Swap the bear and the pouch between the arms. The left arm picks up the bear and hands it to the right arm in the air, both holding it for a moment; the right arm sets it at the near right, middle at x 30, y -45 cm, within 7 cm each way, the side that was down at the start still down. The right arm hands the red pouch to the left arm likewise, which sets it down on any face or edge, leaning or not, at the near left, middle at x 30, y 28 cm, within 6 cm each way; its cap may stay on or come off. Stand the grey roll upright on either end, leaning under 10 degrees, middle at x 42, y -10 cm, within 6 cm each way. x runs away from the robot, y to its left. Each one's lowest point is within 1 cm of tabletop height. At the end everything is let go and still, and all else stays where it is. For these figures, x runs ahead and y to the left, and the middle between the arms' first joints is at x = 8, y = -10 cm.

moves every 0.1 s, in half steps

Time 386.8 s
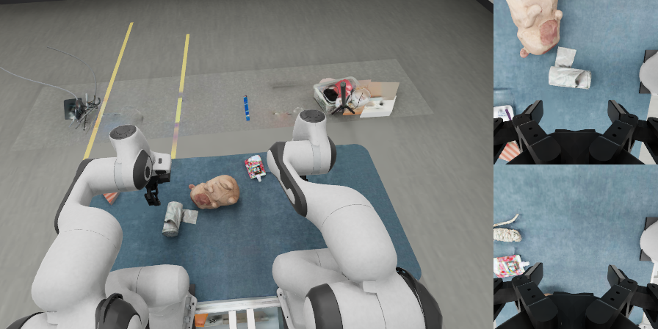C555 R535710384500600497506497400085e541624268 L409711377500600497508497400085e416625260

L520504507502484499490
L540510514504466500490
L558514522508452498493
L570518527508446498500
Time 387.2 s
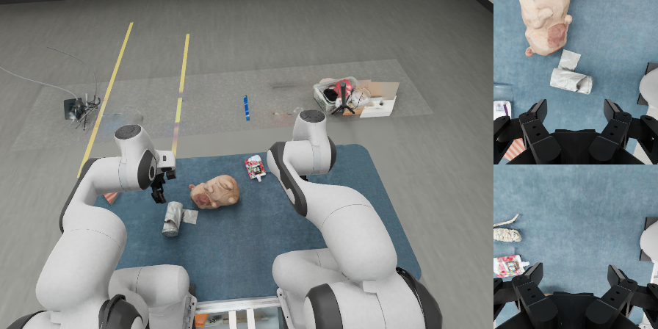C555 R535710384500600497506497400085e541624268 L413711379500600500522500402075e417625260

L572524526509442495500
L569528526507440496500
L566530528507440496500
L563532527507438496500
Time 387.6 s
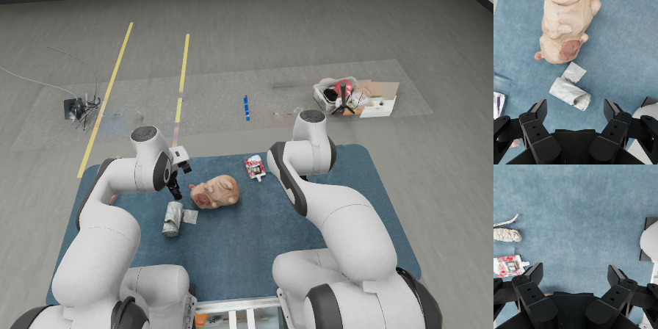C555 R535710384500600497506497400085e541624268 L424712382501600505549504413075e420625261

L564530528507438496500
L564530528507438496500
L564530528509440495500
L565530530509440495500
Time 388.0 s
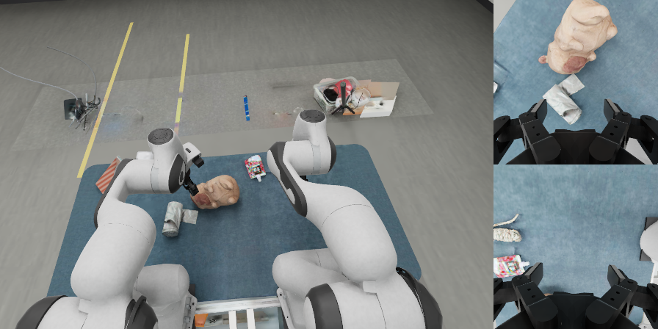C555 R535710384500600497506497400085e541624268 L434715385500600509572507431075e424624263

L565530530508440493500
L565530530506438494500
L565528530506438494500
L569524533506438494500
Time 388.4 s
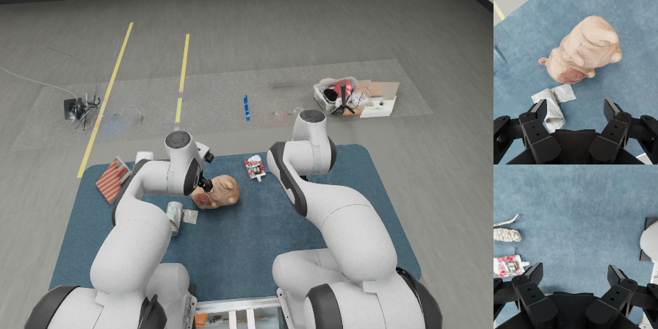C555 R535710384500600497506497400085e541624268 L443718388497599514589509455075e428624266

L570522535508440493500
L571522536508440493500
L571524536507440492500
L572524535507440492500
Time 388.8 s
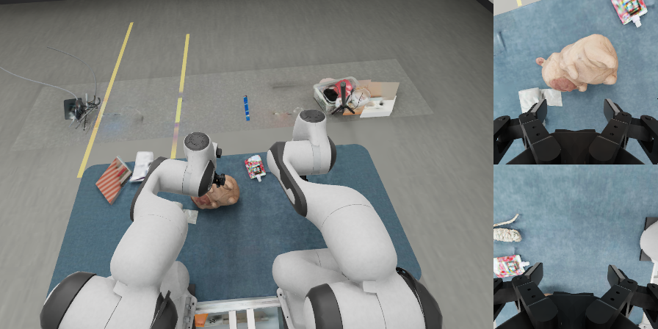C555 R535710384500600497506497400085e541624268 L452720392494598518598509483075e432624269

L572524535507440492500
L572524535507440492500
L572524535507440492500
L572524535507440492500
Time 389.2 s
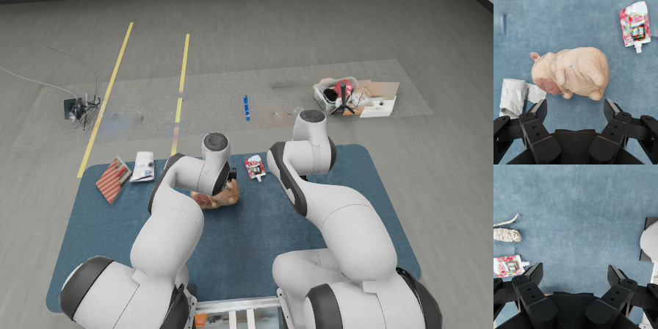C555 R535710384500600497506497400085e541624268 L462722395490598520599507513075e437623274

L566528536505440493500
L559530536506440494500
L545538535506442494500
L532540533506448494500
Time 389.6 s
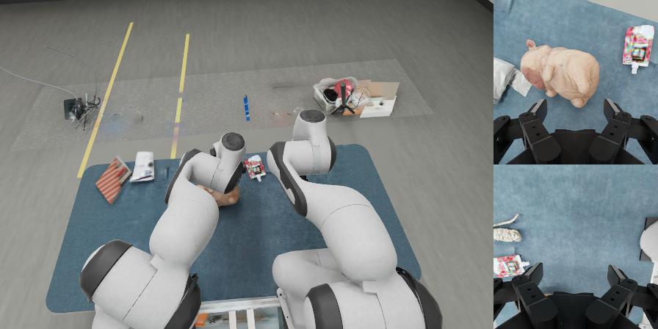C555 R535710384500600497506497400085e541624268 L470726399486597520591504542075e442624281

L522536527504458495500
L512534521504466495500
L507528517503474496500
L503528514503478496500
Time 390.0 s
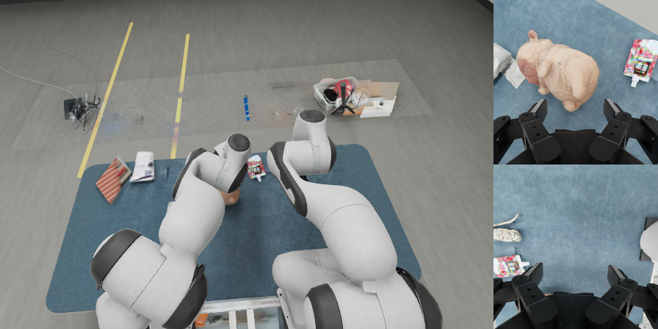C555 R535710384500600497506497400085e541624268 L472730401484597520582502557075e445624285

L502526512503480498500
L502526512503480498500
L502526512503482498500
L503520510501486497500
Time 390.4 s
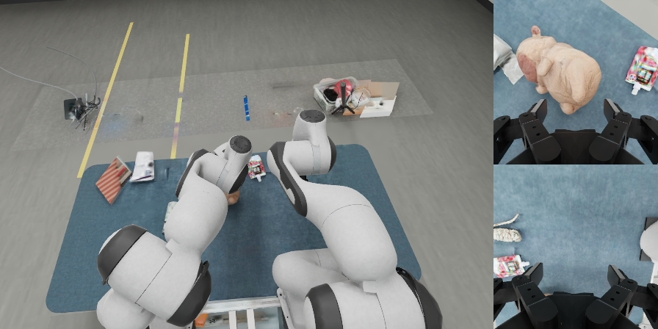C555 R535710384500600497506497400085e541624268 L471733402482596520577501564075e447625287

L503514510501490497500
L504510507
L506508506
L506508506
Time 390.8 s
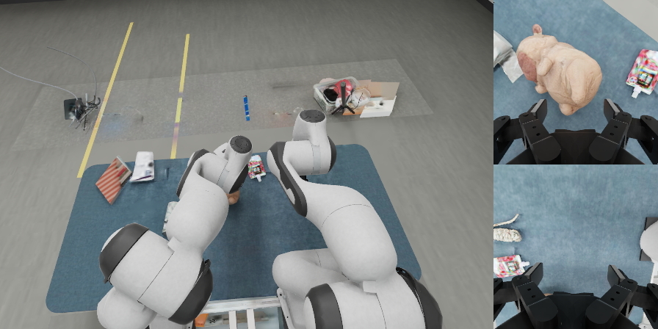C555 R535710384500600497506497400085e541624268 L471734402482596520575500566075e447625288

L506508506
L505508504
L505508504
L505506504
L505506504
L505508504
L503508505
L503508505
L503508505
L500536512496500497500
L494566517495500498500
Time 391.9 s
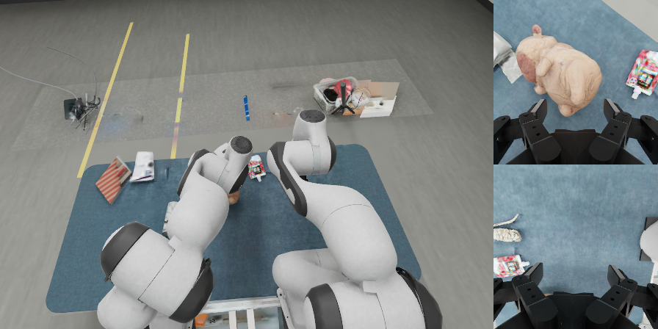C555 R535710384500600497506497400085e541624268 L471736403481596520575501566075e448625290

L493580520491500496500
L494576517492498493500
L496564514493498492500
L501544511496500493500
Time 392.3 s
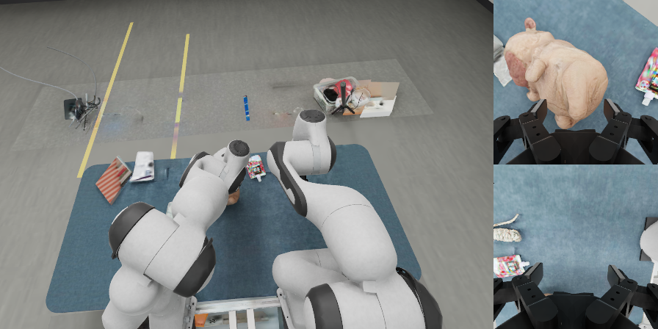C555 R535710384500600497506497400085e541624268 L469747405482597517574502567075e448625299

L501534506
L504520503499500498460
L503512501499500498460
L502506499499500498460
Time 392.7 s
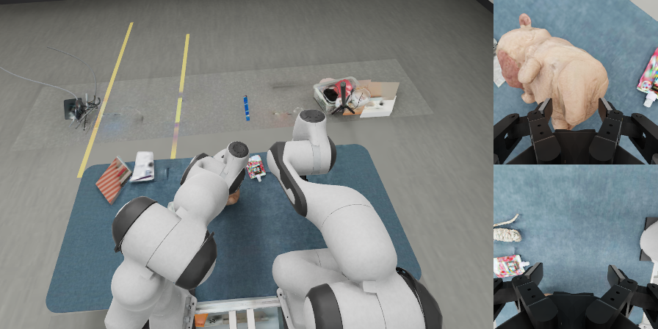C555 R535710384500600497506497400085e541624268 L469750406483597516574502567056e449625302

L502504499499500498460
L499504498499500498460
L499504498499500498460
L499506498499500498463
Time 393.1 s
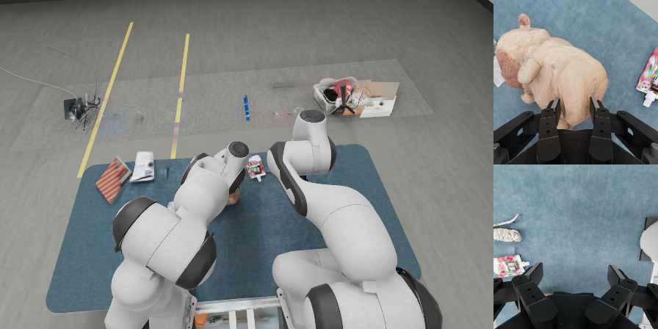C555 R535710384500600497506497400085e541624268 L469750406483597516574502567037e449625302

L499506498499500498463
L499506498499500498463
L499504498
L499504498
L499504498
L499504498
L499496498499516498490
L499488498499532498490
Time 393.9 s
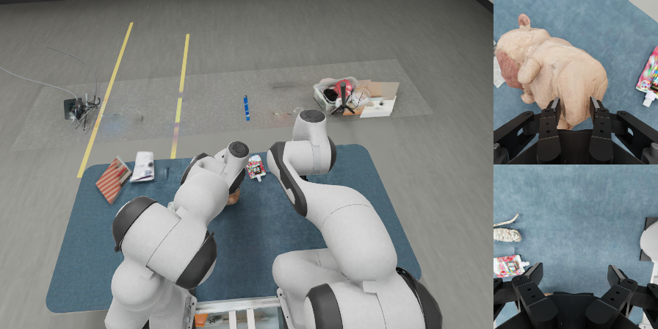C555 R535710384500600497506497400085e541624268 L470749406483597517576502565037e448625302

L499480498499546498490
L498476492498554497490
L498478488498558497490
L500482484495558496490
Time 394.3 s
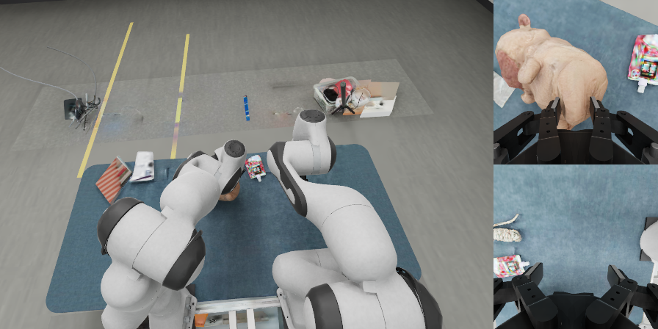C555 R535710384500600497506497400085e541624268 L469744408487597522590502544037e442623301

L501484486495560496490
L502484487496560497490
L501482490499560498490
L502480492499558498490
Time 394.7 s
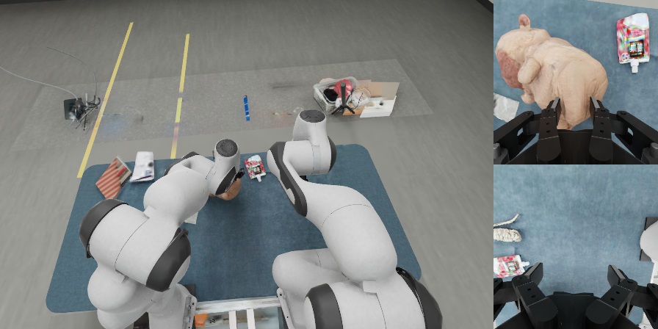C555 R535710384500600497506497400085e541624268 L469741407494597523599502517037e436620300

L502478492501558497490
L505476493500558496490
L504476491501558497490
L505476488503558496490
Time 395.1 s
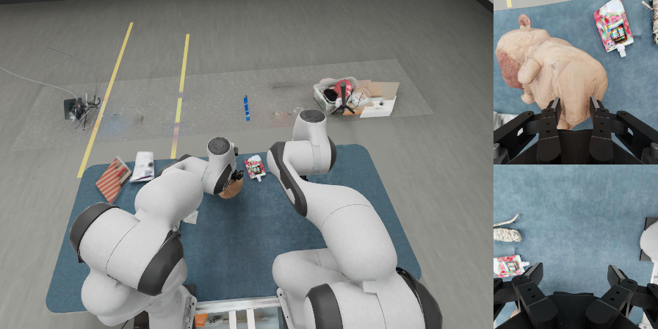C555 R535710384500600497506497400085e541624268 L470738407501597523600501492037e433619298

L506476483503558496490
L506478478503556498490
R479502521494500501464 L506478478504550500490
R456502540489502504464 L505478476504544500490
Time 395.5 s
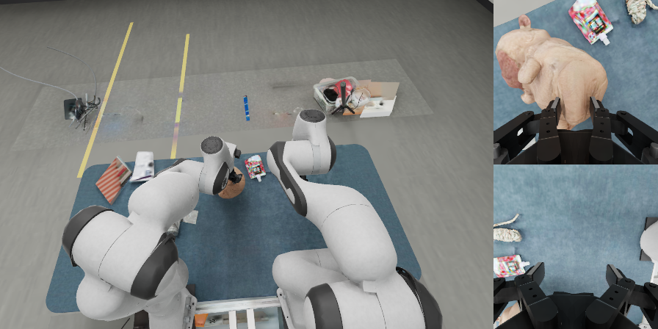C555 R535710385500600497506497400076e541624269 L471736405509597521593500462037e430619296

R435504559484502504468 L505478476504540500490
R439506555484502504478 L503480480503530498490
R433510560480504504488 L500480479502530499490
R430510564476504506500 L502480478502530499490
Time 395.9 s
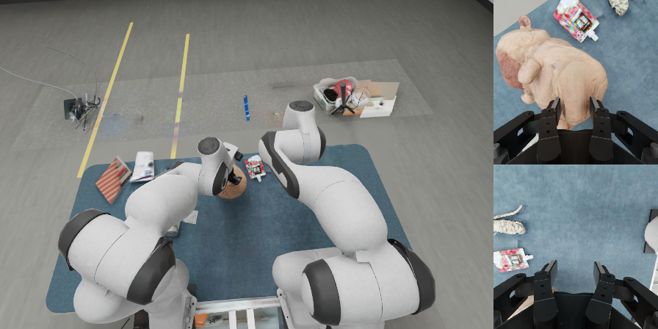C555 R527710392499600493506493400049e540620280 L472735403513597520585500448037e429619294

R423508568474506507500 L503478477502534499490
R437506556478504505500 L503480480502526499490
R434506558478504505500 L503478477502528499490
R430506560476504506500 L503478477501530497490
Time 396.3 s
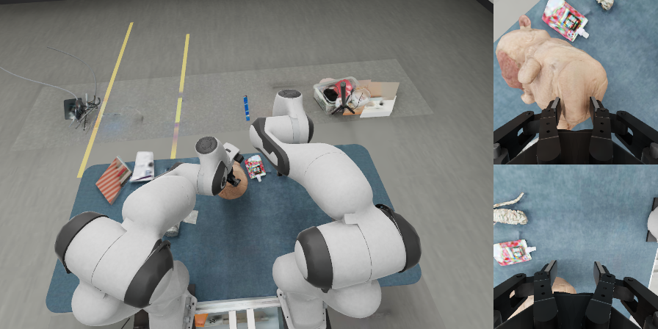C555 R519711401496599486505486401049e538617295 L472734402515597519577500436037e428619293

R421504564474506507500 L504476475501534497490
R435504552478504505500 L503478477501528497490
R433506556478504505500 L503478477501528497490
R429506558476504506500 L505478476501530497490
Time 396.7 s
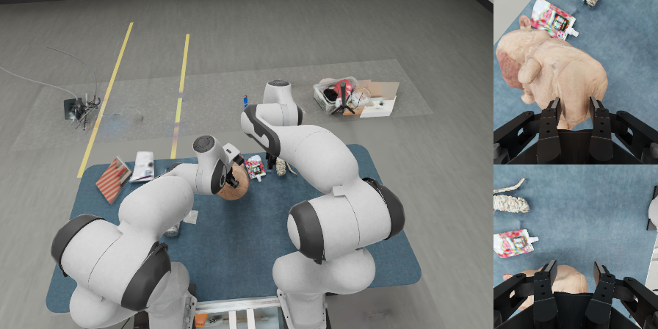C555 R510711409494597478504479402049e536616309 L473733400517597516567500426037e427618292

R421504564474506507500 L507476476501534497490
R435504552478504505500 L506478478503528496490
R430512551475504505500 L508476477503528496490
R422518546473504506500 L510476476502530495490
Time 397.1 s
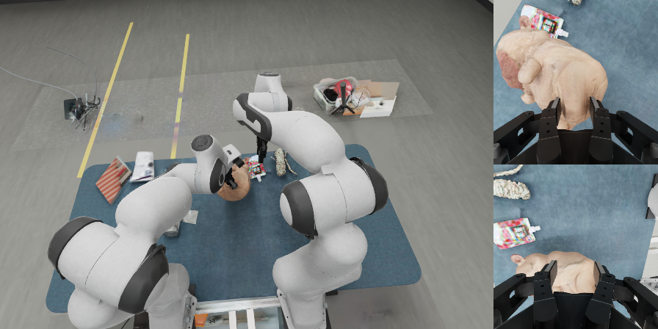C555 R502712416491595471504471404049e534618322 L473732398519597514556500417037e427618291

R414520543473504506500 L509476475500532496490
R426518536478504505500 L508478477500528496490
R432520526480504504500 L507478480500524496490
R440520515481504504500 L509476483502522495490
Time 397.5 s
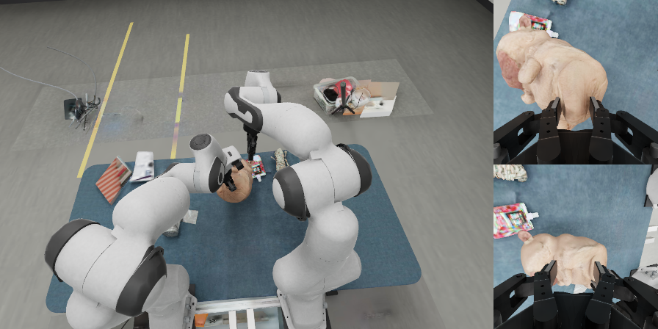C555 R492715420489592463503463407049e531622333 L473731396521597511545500411036e426618290

R447518507482504505500 L509476483502520495490
R452516504484504504500 L510476485502518495490
R458514503486504503500 L510478485502516495490
R464512502488504502500 L511478487500514496490
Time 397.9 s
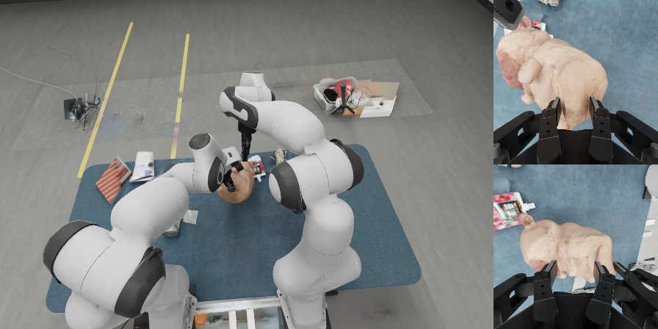C555 R486718421488590459503459409049e529624338 L474731395521597510539501408036e425618289

R468510500488504502500 L511478487499512494490
R470508499488502502500 L511478487499512494490
R470508499488502502500 L510478490501512493490
R470508499488502502500 L512476489501510493490
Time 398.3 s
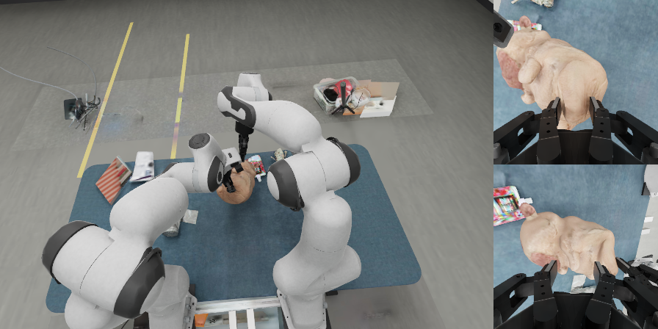C555 R484719421487589457503457410049e529625340 L473731395522597509535501406036e425618289

R475506500490504503500 L513478490502508495490
R481504499492504502500 L511478491500506496490
R486502499492502502500 L511478491500506496490
R487500498494502501500 L510480492500504496490
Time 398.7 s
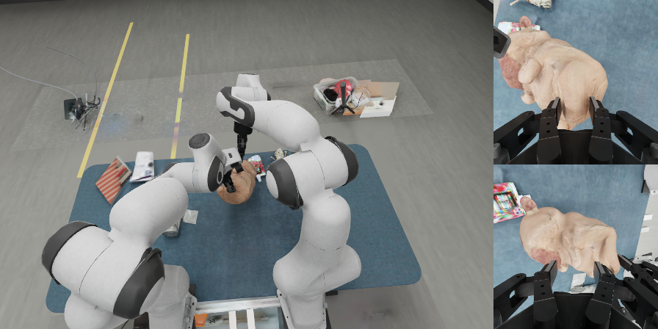C555 R482720421487589456503456410049e528626342 L474730394522597508533501406036e425618289

R487498498494502501500 L510480492500504496490
R487500498494502501500 L510480492500504496490
R487500498494502501500 L510480492500504496490
R489500497494502501500 L510480492500504496490
R489500497494502501500 L510480492500504496490
R489500497494502501500 L509480495502502495490
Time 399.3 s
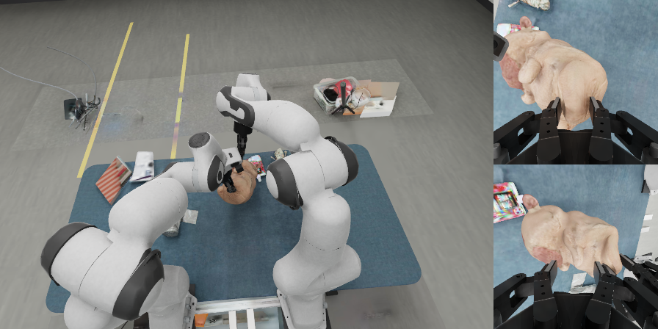C555 R482720421487589456503456410049e528626342 L475729394523597508532500405036e425618288

R489500497494502501500 L505486497
R489500497494502501500 L501492497
R490500499494502501500
R491502500
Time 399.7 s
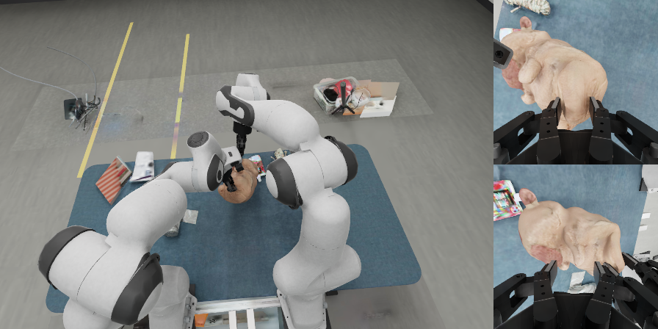C555 R481719421486588454503454411049e528627342 L475727394524597509532501405036e425618287

R494502501 L499504498
L501504497
L499504498
L499504498
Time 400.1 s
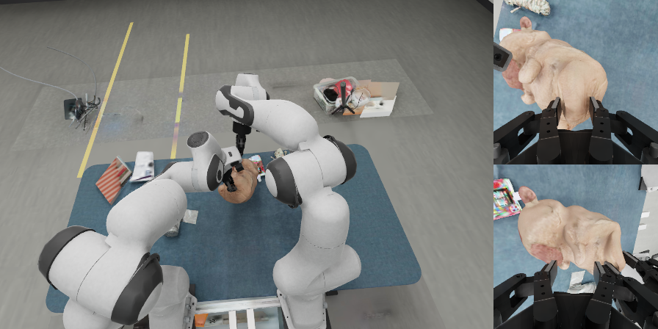C555 R481720421486587454503454411049e528627343 L475727394524597509532500405036e425618287

L499504498
L499504498
L499504498
L499504498
R496522489 L498504497
R491538480499498503500 L499504498
R490552474
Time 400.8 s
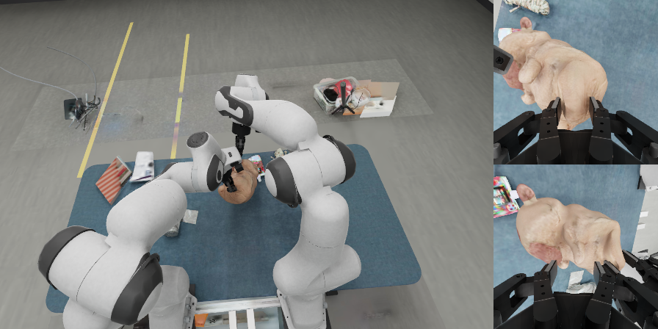C555 R480721420486587452503452412049e527627344 L475728393525597508532500405036e424618287

R490556474500498504500
R495550478503498505500
R498542480503498505500
R500534484505498504500
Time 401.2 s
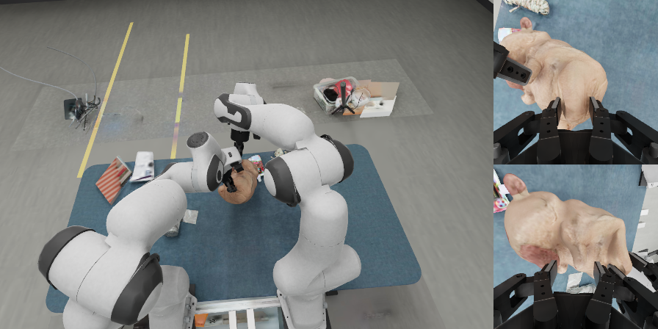C555 R478728417485585450503450413049e527628344 L475728393525597508532500405036e424618287

R501528486505496504500
R499526487507496505500
R500524488507496505500
R500524488506498503500
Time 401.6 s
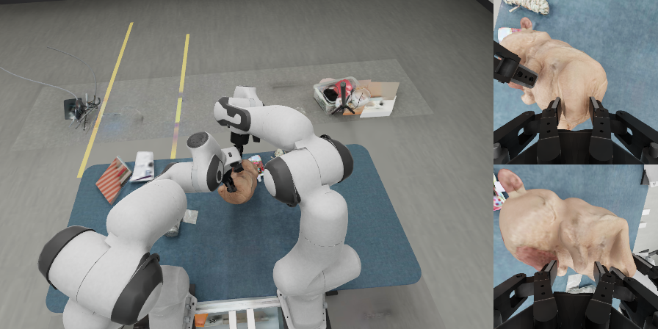C555 R477730415485585450504450413049e527628344 L475728393525597508532500405036e424618287

R502524487506498503500
R503522489506498503500
R504518491506498503460
R505514493506498503460
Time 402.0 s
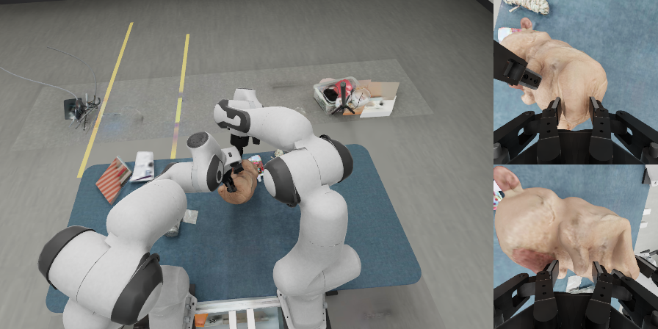C555 R477732414485585450503450414040e527628344 L475728393525597508532500405036e424618287

R503510494506496503460
R504508495506496503465
R505506497508498502475
R507506501508498502484
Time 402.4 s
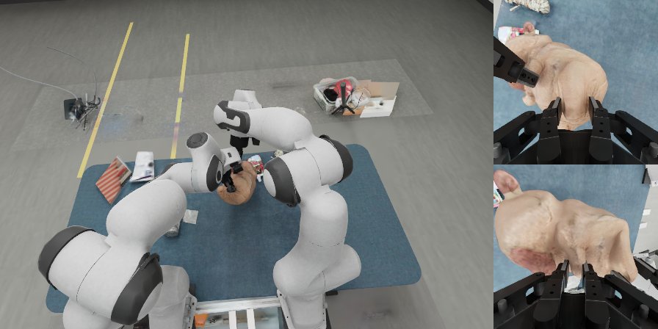C555 R477732414484585450505450414017e526628344 L475728393524597508532500405035e424618287

R507506501508498502484 L503498501
R507506501508498502484
R507506501508500502490
R507504501507500501490
R507504501505500502490 L503498501
R507504501 L503498501
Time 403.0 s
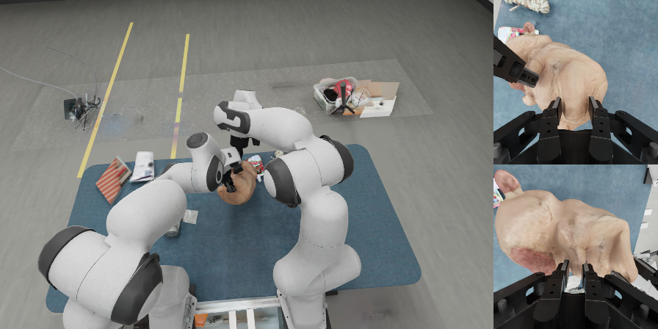C555 R477733414484585451505451413017e527628344 L475728393524597508532500405034e424618287

R507504501 L503498501
R507504501 L503498501
R505504502 L503498501
R505504502 L503498501
R505504502
R505504502
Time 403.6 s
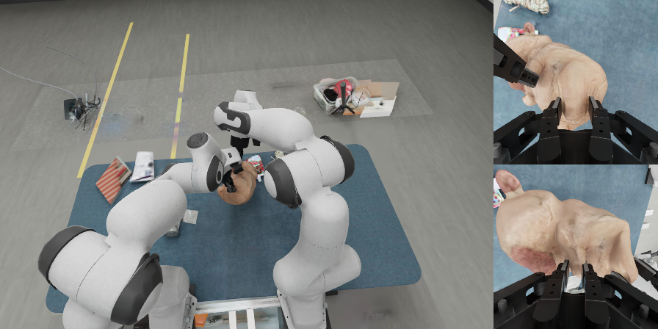C555 R477733413484586451505451413017e527627343 L475728393524597508532500405034e424618287

R504504503
R504504503
R504504503
R504504503
R504504503
R504504503
R504504503
R504504503
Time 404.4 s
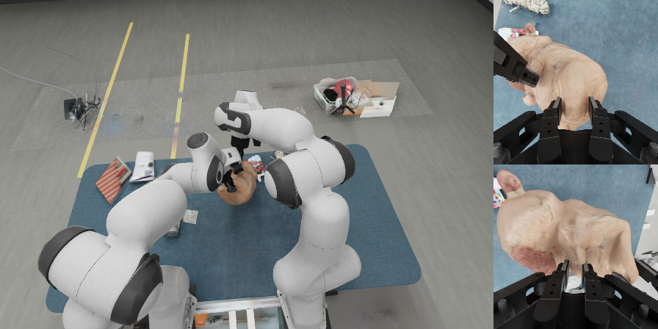C555 R478733413483586452505452412016e527627343 L475728393525597509532500405033e424618287

hold
hold
L498496501498500501531
L498496501498500501531
L497492499498500501531
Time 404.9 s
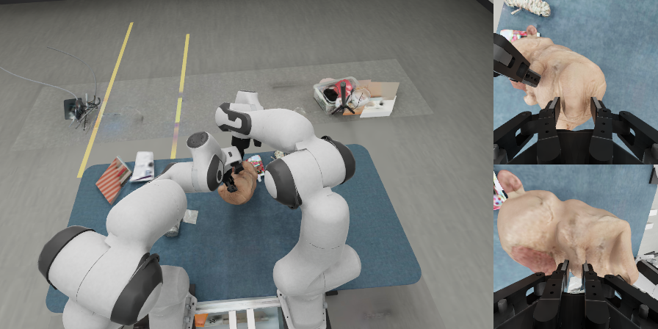C555 R478734414483587453505453412016e527627343 L476727394525596509532501405046e424618286

R498496497 L494494497498500501523
R494490494 L479474487493494504514
R495488496 L467452482488490507500
R495488496 L456432479485484511500
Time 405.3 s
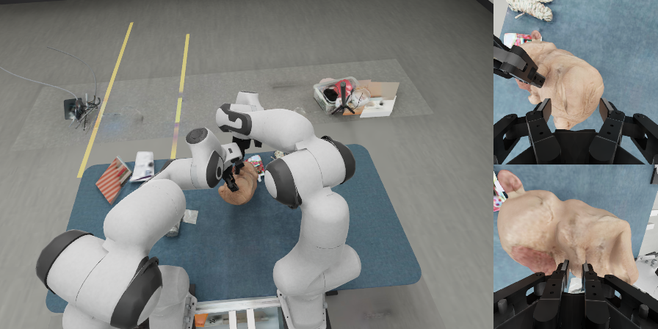C555 R478735414483587453505453412016e527627343 L476722394526596509534499406064e424619284

R521486479497504499490 L438450484483480514521
R547484465499510498490 L424480487481476520521
R569482452499516498490 L415512488478474522518
R560478455499514498490 L430526489480480518508
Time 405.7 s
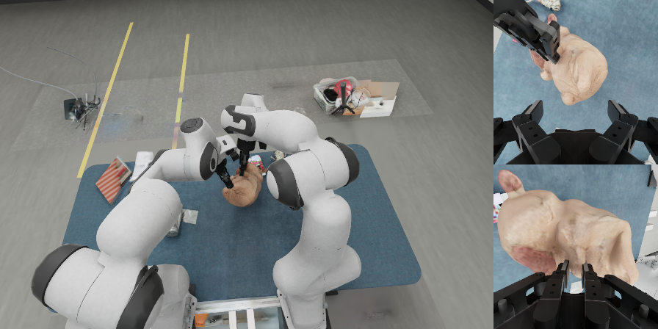C555 R485736412482587453500453412016e529625340 L469715394521598505544496410085e425619280

R562472447500516500490 L432538492480480518500
R560470444500518500490 L430546493478478519500
R565472436501520502490 L424554494475476521500
R549474448499516503490 L437550494479480516500
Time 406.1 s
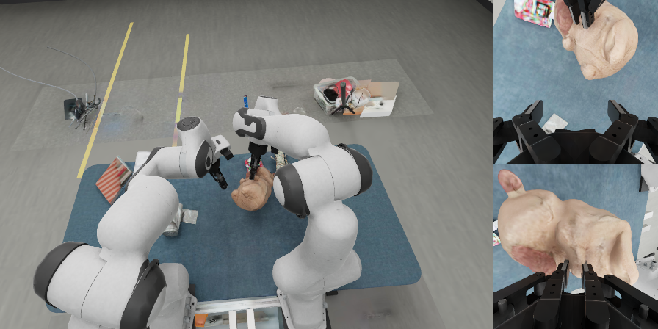C555 R496734407480587455493452412016e532622333 L461719393515599501553492416085e426619282

R552474446499516503490 L438552496477480517500
R556476444501518502490 L435552495477478517500
R564476439501520502490 L428554494474476519500
R548476450501516502490 L442546495479482516500
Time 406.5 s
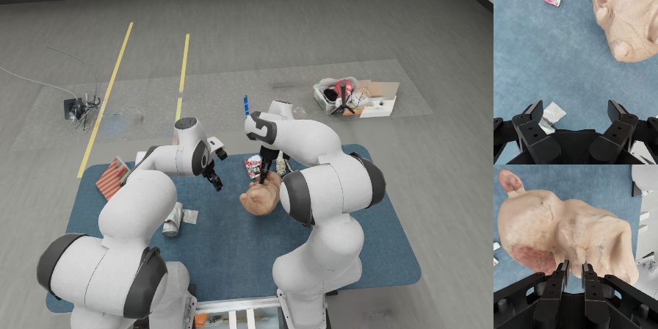C555 R506734400477587456485452413016e535619325 L454724394511599495563489423085e426619287

R551476448502516503490 L441546496477482517500
R553476447502518503490 L438548496476480518500
R564476442501520502490 L431552495474476519500
R549478452501516502490 L442544495479482516500
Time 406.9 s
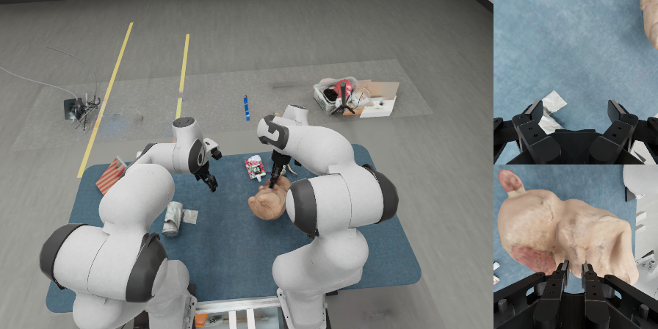C555 R515733394473587458478452415016e538617317 L447728394506599489571488431085e425618292

R552476450501516502490 L441546496478480514500
R557476450501516502490 L437548494477478517500
R567478444500518500490 L430552493474476519500
R554478454502514499490 L442544494477482515500
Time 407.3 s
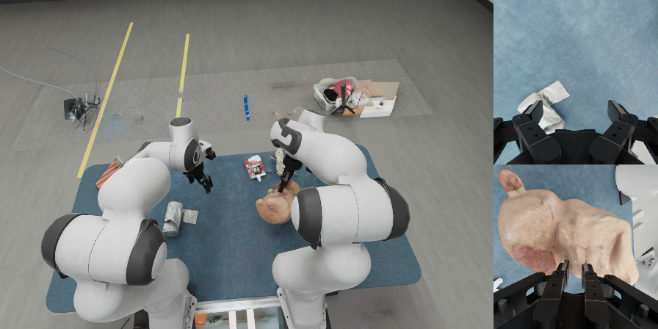C555 R524732389468586461471452417016e539616310 L440733394503598482579487440085e423618298

R560478451501514497490 L440546495477482515500
R565478448501514497490 L438548496477480515500
R574478443500516496490 L430552493474476519500
R558478452498512497490 L442544494478482514500
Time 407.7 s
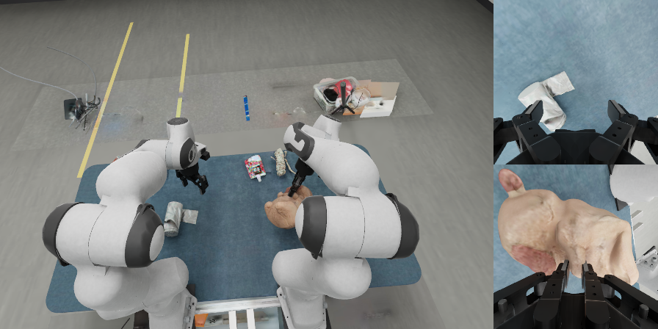C555 R533732384466587464465453419016e540616304 L435737394501597476584487448085e421618304

R560478448499514498490 L440544495477482515500
R564476446499514498490 L435546495477480515500
R573476439498516497490 L427550492473476517500
R558476447496512497490 L439542493478482514500
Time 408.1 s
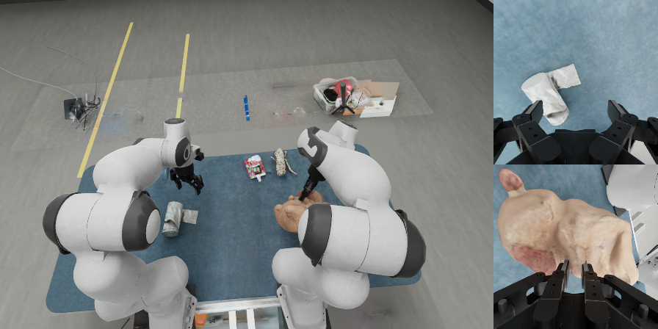C555 R544731378463587468457454423016e541616297 L427742395499595469590488459085e417619313

R558478445497512499490 L438546491477480515500
R560484444497512499490 L437550489477478515500
R572488440496516497490 L430554486473476517500
R554488449495512498490 L442544486478482514500
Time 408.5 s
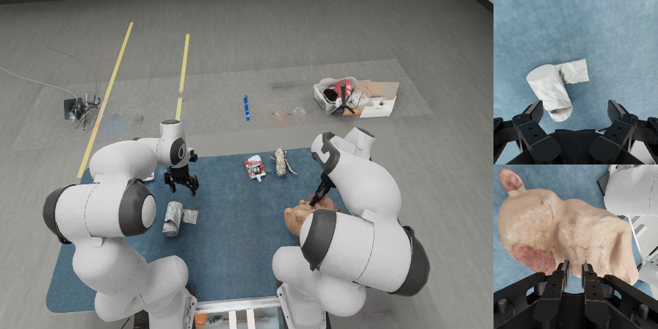C555 R554731372461588472450454426016e541617293 L420747394498592461595490470085e413621320

R540512457496508500490 L441548485477482515500
R527538467496506500490 L439552481475480516500
R525556470 L435554477476478518500
R520550478 L445546480478484514500
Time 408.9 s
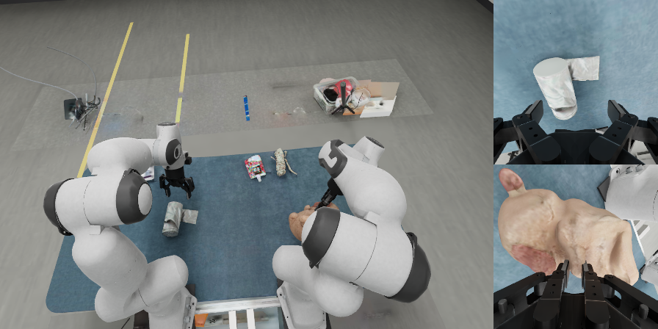C555 R558736369459588474447454428016e541617292 L415752393498589455598492480085e410623325

R516550484 L450544480480486513500
R512544493 L454538480482488512500
R510540497 L458534478482488512500
R506536499 L459530479483490511500
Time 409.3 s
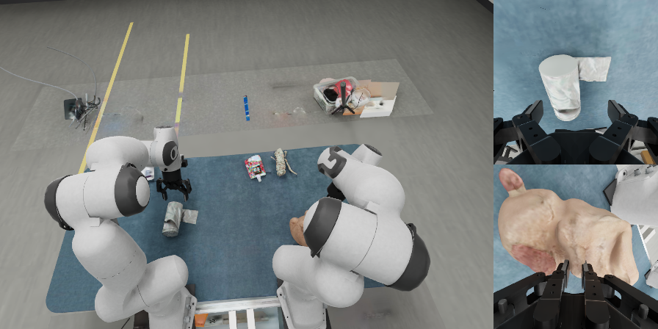C555 R560744367460588473447454429016e543617297 L411757392499587450599494489085e407625330

R503528498 L462528480483492511500
R503522501 L464526481485494511500
R501518502 L466524480485496511500
R499516503 L466522480487496510500
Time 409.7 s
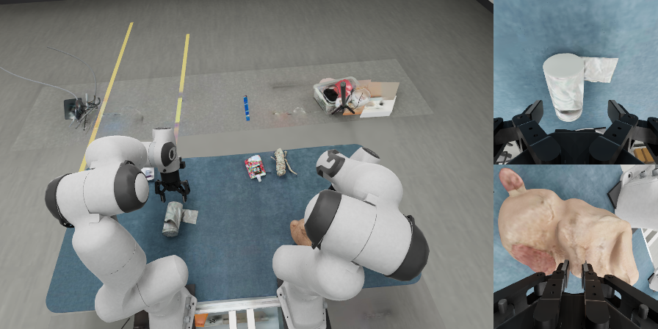C555 R560749366461588472447454429016e544616301 L409759391500585448600496493085e405627333

R497514504 L466522480487496510500
R496514505 L466522480487496510500
R496508505 L470518483487498510500
R494504506 L472516483489500509500
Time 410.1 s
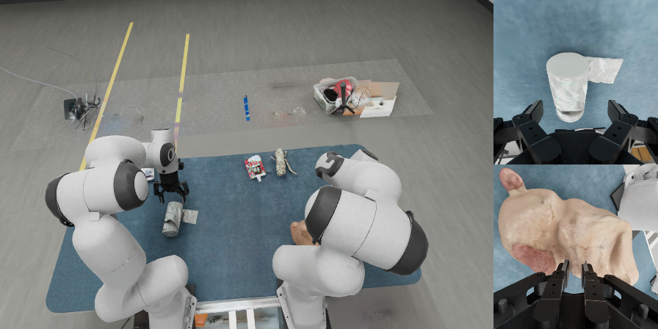C555 R561751366462588472447454429016e544616303 L407760391500584446600497496085e405627334

R494498506 L475514484490502508500
R492496507 L477512483490502508500
R492496507 L477512483490502508500
R492496507 L477512483490502508500
R492496507 L477512483490502506500
R492496507 L477512483490502506500
R494496506 L477512483490502506500
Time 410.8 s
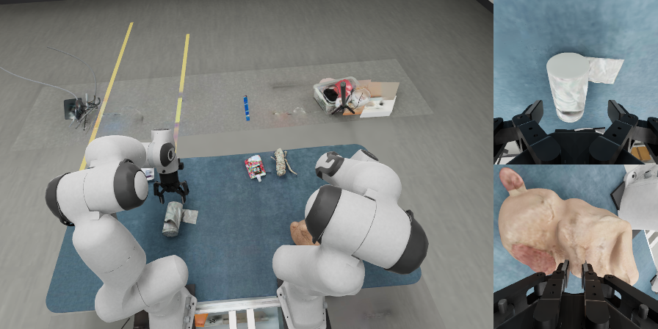C555 R561752366461588472447454429016e544616304 L407760391500584446600497496085e405628334

R496496505 L477512483490502508500
R497496504 L477512483490502508500
R499496503 L482512487491502505500
R499496503 L483510491493502504500
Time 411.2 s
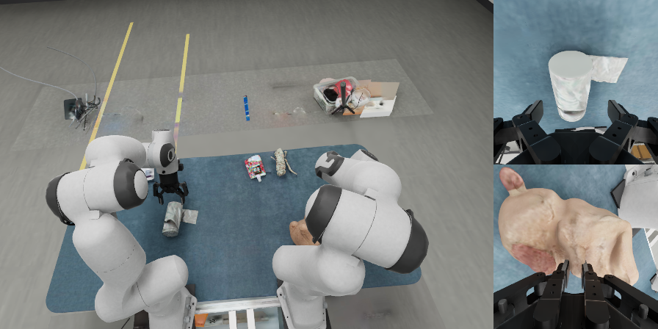C555 R560752366461588472447454429016e544616304 L406761390499583445600498496085e404628335

R501496502 L483508491493502504500
R501496502 L483506491496502505500
R500496500 L483506491496502505500
L483506491496502505500
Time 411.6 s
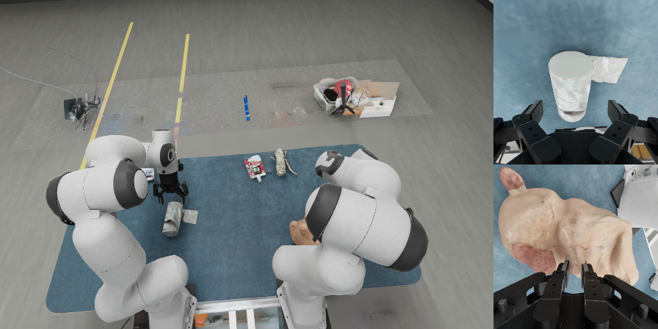C555 R560751367460587472447453429016e545616304 L406761390499583444600498496085e404628335

L485506490496502505500
L485506490496502505500
L485506490496502505500
L485506490496502505500
L485506490496502505500
L488506491495500503500
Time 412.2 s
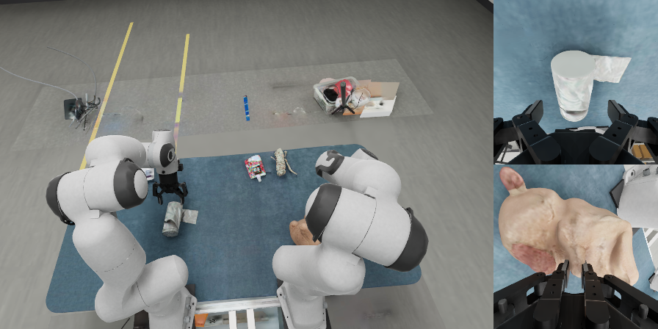C555 R560751367460587471448453429016e545616305 L405761390498583444600499495085e404628335

L491506491
L495504496
L496502497
hold
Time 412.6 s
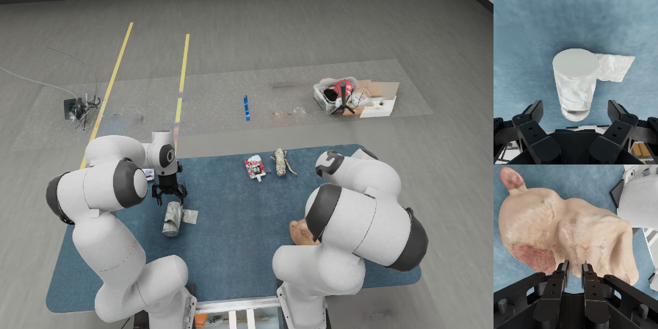C555 R560751367460587471448453429016e545616305 L405762389498582443600500495085e403629336

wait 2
R500502500 L499524482
R500504500 L498546464
R500506500 L499568445
R500506500 L502560453
R500510500 L502556458
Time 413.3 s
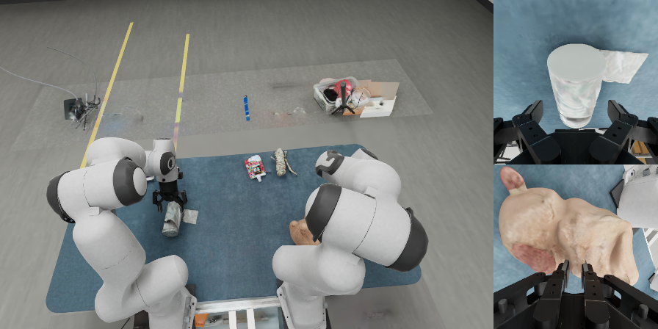C555 R560751367460587471448453429016e545616305 L404769382498581441600499496085e402630338

R500514500 L502550467
R500514500 L500542475505500502500
R500514500 L499536478
R500514500500500500531 L501526486505500502460
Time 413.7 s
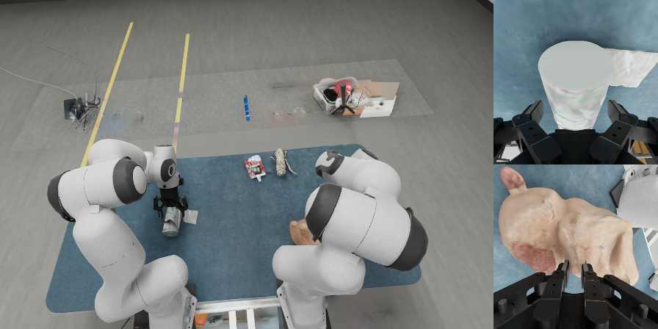C555 R560751367460587471448452429016e545616305 L404774379498580441600500496083e402631339

R500512500500500500531 L501516493506500499460
R500512500500500500531 L501510497506500499460
R501512502502500499521 L502508499506500499460
R501510502502500499512 L501508497504500500460
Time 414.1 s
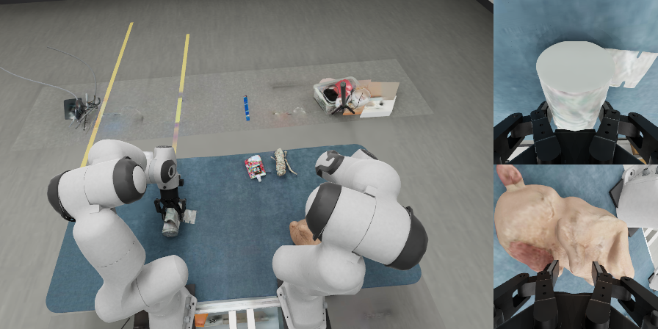C555 R560752366460587471448452430046e545616305 L404774378498581441600500496056e402631339

R501510502 L501508497504500500460
R501510502 L501508497504500500460
R501510502 L501508497504500500460
R501510502 L501508497
R503510501 L501508497
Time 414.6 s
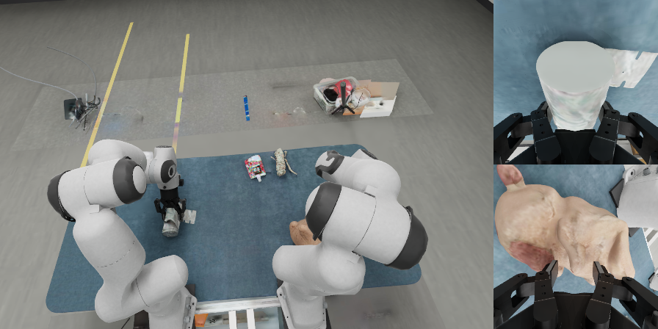C555 R560752367460587471448452430047e545616305 L404774378498581441600500496056e402631339

R503508501 L501508497
R500506500 L501508497
R500504500 L503504496
R512476509 L501478497513510490490
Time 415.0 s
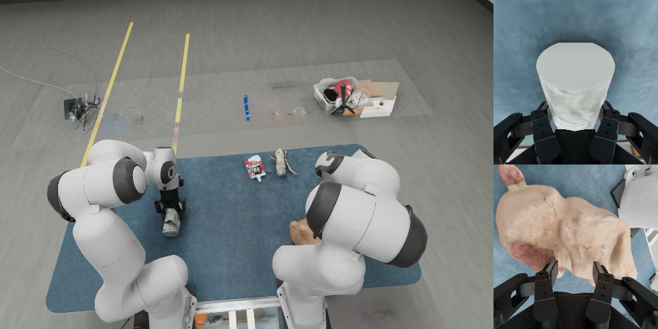C555 R560753367460587471448452430047e545616306 L404775378498582442600500496056e402630338

R524450519501502497500 L502452499521520479490
R519430538503508494538 L503428498529528470490
R509418550501512490538 L505406497533532465490
R479432557502516487535 L515400494535532464490
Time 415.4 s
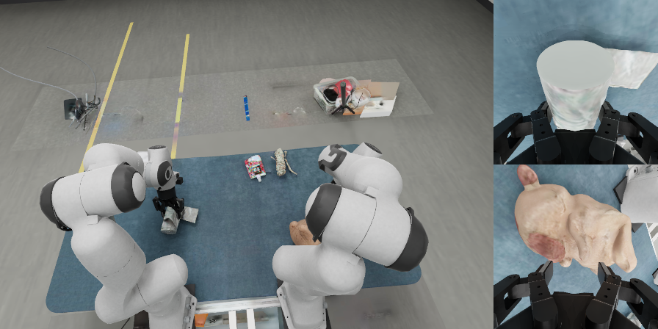C555 R562746373461588475444455430064e544616304 L404770380502588453598488482056e405625330

R451452559501518486525 L526404493535534464490
R450470542499514489516 L525428491525524475490
R441484542499514487507 L542446493525526475490
R442492548501516486500 L556460498527528471490
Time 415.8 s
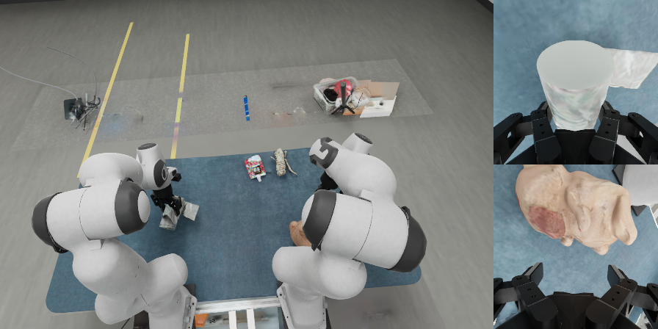C555 R555742380464590477438458433085e543616303 L407761380509593465592479467056e411620316

R456494540502514487500 L553472500520522475490
R449496544502516487500 L563476502522524474490
R444496552503518485500 L574476505526526472490
R456498540502516487500 L565478505523522476490
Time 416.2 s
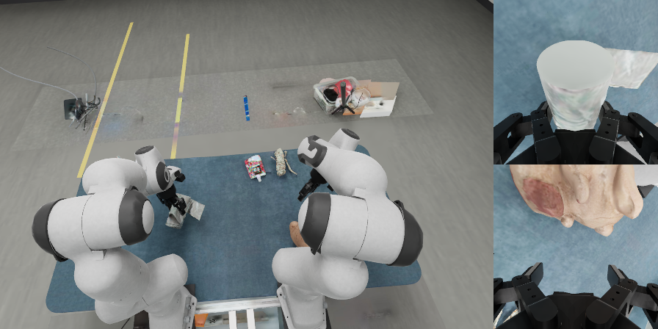C555 R547742387467593481432463437085e542616303 L415759381517595473585472455056e415619311

R448498547502516487500 L572478506525524475490
R445500553502518487500 L577476507527528471490
R456500545500516488500 L566478507523524476490
R450502551500516488500 L572478506525526475490
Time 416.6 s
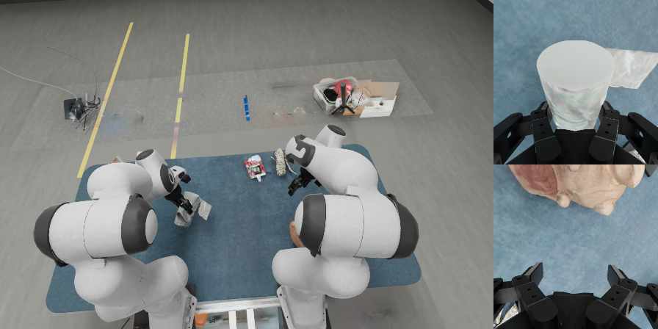C555 R540742393471594485426468441085e540616305 L423759382525595481576469443056e417618308

R445502558502518487500 L578478509527528471490
R457500549501514490500 L567478509523522476490
R449500556500516488500 L571478508525524475490
R445502561502518487500 L576476513527528471490
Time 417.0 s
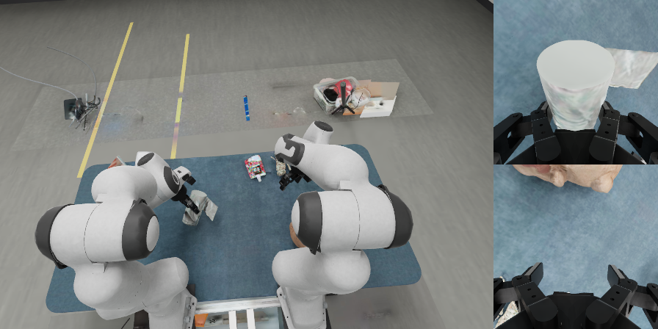C555 R532742400475596488421472445085e539616308 L432758383534593488565467431056e418618306

R456502552501516490500 L563478511525522475490
R446502555500516488500 L570478511526524472490
R443502562502518487500 L578476514529528470490
R456502552500514488500 L566478511524524473490
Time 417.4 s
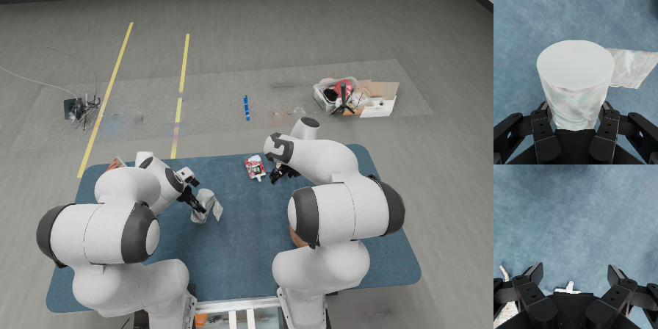C555 R524743407478597491416477451085e538617313 L440757385544590494553468421056e419618305

R451508557502514487500 L574478514526526472490
R450514562503516485500 L582478516528528468490
R465512552501514486500 L571480516524522473490
R459522555502514483500 L579480515525524470490
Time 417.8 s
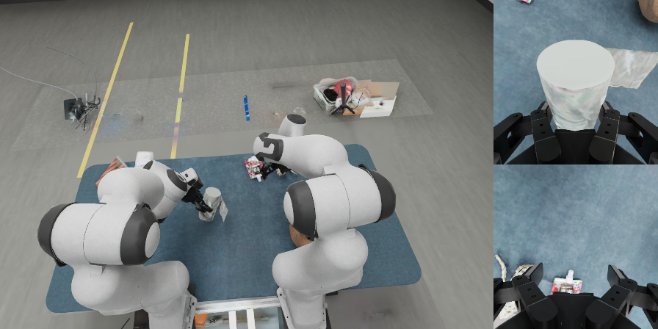C555 R517744414482598493412481456085e536618319 L448756386553585498541473413056e419618305

R456530561502516483500 L587480516527528467490
R467526552503514485500 L575482515523524471490
R462536555503516485500 L583480518524526466490
R462546560504518482500 L593476524527530462490
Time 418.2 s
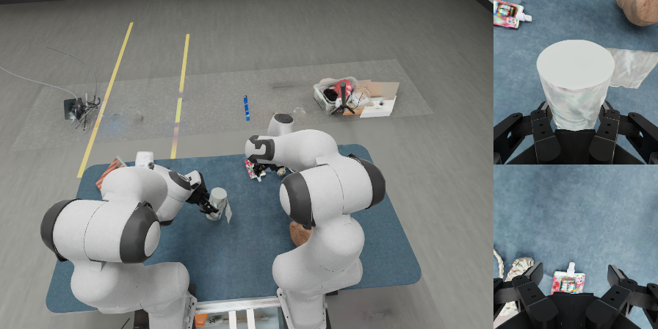C555 R511749420487599496408486462085e534620326 L456756386561580501528480406056e419618307

R473536550503514485500 L583476525523524467490
R471544551503514485500 L576484526523524467490
R476546548504514486500 L569490526523524467490
R479546548504514486500 L565494526523524464490
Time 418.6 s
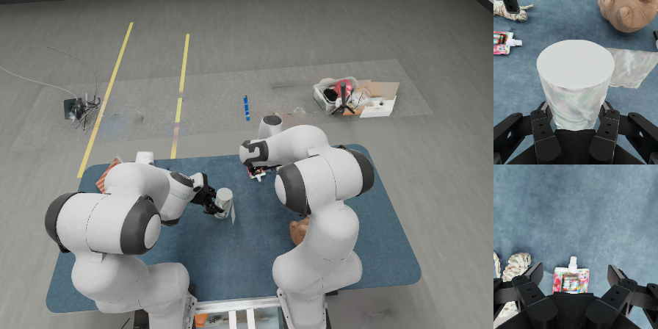C555 R507755425493600497405492469085e533622335 L462756386569573501515486402056e418619312

R485534538503510489500 L556492526518518471490
R487530535502508492500 L547498527517516472490
R492524532504508491500 L540498526515514473490
R494520531504508491500 L537498525515512473490
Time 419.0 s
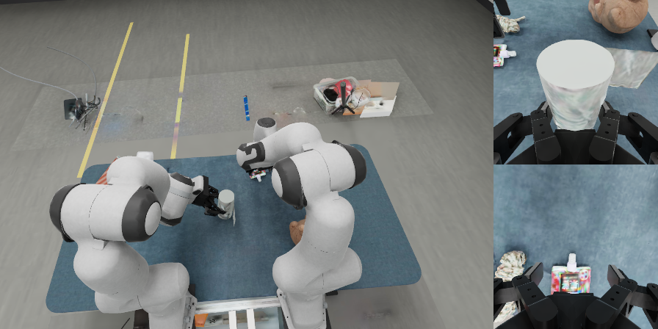C555 R504761428495600498404495472085e531625341 L465759386573568499507491401056e417621318

R495518528504506491500 L534498524516510475490
R497516527505506493500 L533496527514510476490
R497514527503506494500 L533492527514510476490
R498514526503504494500 L532490528512508477490
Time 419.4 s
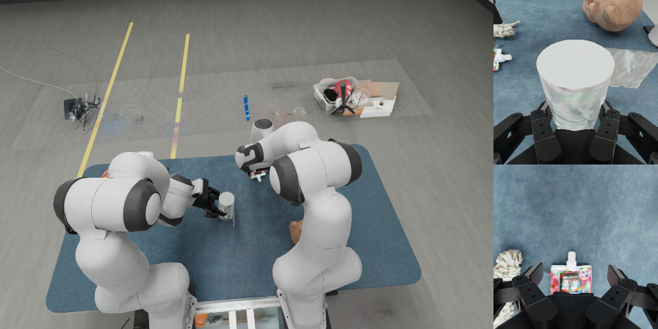C555 R503764429497600498403496474085e530627344 L465762386576565498502494400056e416622323

R497514524504504491500 L530490529512508477490
R499510523505504493500 L530486529511506478490
R499506519503504494500 L530482529510504481490
R501500518504502495500 L529478527510502481490
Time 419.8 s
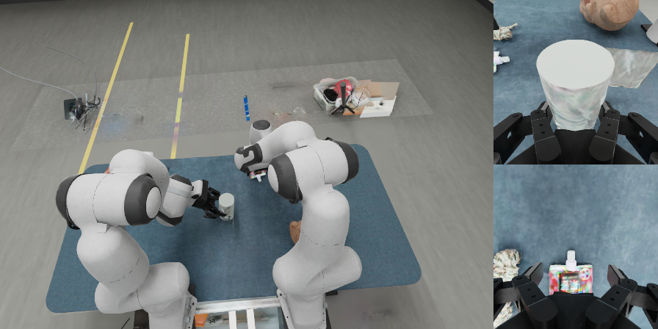C555 R502766430498600498403498476085e530628345 L465764386577563497499496400056e415623327

R504496516504502495500 L529474527509500483490
R504494516504502495500 L529472527509500483490
R503494514504502495500 L528472526507500484490
R503494514503502494500 L528472526507500484490
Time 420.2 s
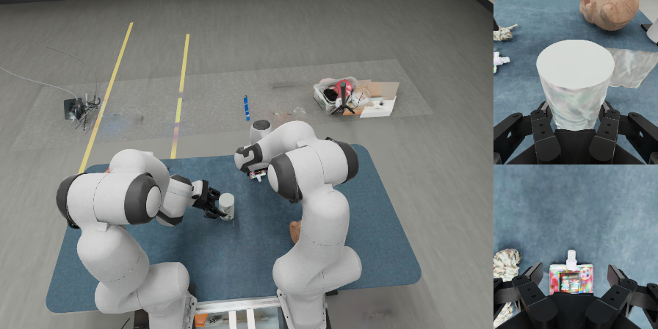C555 R502766431498600498403498476085e530628346 L466764386578563497499496400056e415624327

R503494514503502494500 L528472526507500484490
R503494514 L528472526507500484490
R503496514 L528472526507500484490
R503496514 L528472526507500484490
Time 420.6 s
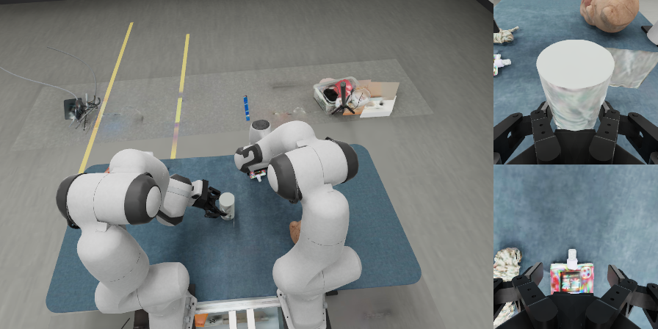C555 R503766431499600499403499476085e529628346 L467763387579561498499497400056e415624327

R503496510 L524476523507500487490
R502498508 L515486515504500491490
R502498508 L508494507
R502498508 L505498502
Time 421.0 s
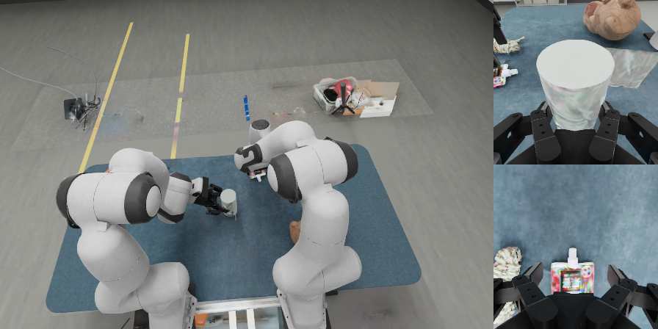C555 R503766432499600499403499476085e529628346 L469761389581558499499500400056e415624327

R502498508
R502498508 L504498500
R502496508 L504498500
R501498506
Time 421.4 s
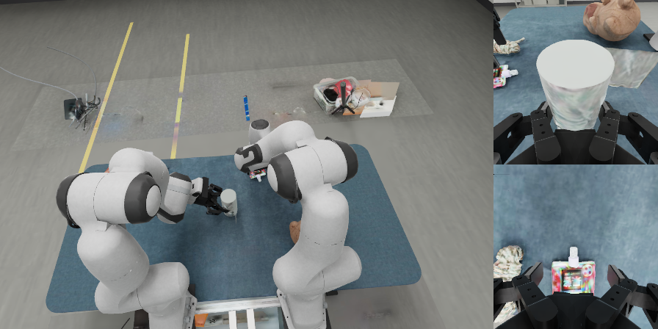C555 R503766432500600500403500476085e529629346 L469761389582558499499500400056e415624328

hold
hold
hold
hold
R503528501500498500477 L500510500
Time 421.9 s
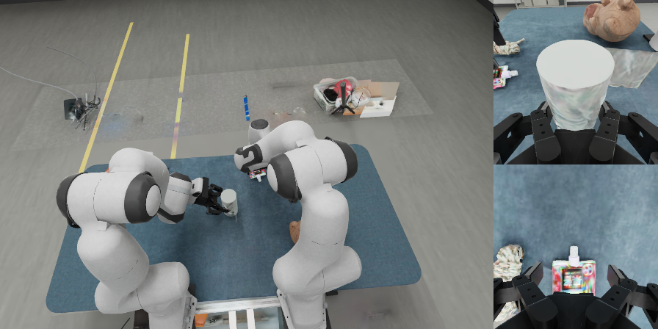C555 R503766432500600500403500477083e529629347 L469761389582557499499500400056e414624328

R505558502500498500477 L500522500
R506582503500498500480 L500530500499500498490
R505584504501498502490 L498534501
R501572506 L497534502
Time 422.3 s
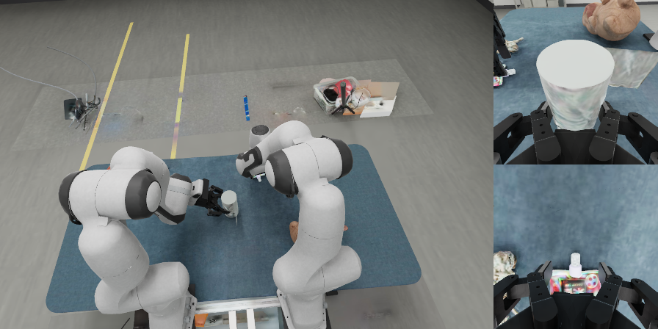C555 R504776432501600499403500476061e528633352 L469764389583556499499499400056e414625331

R498546508 L497530504
R498524508 L496524505
R496508509503498501460 L496518505499498503529
R498500508503498501460 L494512506500498504529
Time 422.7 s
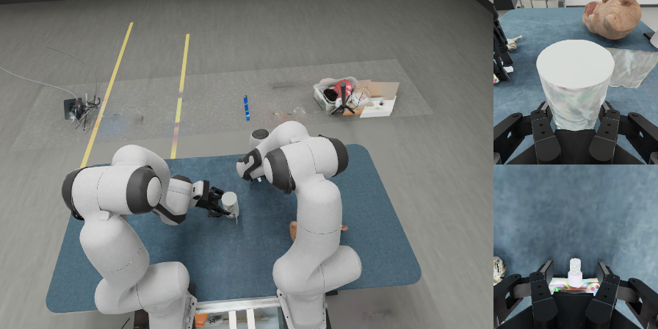C555 R504781432500600499403500476052e528635355 L470766389584555498499499400060e413627334

R499498507503498501460 L493508504500498504529
R498498505503498501460 L492508502500500504521
R499498503501498502463 L493510499500500504512
R499498503501498502472 L493510499
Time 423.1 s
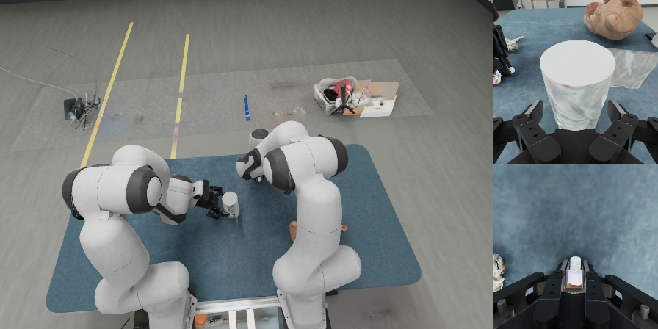C555 R503780433500600499403500476017e528636355 L470766389584555499499499400085e413627334

R501500502501500502482 L493510499
R501500502501500502484 L493510499
R501500502501500502485 L492510498
R501500502501500502485 L492510498
L492510498
L492510498
L492510498
L493510499
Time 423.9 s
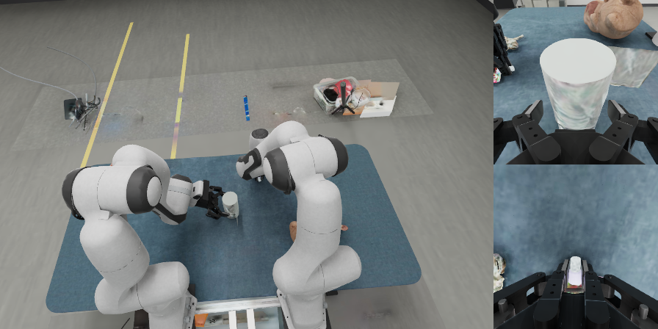C555 R504780433500600499403500476016e528635355 L469766389583555499499499400085e413627334

R501474502499500507490 L465486499497498504500
R500448500498502513490 L436462499495496503500
R497424499498502517490 L409436500490492503468
R494402494497502520490 L396414498483490503468
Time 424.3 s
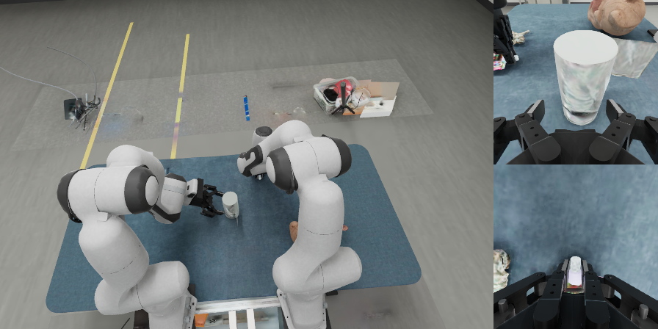C555 R504777435495600500403495477016e530634354 L461764392583556501502498400076e411626332

R489390485496502521490 L409404505473482501472
R486386478494502522490 L430406509464476502482
R476390470492502523490 L452412513457472501491
R472394465492502523490 L466420517454472500500
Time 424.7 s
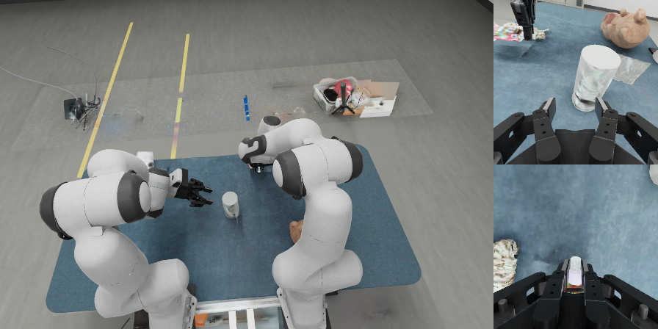C555 R502763436485599499403485480016e533629347 L449754396582557504516483403053e410622324

R461402460493502524490 L469424522453470501500
R453408457493502524490 L469426526453470501500
R444416453493502524490 L465428528453470501500
R438424450493502524490 L465428528453470501500
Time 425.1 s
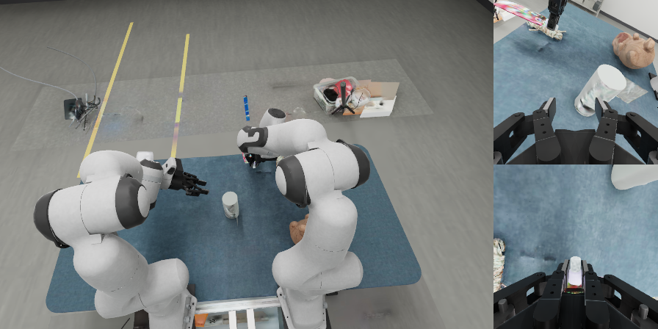C555 R496751434473596498405473484016e534625340 L444745403582558506532463413052e410621320

R432434448493502524490 L463428528453470501500
R429442446493502524490 L463428528453470501500
R428450444494500522490 L463428528453470501500
R425456443494500522490 L464428527450470500500
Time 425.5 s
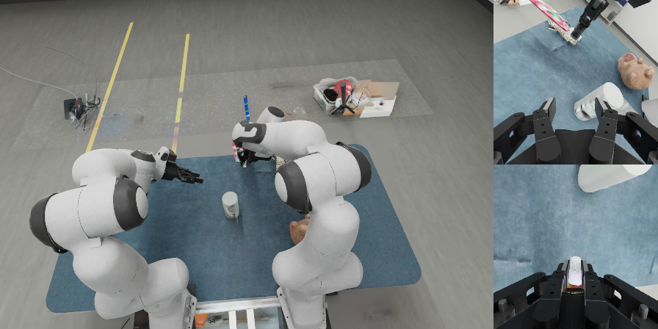C555 R485745431462592497408462487016e533623336 L439737410581559507545446429052e409620318

R422458443494500522490 L464428527450468500500
R420460444494502522490 L465430528451468502500
R420462444496502521490 L468434529451470502500
R420462444496500521490 L473436529451470502500
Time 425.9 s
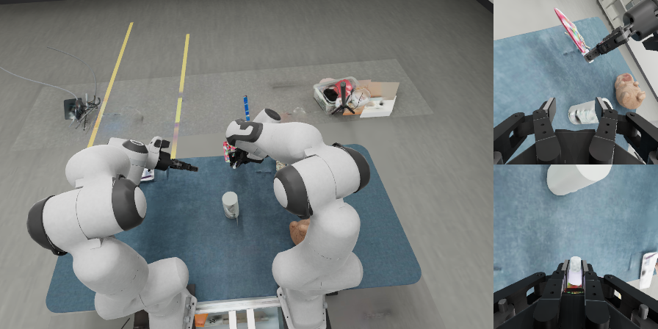C555 R473741427452588496413452490016e531622334 L434728417580560509556433451052e409620317

R419462445495500519490 L484444532451470502500
R419462445496500518490 L491454537451470502500
R444470453496500514490 L497470523463480503500
R448470456498500513490 L506484524464482502500
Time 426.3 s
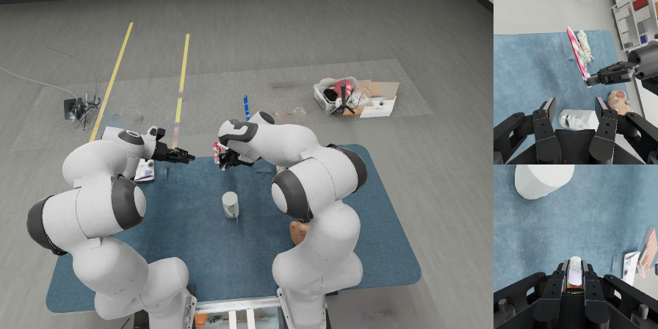C555 R462738423445584495417445492016e530622333 L431722423578562510562426473052e408621318

R454472459498500513490 L516494525464484502500
R454474459499500514490 L520498528464484502500
R465478462499498510490 L518498520473490501500
R471480464500498509490 L518500520477492504500
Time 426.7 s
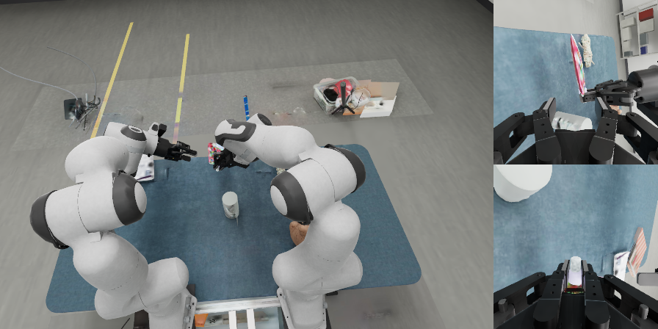C555 R456736421441580495420441494016e529622332 L433722427578561509562423488052e408622321

R474480466499498507490 L516500516480492504500
R474478466499500507490 L516500516480492504500
R475480468501500506490 L513500516481492506500
R475480468501498506490 L513502516482492505500
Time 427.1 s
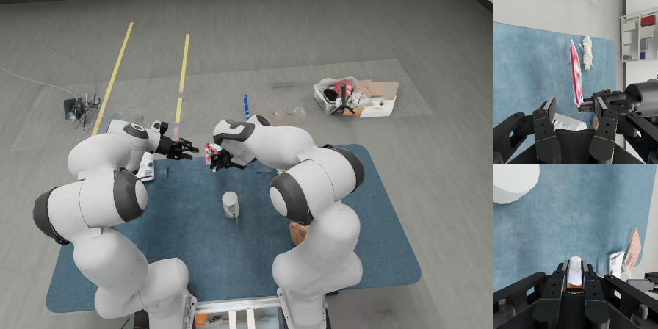C555 R453735419438579495422438495016e529622332 L435722430579561508562421496052e407622323

R478480469501498506490 L513502516483494507500
R479482470501498506490 L513502516483494507500
R482482471 L511500512486496508500
R487484473 L509500509488496507500
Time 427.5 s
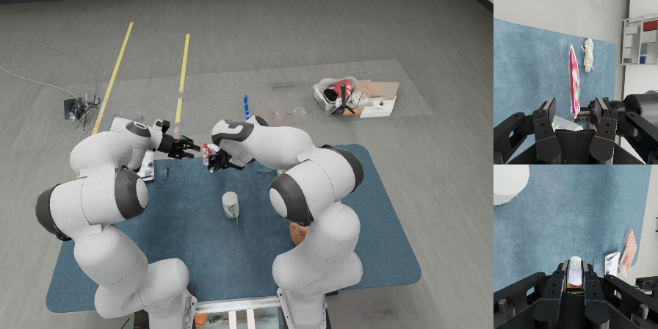C555 R450734418437577494423437495016e528622331 L436722432578562508562421502052e407623325

R491486475 L506498503490498508500
R494486476 L504498500492500507500
R495486478 L503498498494500506500
R496486477 L503498498494500506500
R496486477 L503498498494500506500
R496486477 L503498498495500507500
R496486477 L503496498495500507500
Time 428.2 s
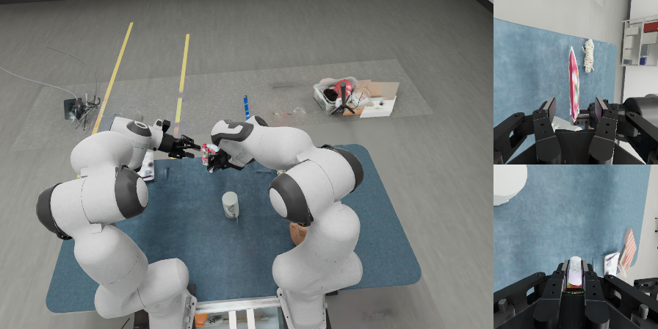C555 R450734418437577494423436495016e528622331 L436723433578562508562421503052e407623326

R496486477 L503496498495502507500
R497488479 L504496495494502506500
R497490483 L504496495494502506500
R500494488 L504498495494502506500
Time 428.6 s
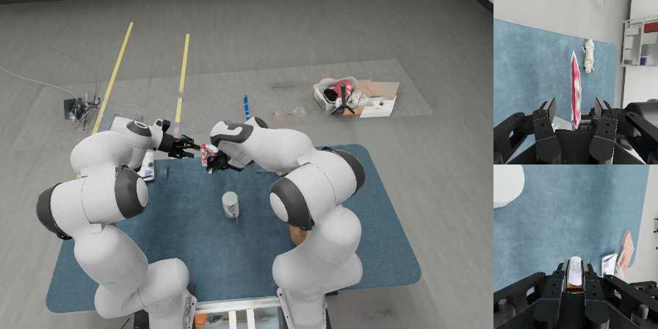C555 R449733416436577495423436494016e528621329 L436723433578562508562422503052e407623326

R502498495 L504496495494502506500
L504496495494502506500
L504496495494502506500
L504496495494502506500
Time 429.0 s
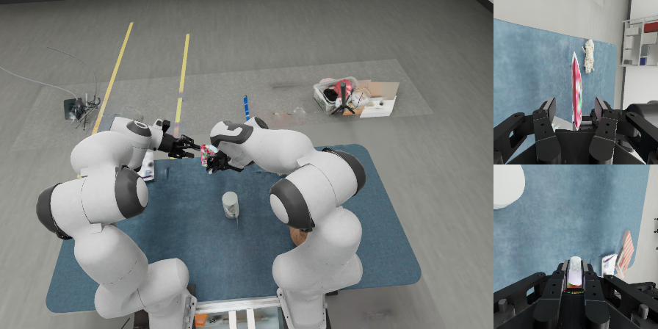C555 R450732415436577495423436494016e528620328 L436723433578562508562422503052e407623326

L504496495494502506500
L505496497496500505500
L505496497
L503496496
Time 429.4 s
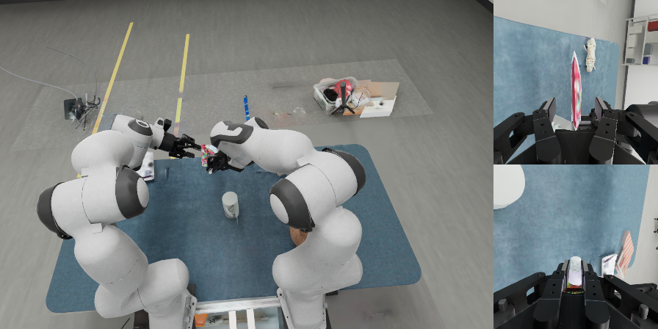C555 R450732415436577495423436494016e528620328 L437722433577563506563423505052e407623326

L500498496
L498498497
L498498497
L498498497
L498498497
L498498497
L520516498
L534530499501502502500
L548540501
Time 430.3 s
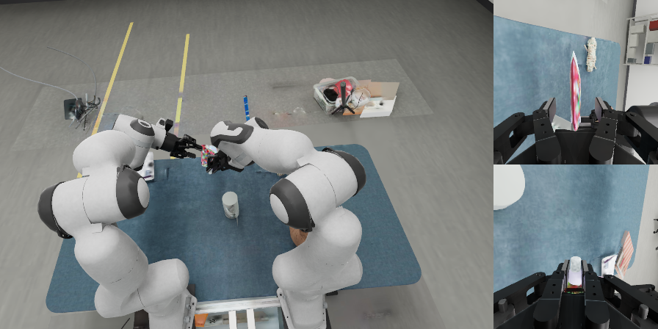C555 R450732415436577494423436494016e528620328 L439724433576564506564424504052e408624326

L550546500
L544542501502500499500
L530532504
L524524505504498495500
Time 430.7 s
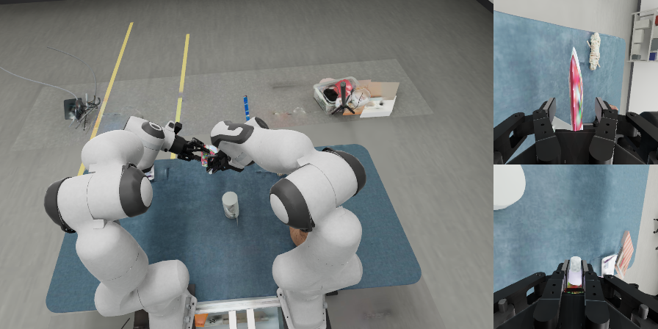C555 R450732415436577494424436494016e528620328 L445729432575566503566425504052e409625329

L519518505504496495500
L519518505506496494500
L521518504506498494500
L522518502506498494500
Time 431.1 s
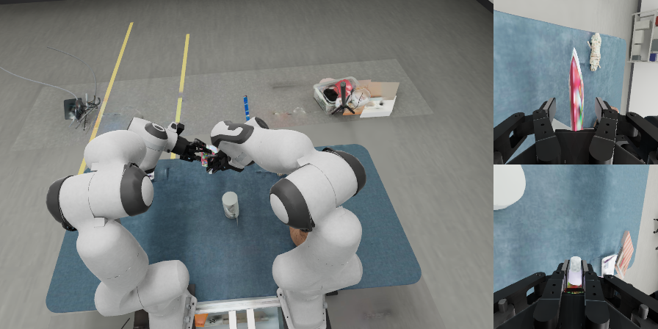C555 R450732415436577494424436494016e528620328 L447731433575566504566425504052e409625330

L522518502506498494500
L518516504506498494500
L514512504504498495460
L508510502504498495460
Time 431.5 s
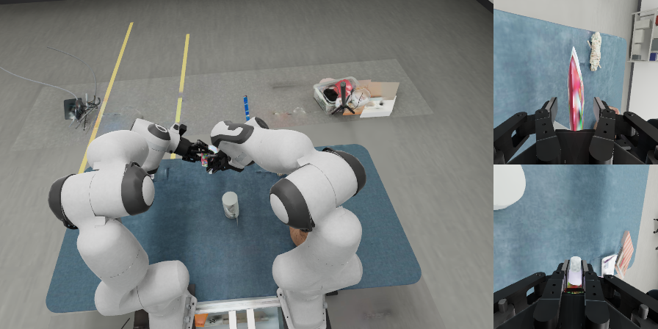C555 R450732415436577494424436494016e528620328 L449732433575566503566425504043e409625331

L506506503504498495460
L505506504506498494461
L505506504506498494471
L504506503504498495481
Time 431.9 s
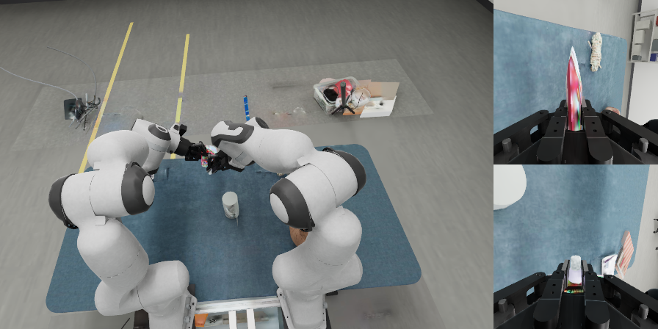C555 R450733415436577495424436494016e528621328 L449733433575566504566425504011e409625331

R496498500 L505502502506498494489
R496498500 L505502502506498494490
R496498500 L505502502506498494490
R496498500 L505502502504498495490
R495498498 L505502502504498495490
R495498498 L505502502504498495490
R495498498 L505502502504498495490
R495498498 L505502502504498495490
R495498498 L505502502504498495490
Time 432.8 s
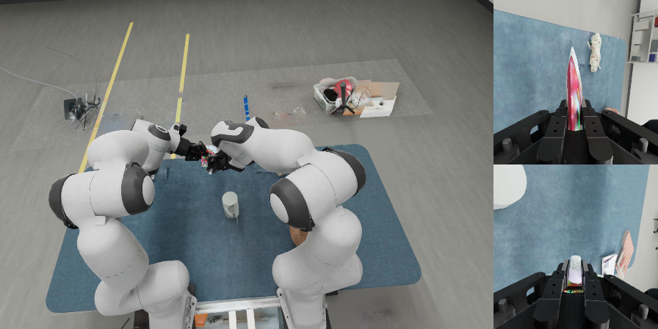C555 R450733416436577495424436494016e528621328 L449733433576565504565424504010e409626331

R495498498 L504502500504500495490
R495498498 L503502501
R495498498 L503502501
R495498498 L503502501
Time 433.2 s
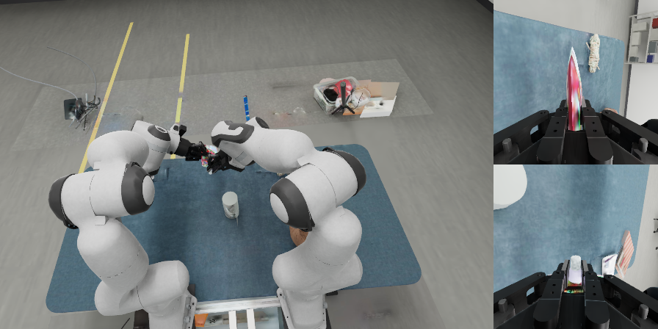C555 R450733416436577495424436494016e528621328 L449733433576565505565424504010e409626331

R495498498 L503502501
R495498498 L503502501
R495498498 L503502501
R495498498
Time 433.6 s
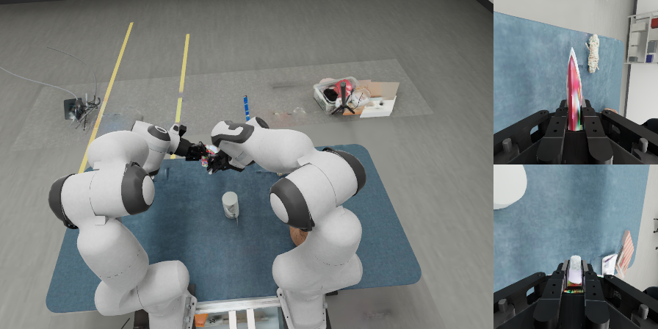C555 R450733416436577495424436494016e528621328 L449733433576564506564423503010e409626331

R495498498
R495498498 L502504499
R495498496 L502504499
R496498497500500500531 L502504499
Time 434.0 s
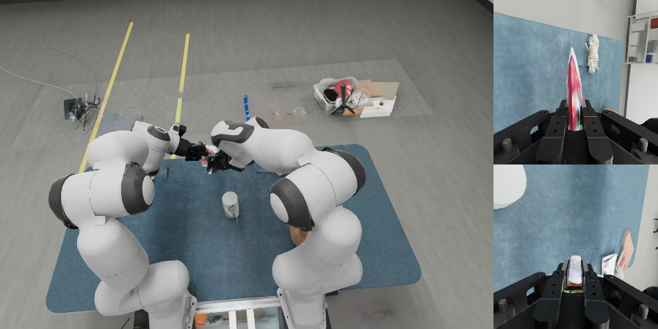C555 R450733416436577495424436494016e528621328 L449733433577564506564423503010e409626331

R498496497500500500531 L503504498
R501494497500500500531 L504502500
R509494500500502500521 L503502501
R539476504499504498512
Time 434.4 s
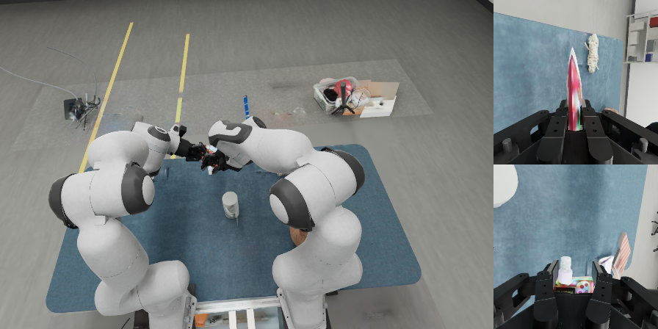C555 R447731415435576494424435492046e528620328 L449733433577564506564423502010e409626331

R566458507
R586440507499506498500
R607434507501506497538 L474492487
R622442505502506495538 L448484472497498504490
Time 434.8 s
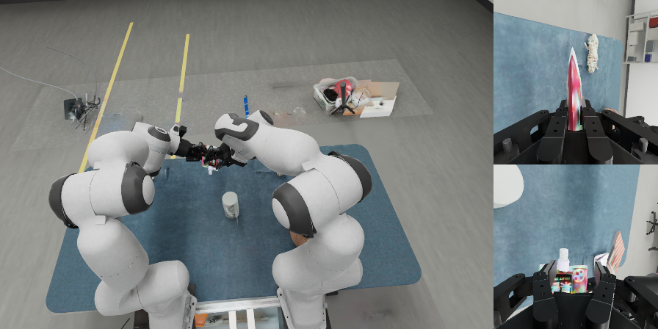C555 R453723417433574494426433492056e530619323 L449734433577563506563423502010e409626331

R630458499501506493534 L424476458
R610486492498506492525 L431474458
R610498487497504490516 L431480438498502505490
R612504483497502490507 L437492420497504506490
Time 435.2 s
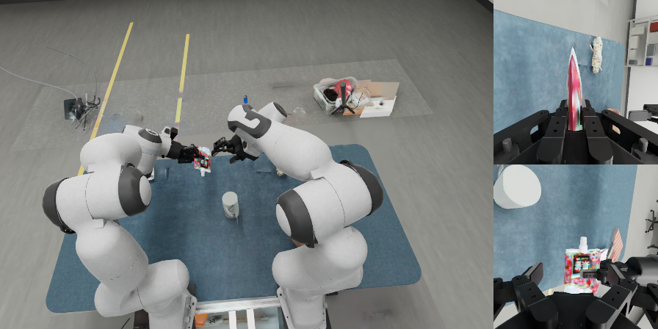C555 R464716418433574494426433493085e532618317 L440733430576564508564423503010e408624328

R622502485500502491500 L438502404497504506490
R611502486501504493500 L449502412496504505490
R613500485501504493500 L445502409496504505490
R616498481501502493500 L442502409496504505490
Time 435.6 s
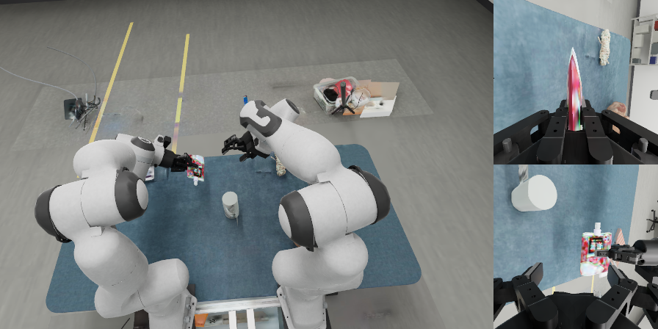C555 R474713418434575494426433493085e533617314 L433737421575566508566425504010e408622323

R622496480501502493500 L437504403497504504490
R609500483501502493500 L448500415
R584506483499502494500 L446502411
R560514480499502494500 L445502409495504503490
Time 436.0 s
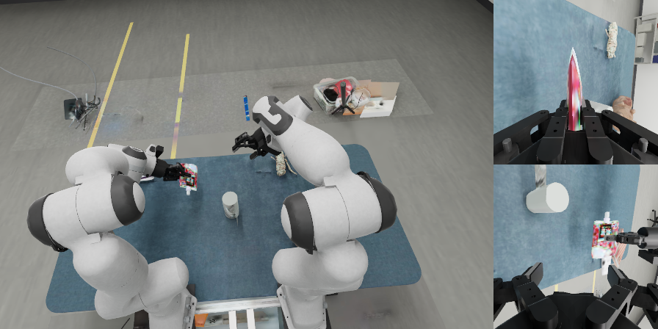C555 R484710418434575495425434493085e534617312 L425740411574567508567426503010e407621319

R544520480499502494500 L441504402495504503490
R539520480499502494500 L451500415495504503490
R540520482501502493500 L450500414
R539520483501502493500 L449502412
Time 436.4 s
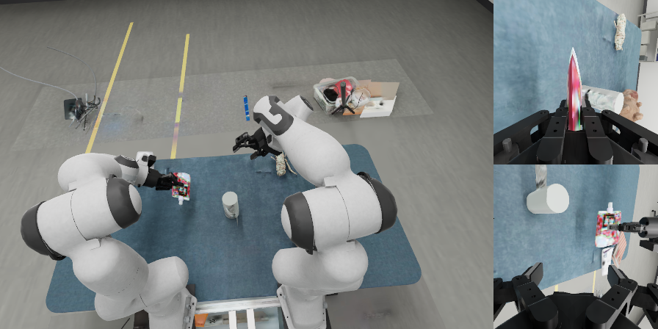C555 R484710418434575494426434494085e534617311 L417744402573568507568427504010e406620316

R539520483501502493500 L443504406497504502490
R539520483501502493500 L452500417
R539520483501502493500 L451502415
R539520483501502493500 L451502413497502502490
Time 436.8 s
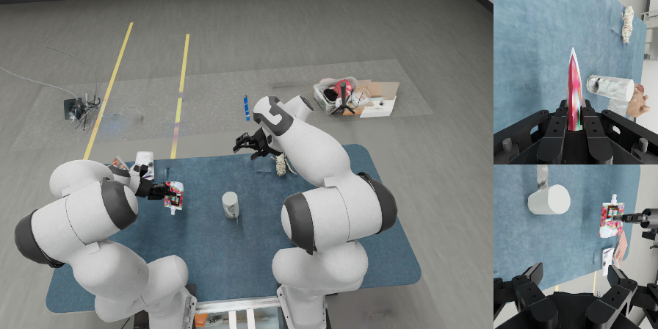C555 R485711417435575494425434493085e534617311 L410747393572569507569427504010e405620313

R536518487 L447506406
R529512491 L456500417
R517506497 L453502416497502502490
R509502500 L452502414
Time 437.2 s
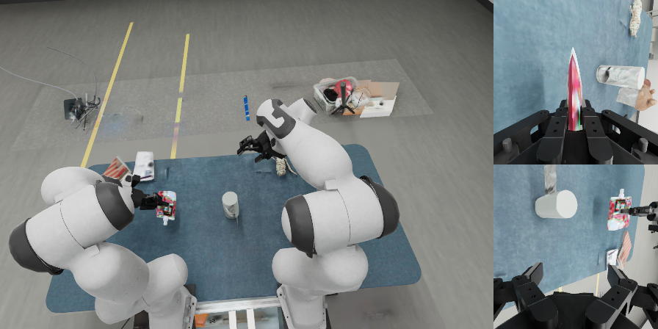C555 R488713415436576494424435494085e534616309 L402750383571570507570429505010e404619310

R505502504 L449506409
R505502504 L458502420
R505504504 L457504419498502501490
R505504504 L455504415
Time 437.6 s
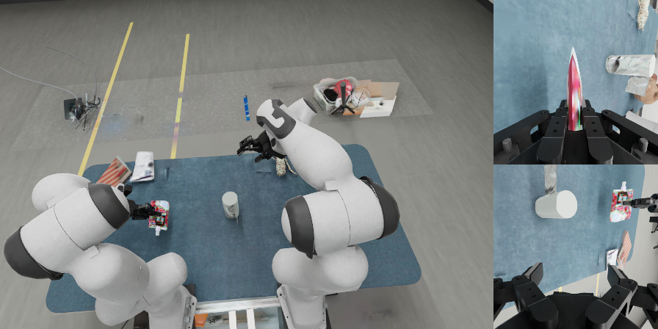C555 R488713415436576494424435494085e534616309 L395754373570571507571429505010e403619309

R505504504 L450508411497504502490
R505504504 L459504422
R505502504 L460512424
R503502505 L460522424
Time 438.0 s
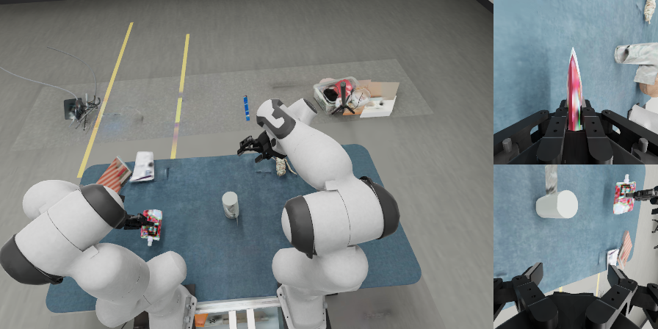C555 R489713415436577495424436494085e534616309 L388756364569572507572430505010e401619307

R502502503 L454534418496502500490
R502502503 L460532428
L461548435494502501490
L462560441495502503490
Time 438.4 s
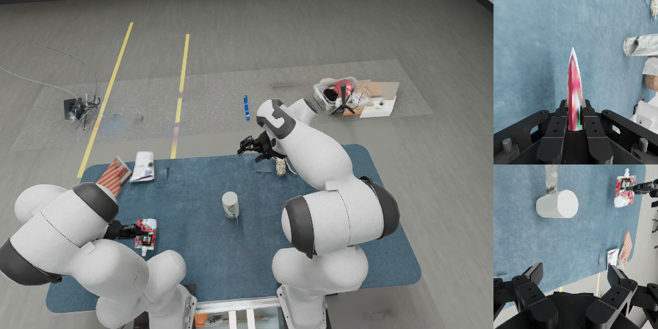C555 R489713416436577495424436494085e534616309 L382761356569572508572431505010e397620309

L461574439495504503490
L470564446494504501490
L479556459493504499490
L486546476495502498490
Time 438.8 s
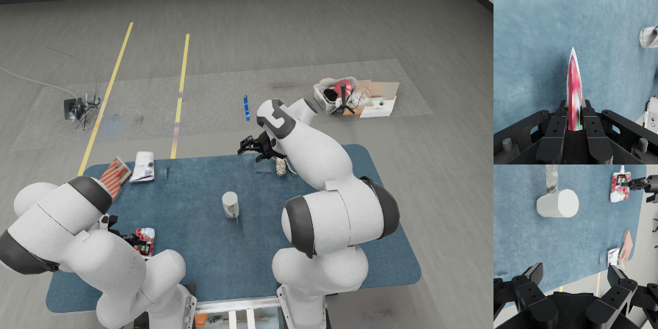C555 R489713416436577495423436494085e534616309 L379771350567574506573432505010e392623314

L489534488
L491528496
L493516499498500497520
L491510500499498498520
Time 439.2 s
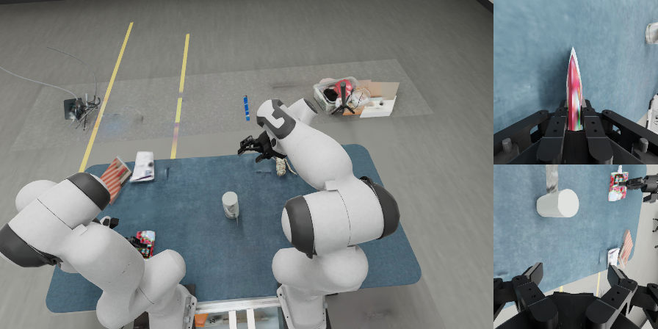C555 R489713416436577495423436494085e534616309 L378774349568573505573432505016e389624318

L488506500499498498519
L487504501499498498509
L471502498
L457498497
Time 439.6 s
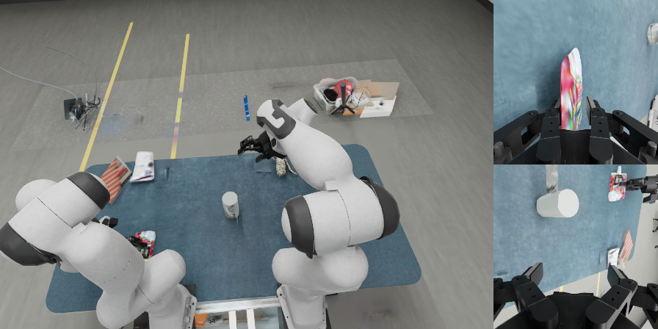C555 R489713416436577495423436494085e534616309 L376775349567574505574433505030e388625319

L441488492
L431480488
L429456484497502495540
L434438484496502493540
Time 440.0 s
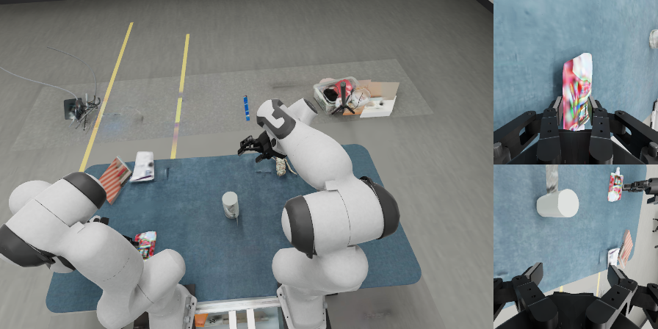C555 R489713416436577495423436494085e534616309 L367772350566574507574433504038e386625318

L447434484494502494540
L464430485493502495540
L481428486493500495533
L490432487494500497524
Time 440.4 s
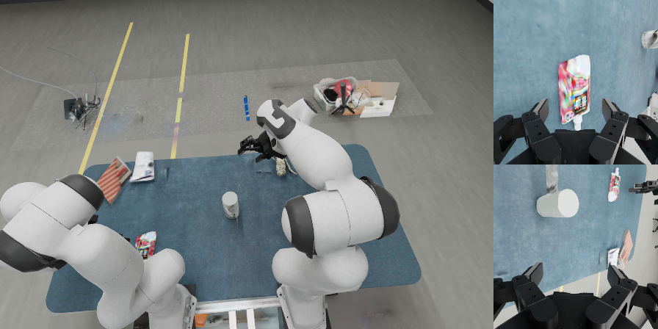C555 R489713416436577495423436494085e534616309 L361765350567574507574432503075e387624316

L494436485494498497515
L497444483492498498505
L498450480492498498500
L498456480491500496500
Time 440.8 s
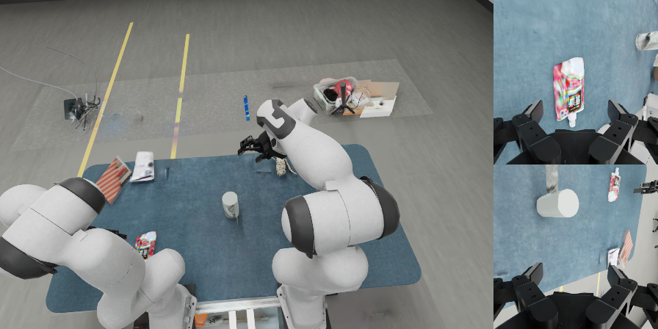C555 R489713416436577495423436494085e534616309 L360760351567574508574433503085e390623312

L500458479491500496500
L498460480491498496500
L497460479492498498500
L497466479492498498500
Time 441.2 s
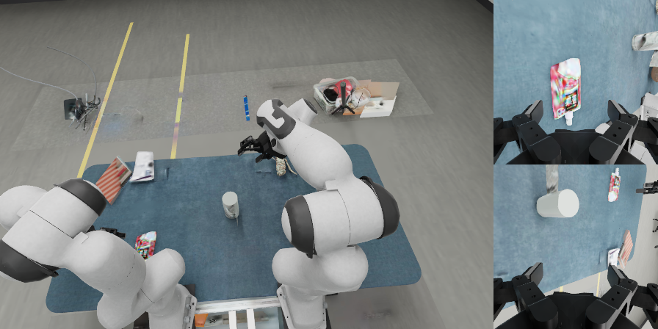C555 R489713416436577495423436494085e534616309 L360757351567574508574432503085e391622311

L499472478492500498500
L501476477491500496500
L501478477491500496500
L501480477491498496500
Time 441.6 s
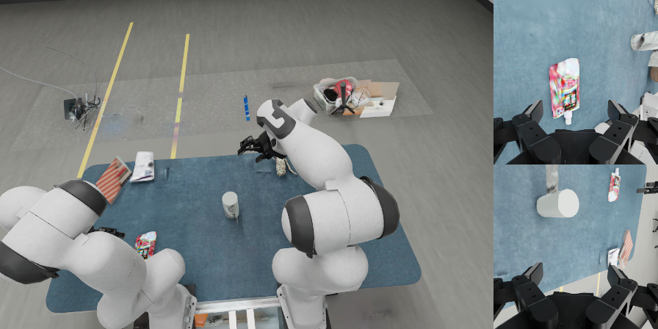C555 R489713416436577495423436494085e534616309 L360756351567574508574432502085e391622310

L499480478490498499500
L499480478490498499500
L499480478492498498500
L499480478492500498500
L501482477492500498500
L501482477492500498500
L501482477492500498500
L502482478492500498500
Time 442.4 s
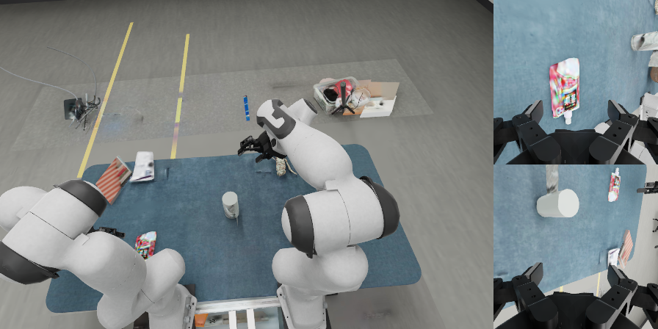C555 R489713416436577495423436494085e534616309 L360756351567574507574432503085e391622310

L502482478492500498500
L499482482492498498500
L500484484494498497500
L501486486494498497500
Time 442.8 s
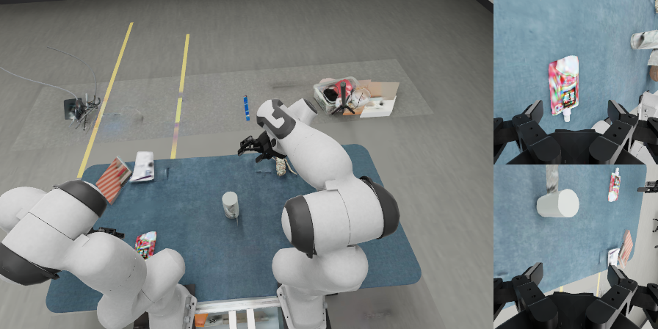C555 R489713416436577495423436494085e534616309 L360755350568573507573432504085e392621310

L499486487495498498500
L499486487
L499486487
L499488487
L499488487
L499488487495500498500
L499488487495500498500
L499488487495500498500
L499488487
L499488487
L499488489
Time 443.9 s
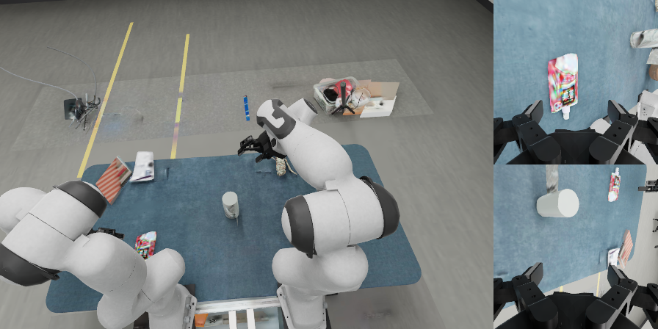C555 R489713416436577495423436494085e534616309 L360755349568573505573432504085e392621309

L499490494
L501494497
hold
hold
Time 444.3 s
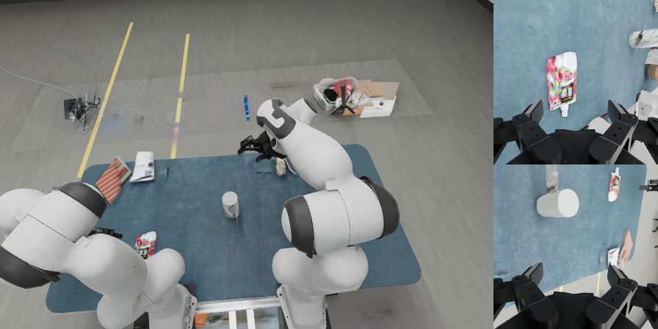C555 R489713416436577495423436494085e534616309 L360753349568573505573432505085e393621308

L502504499
L502504499
L502504499
L502504499
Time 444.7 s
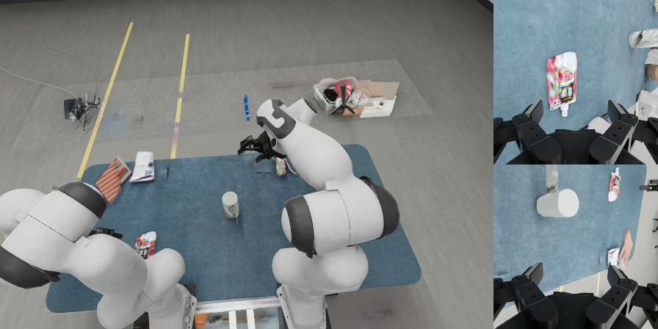C555 R489713416436577495423436494085e534616309 L360753349568573505573432505085e393621308

L502504499
L502504499
L502504499
L502504499
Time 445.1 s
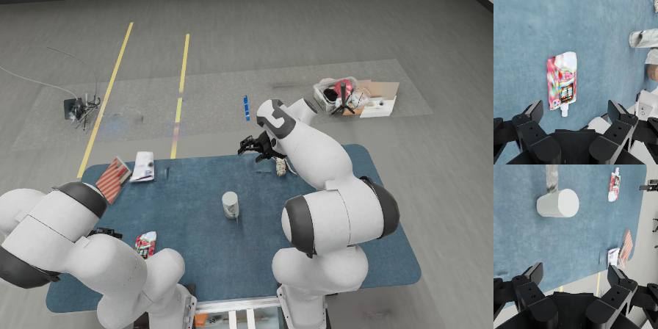C555 R489713416436577495423436494085e534616309 L360753349568573505573432505085e393621308

L502504499
L502504499
hold
hold
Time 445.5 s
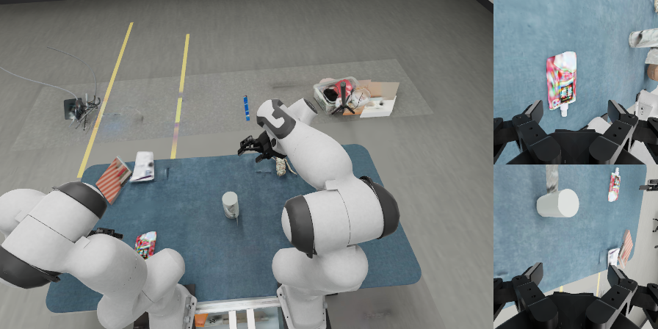C555 R489713416436577495423436494085e534616309 L360753348568573505573432506085e393621308

done
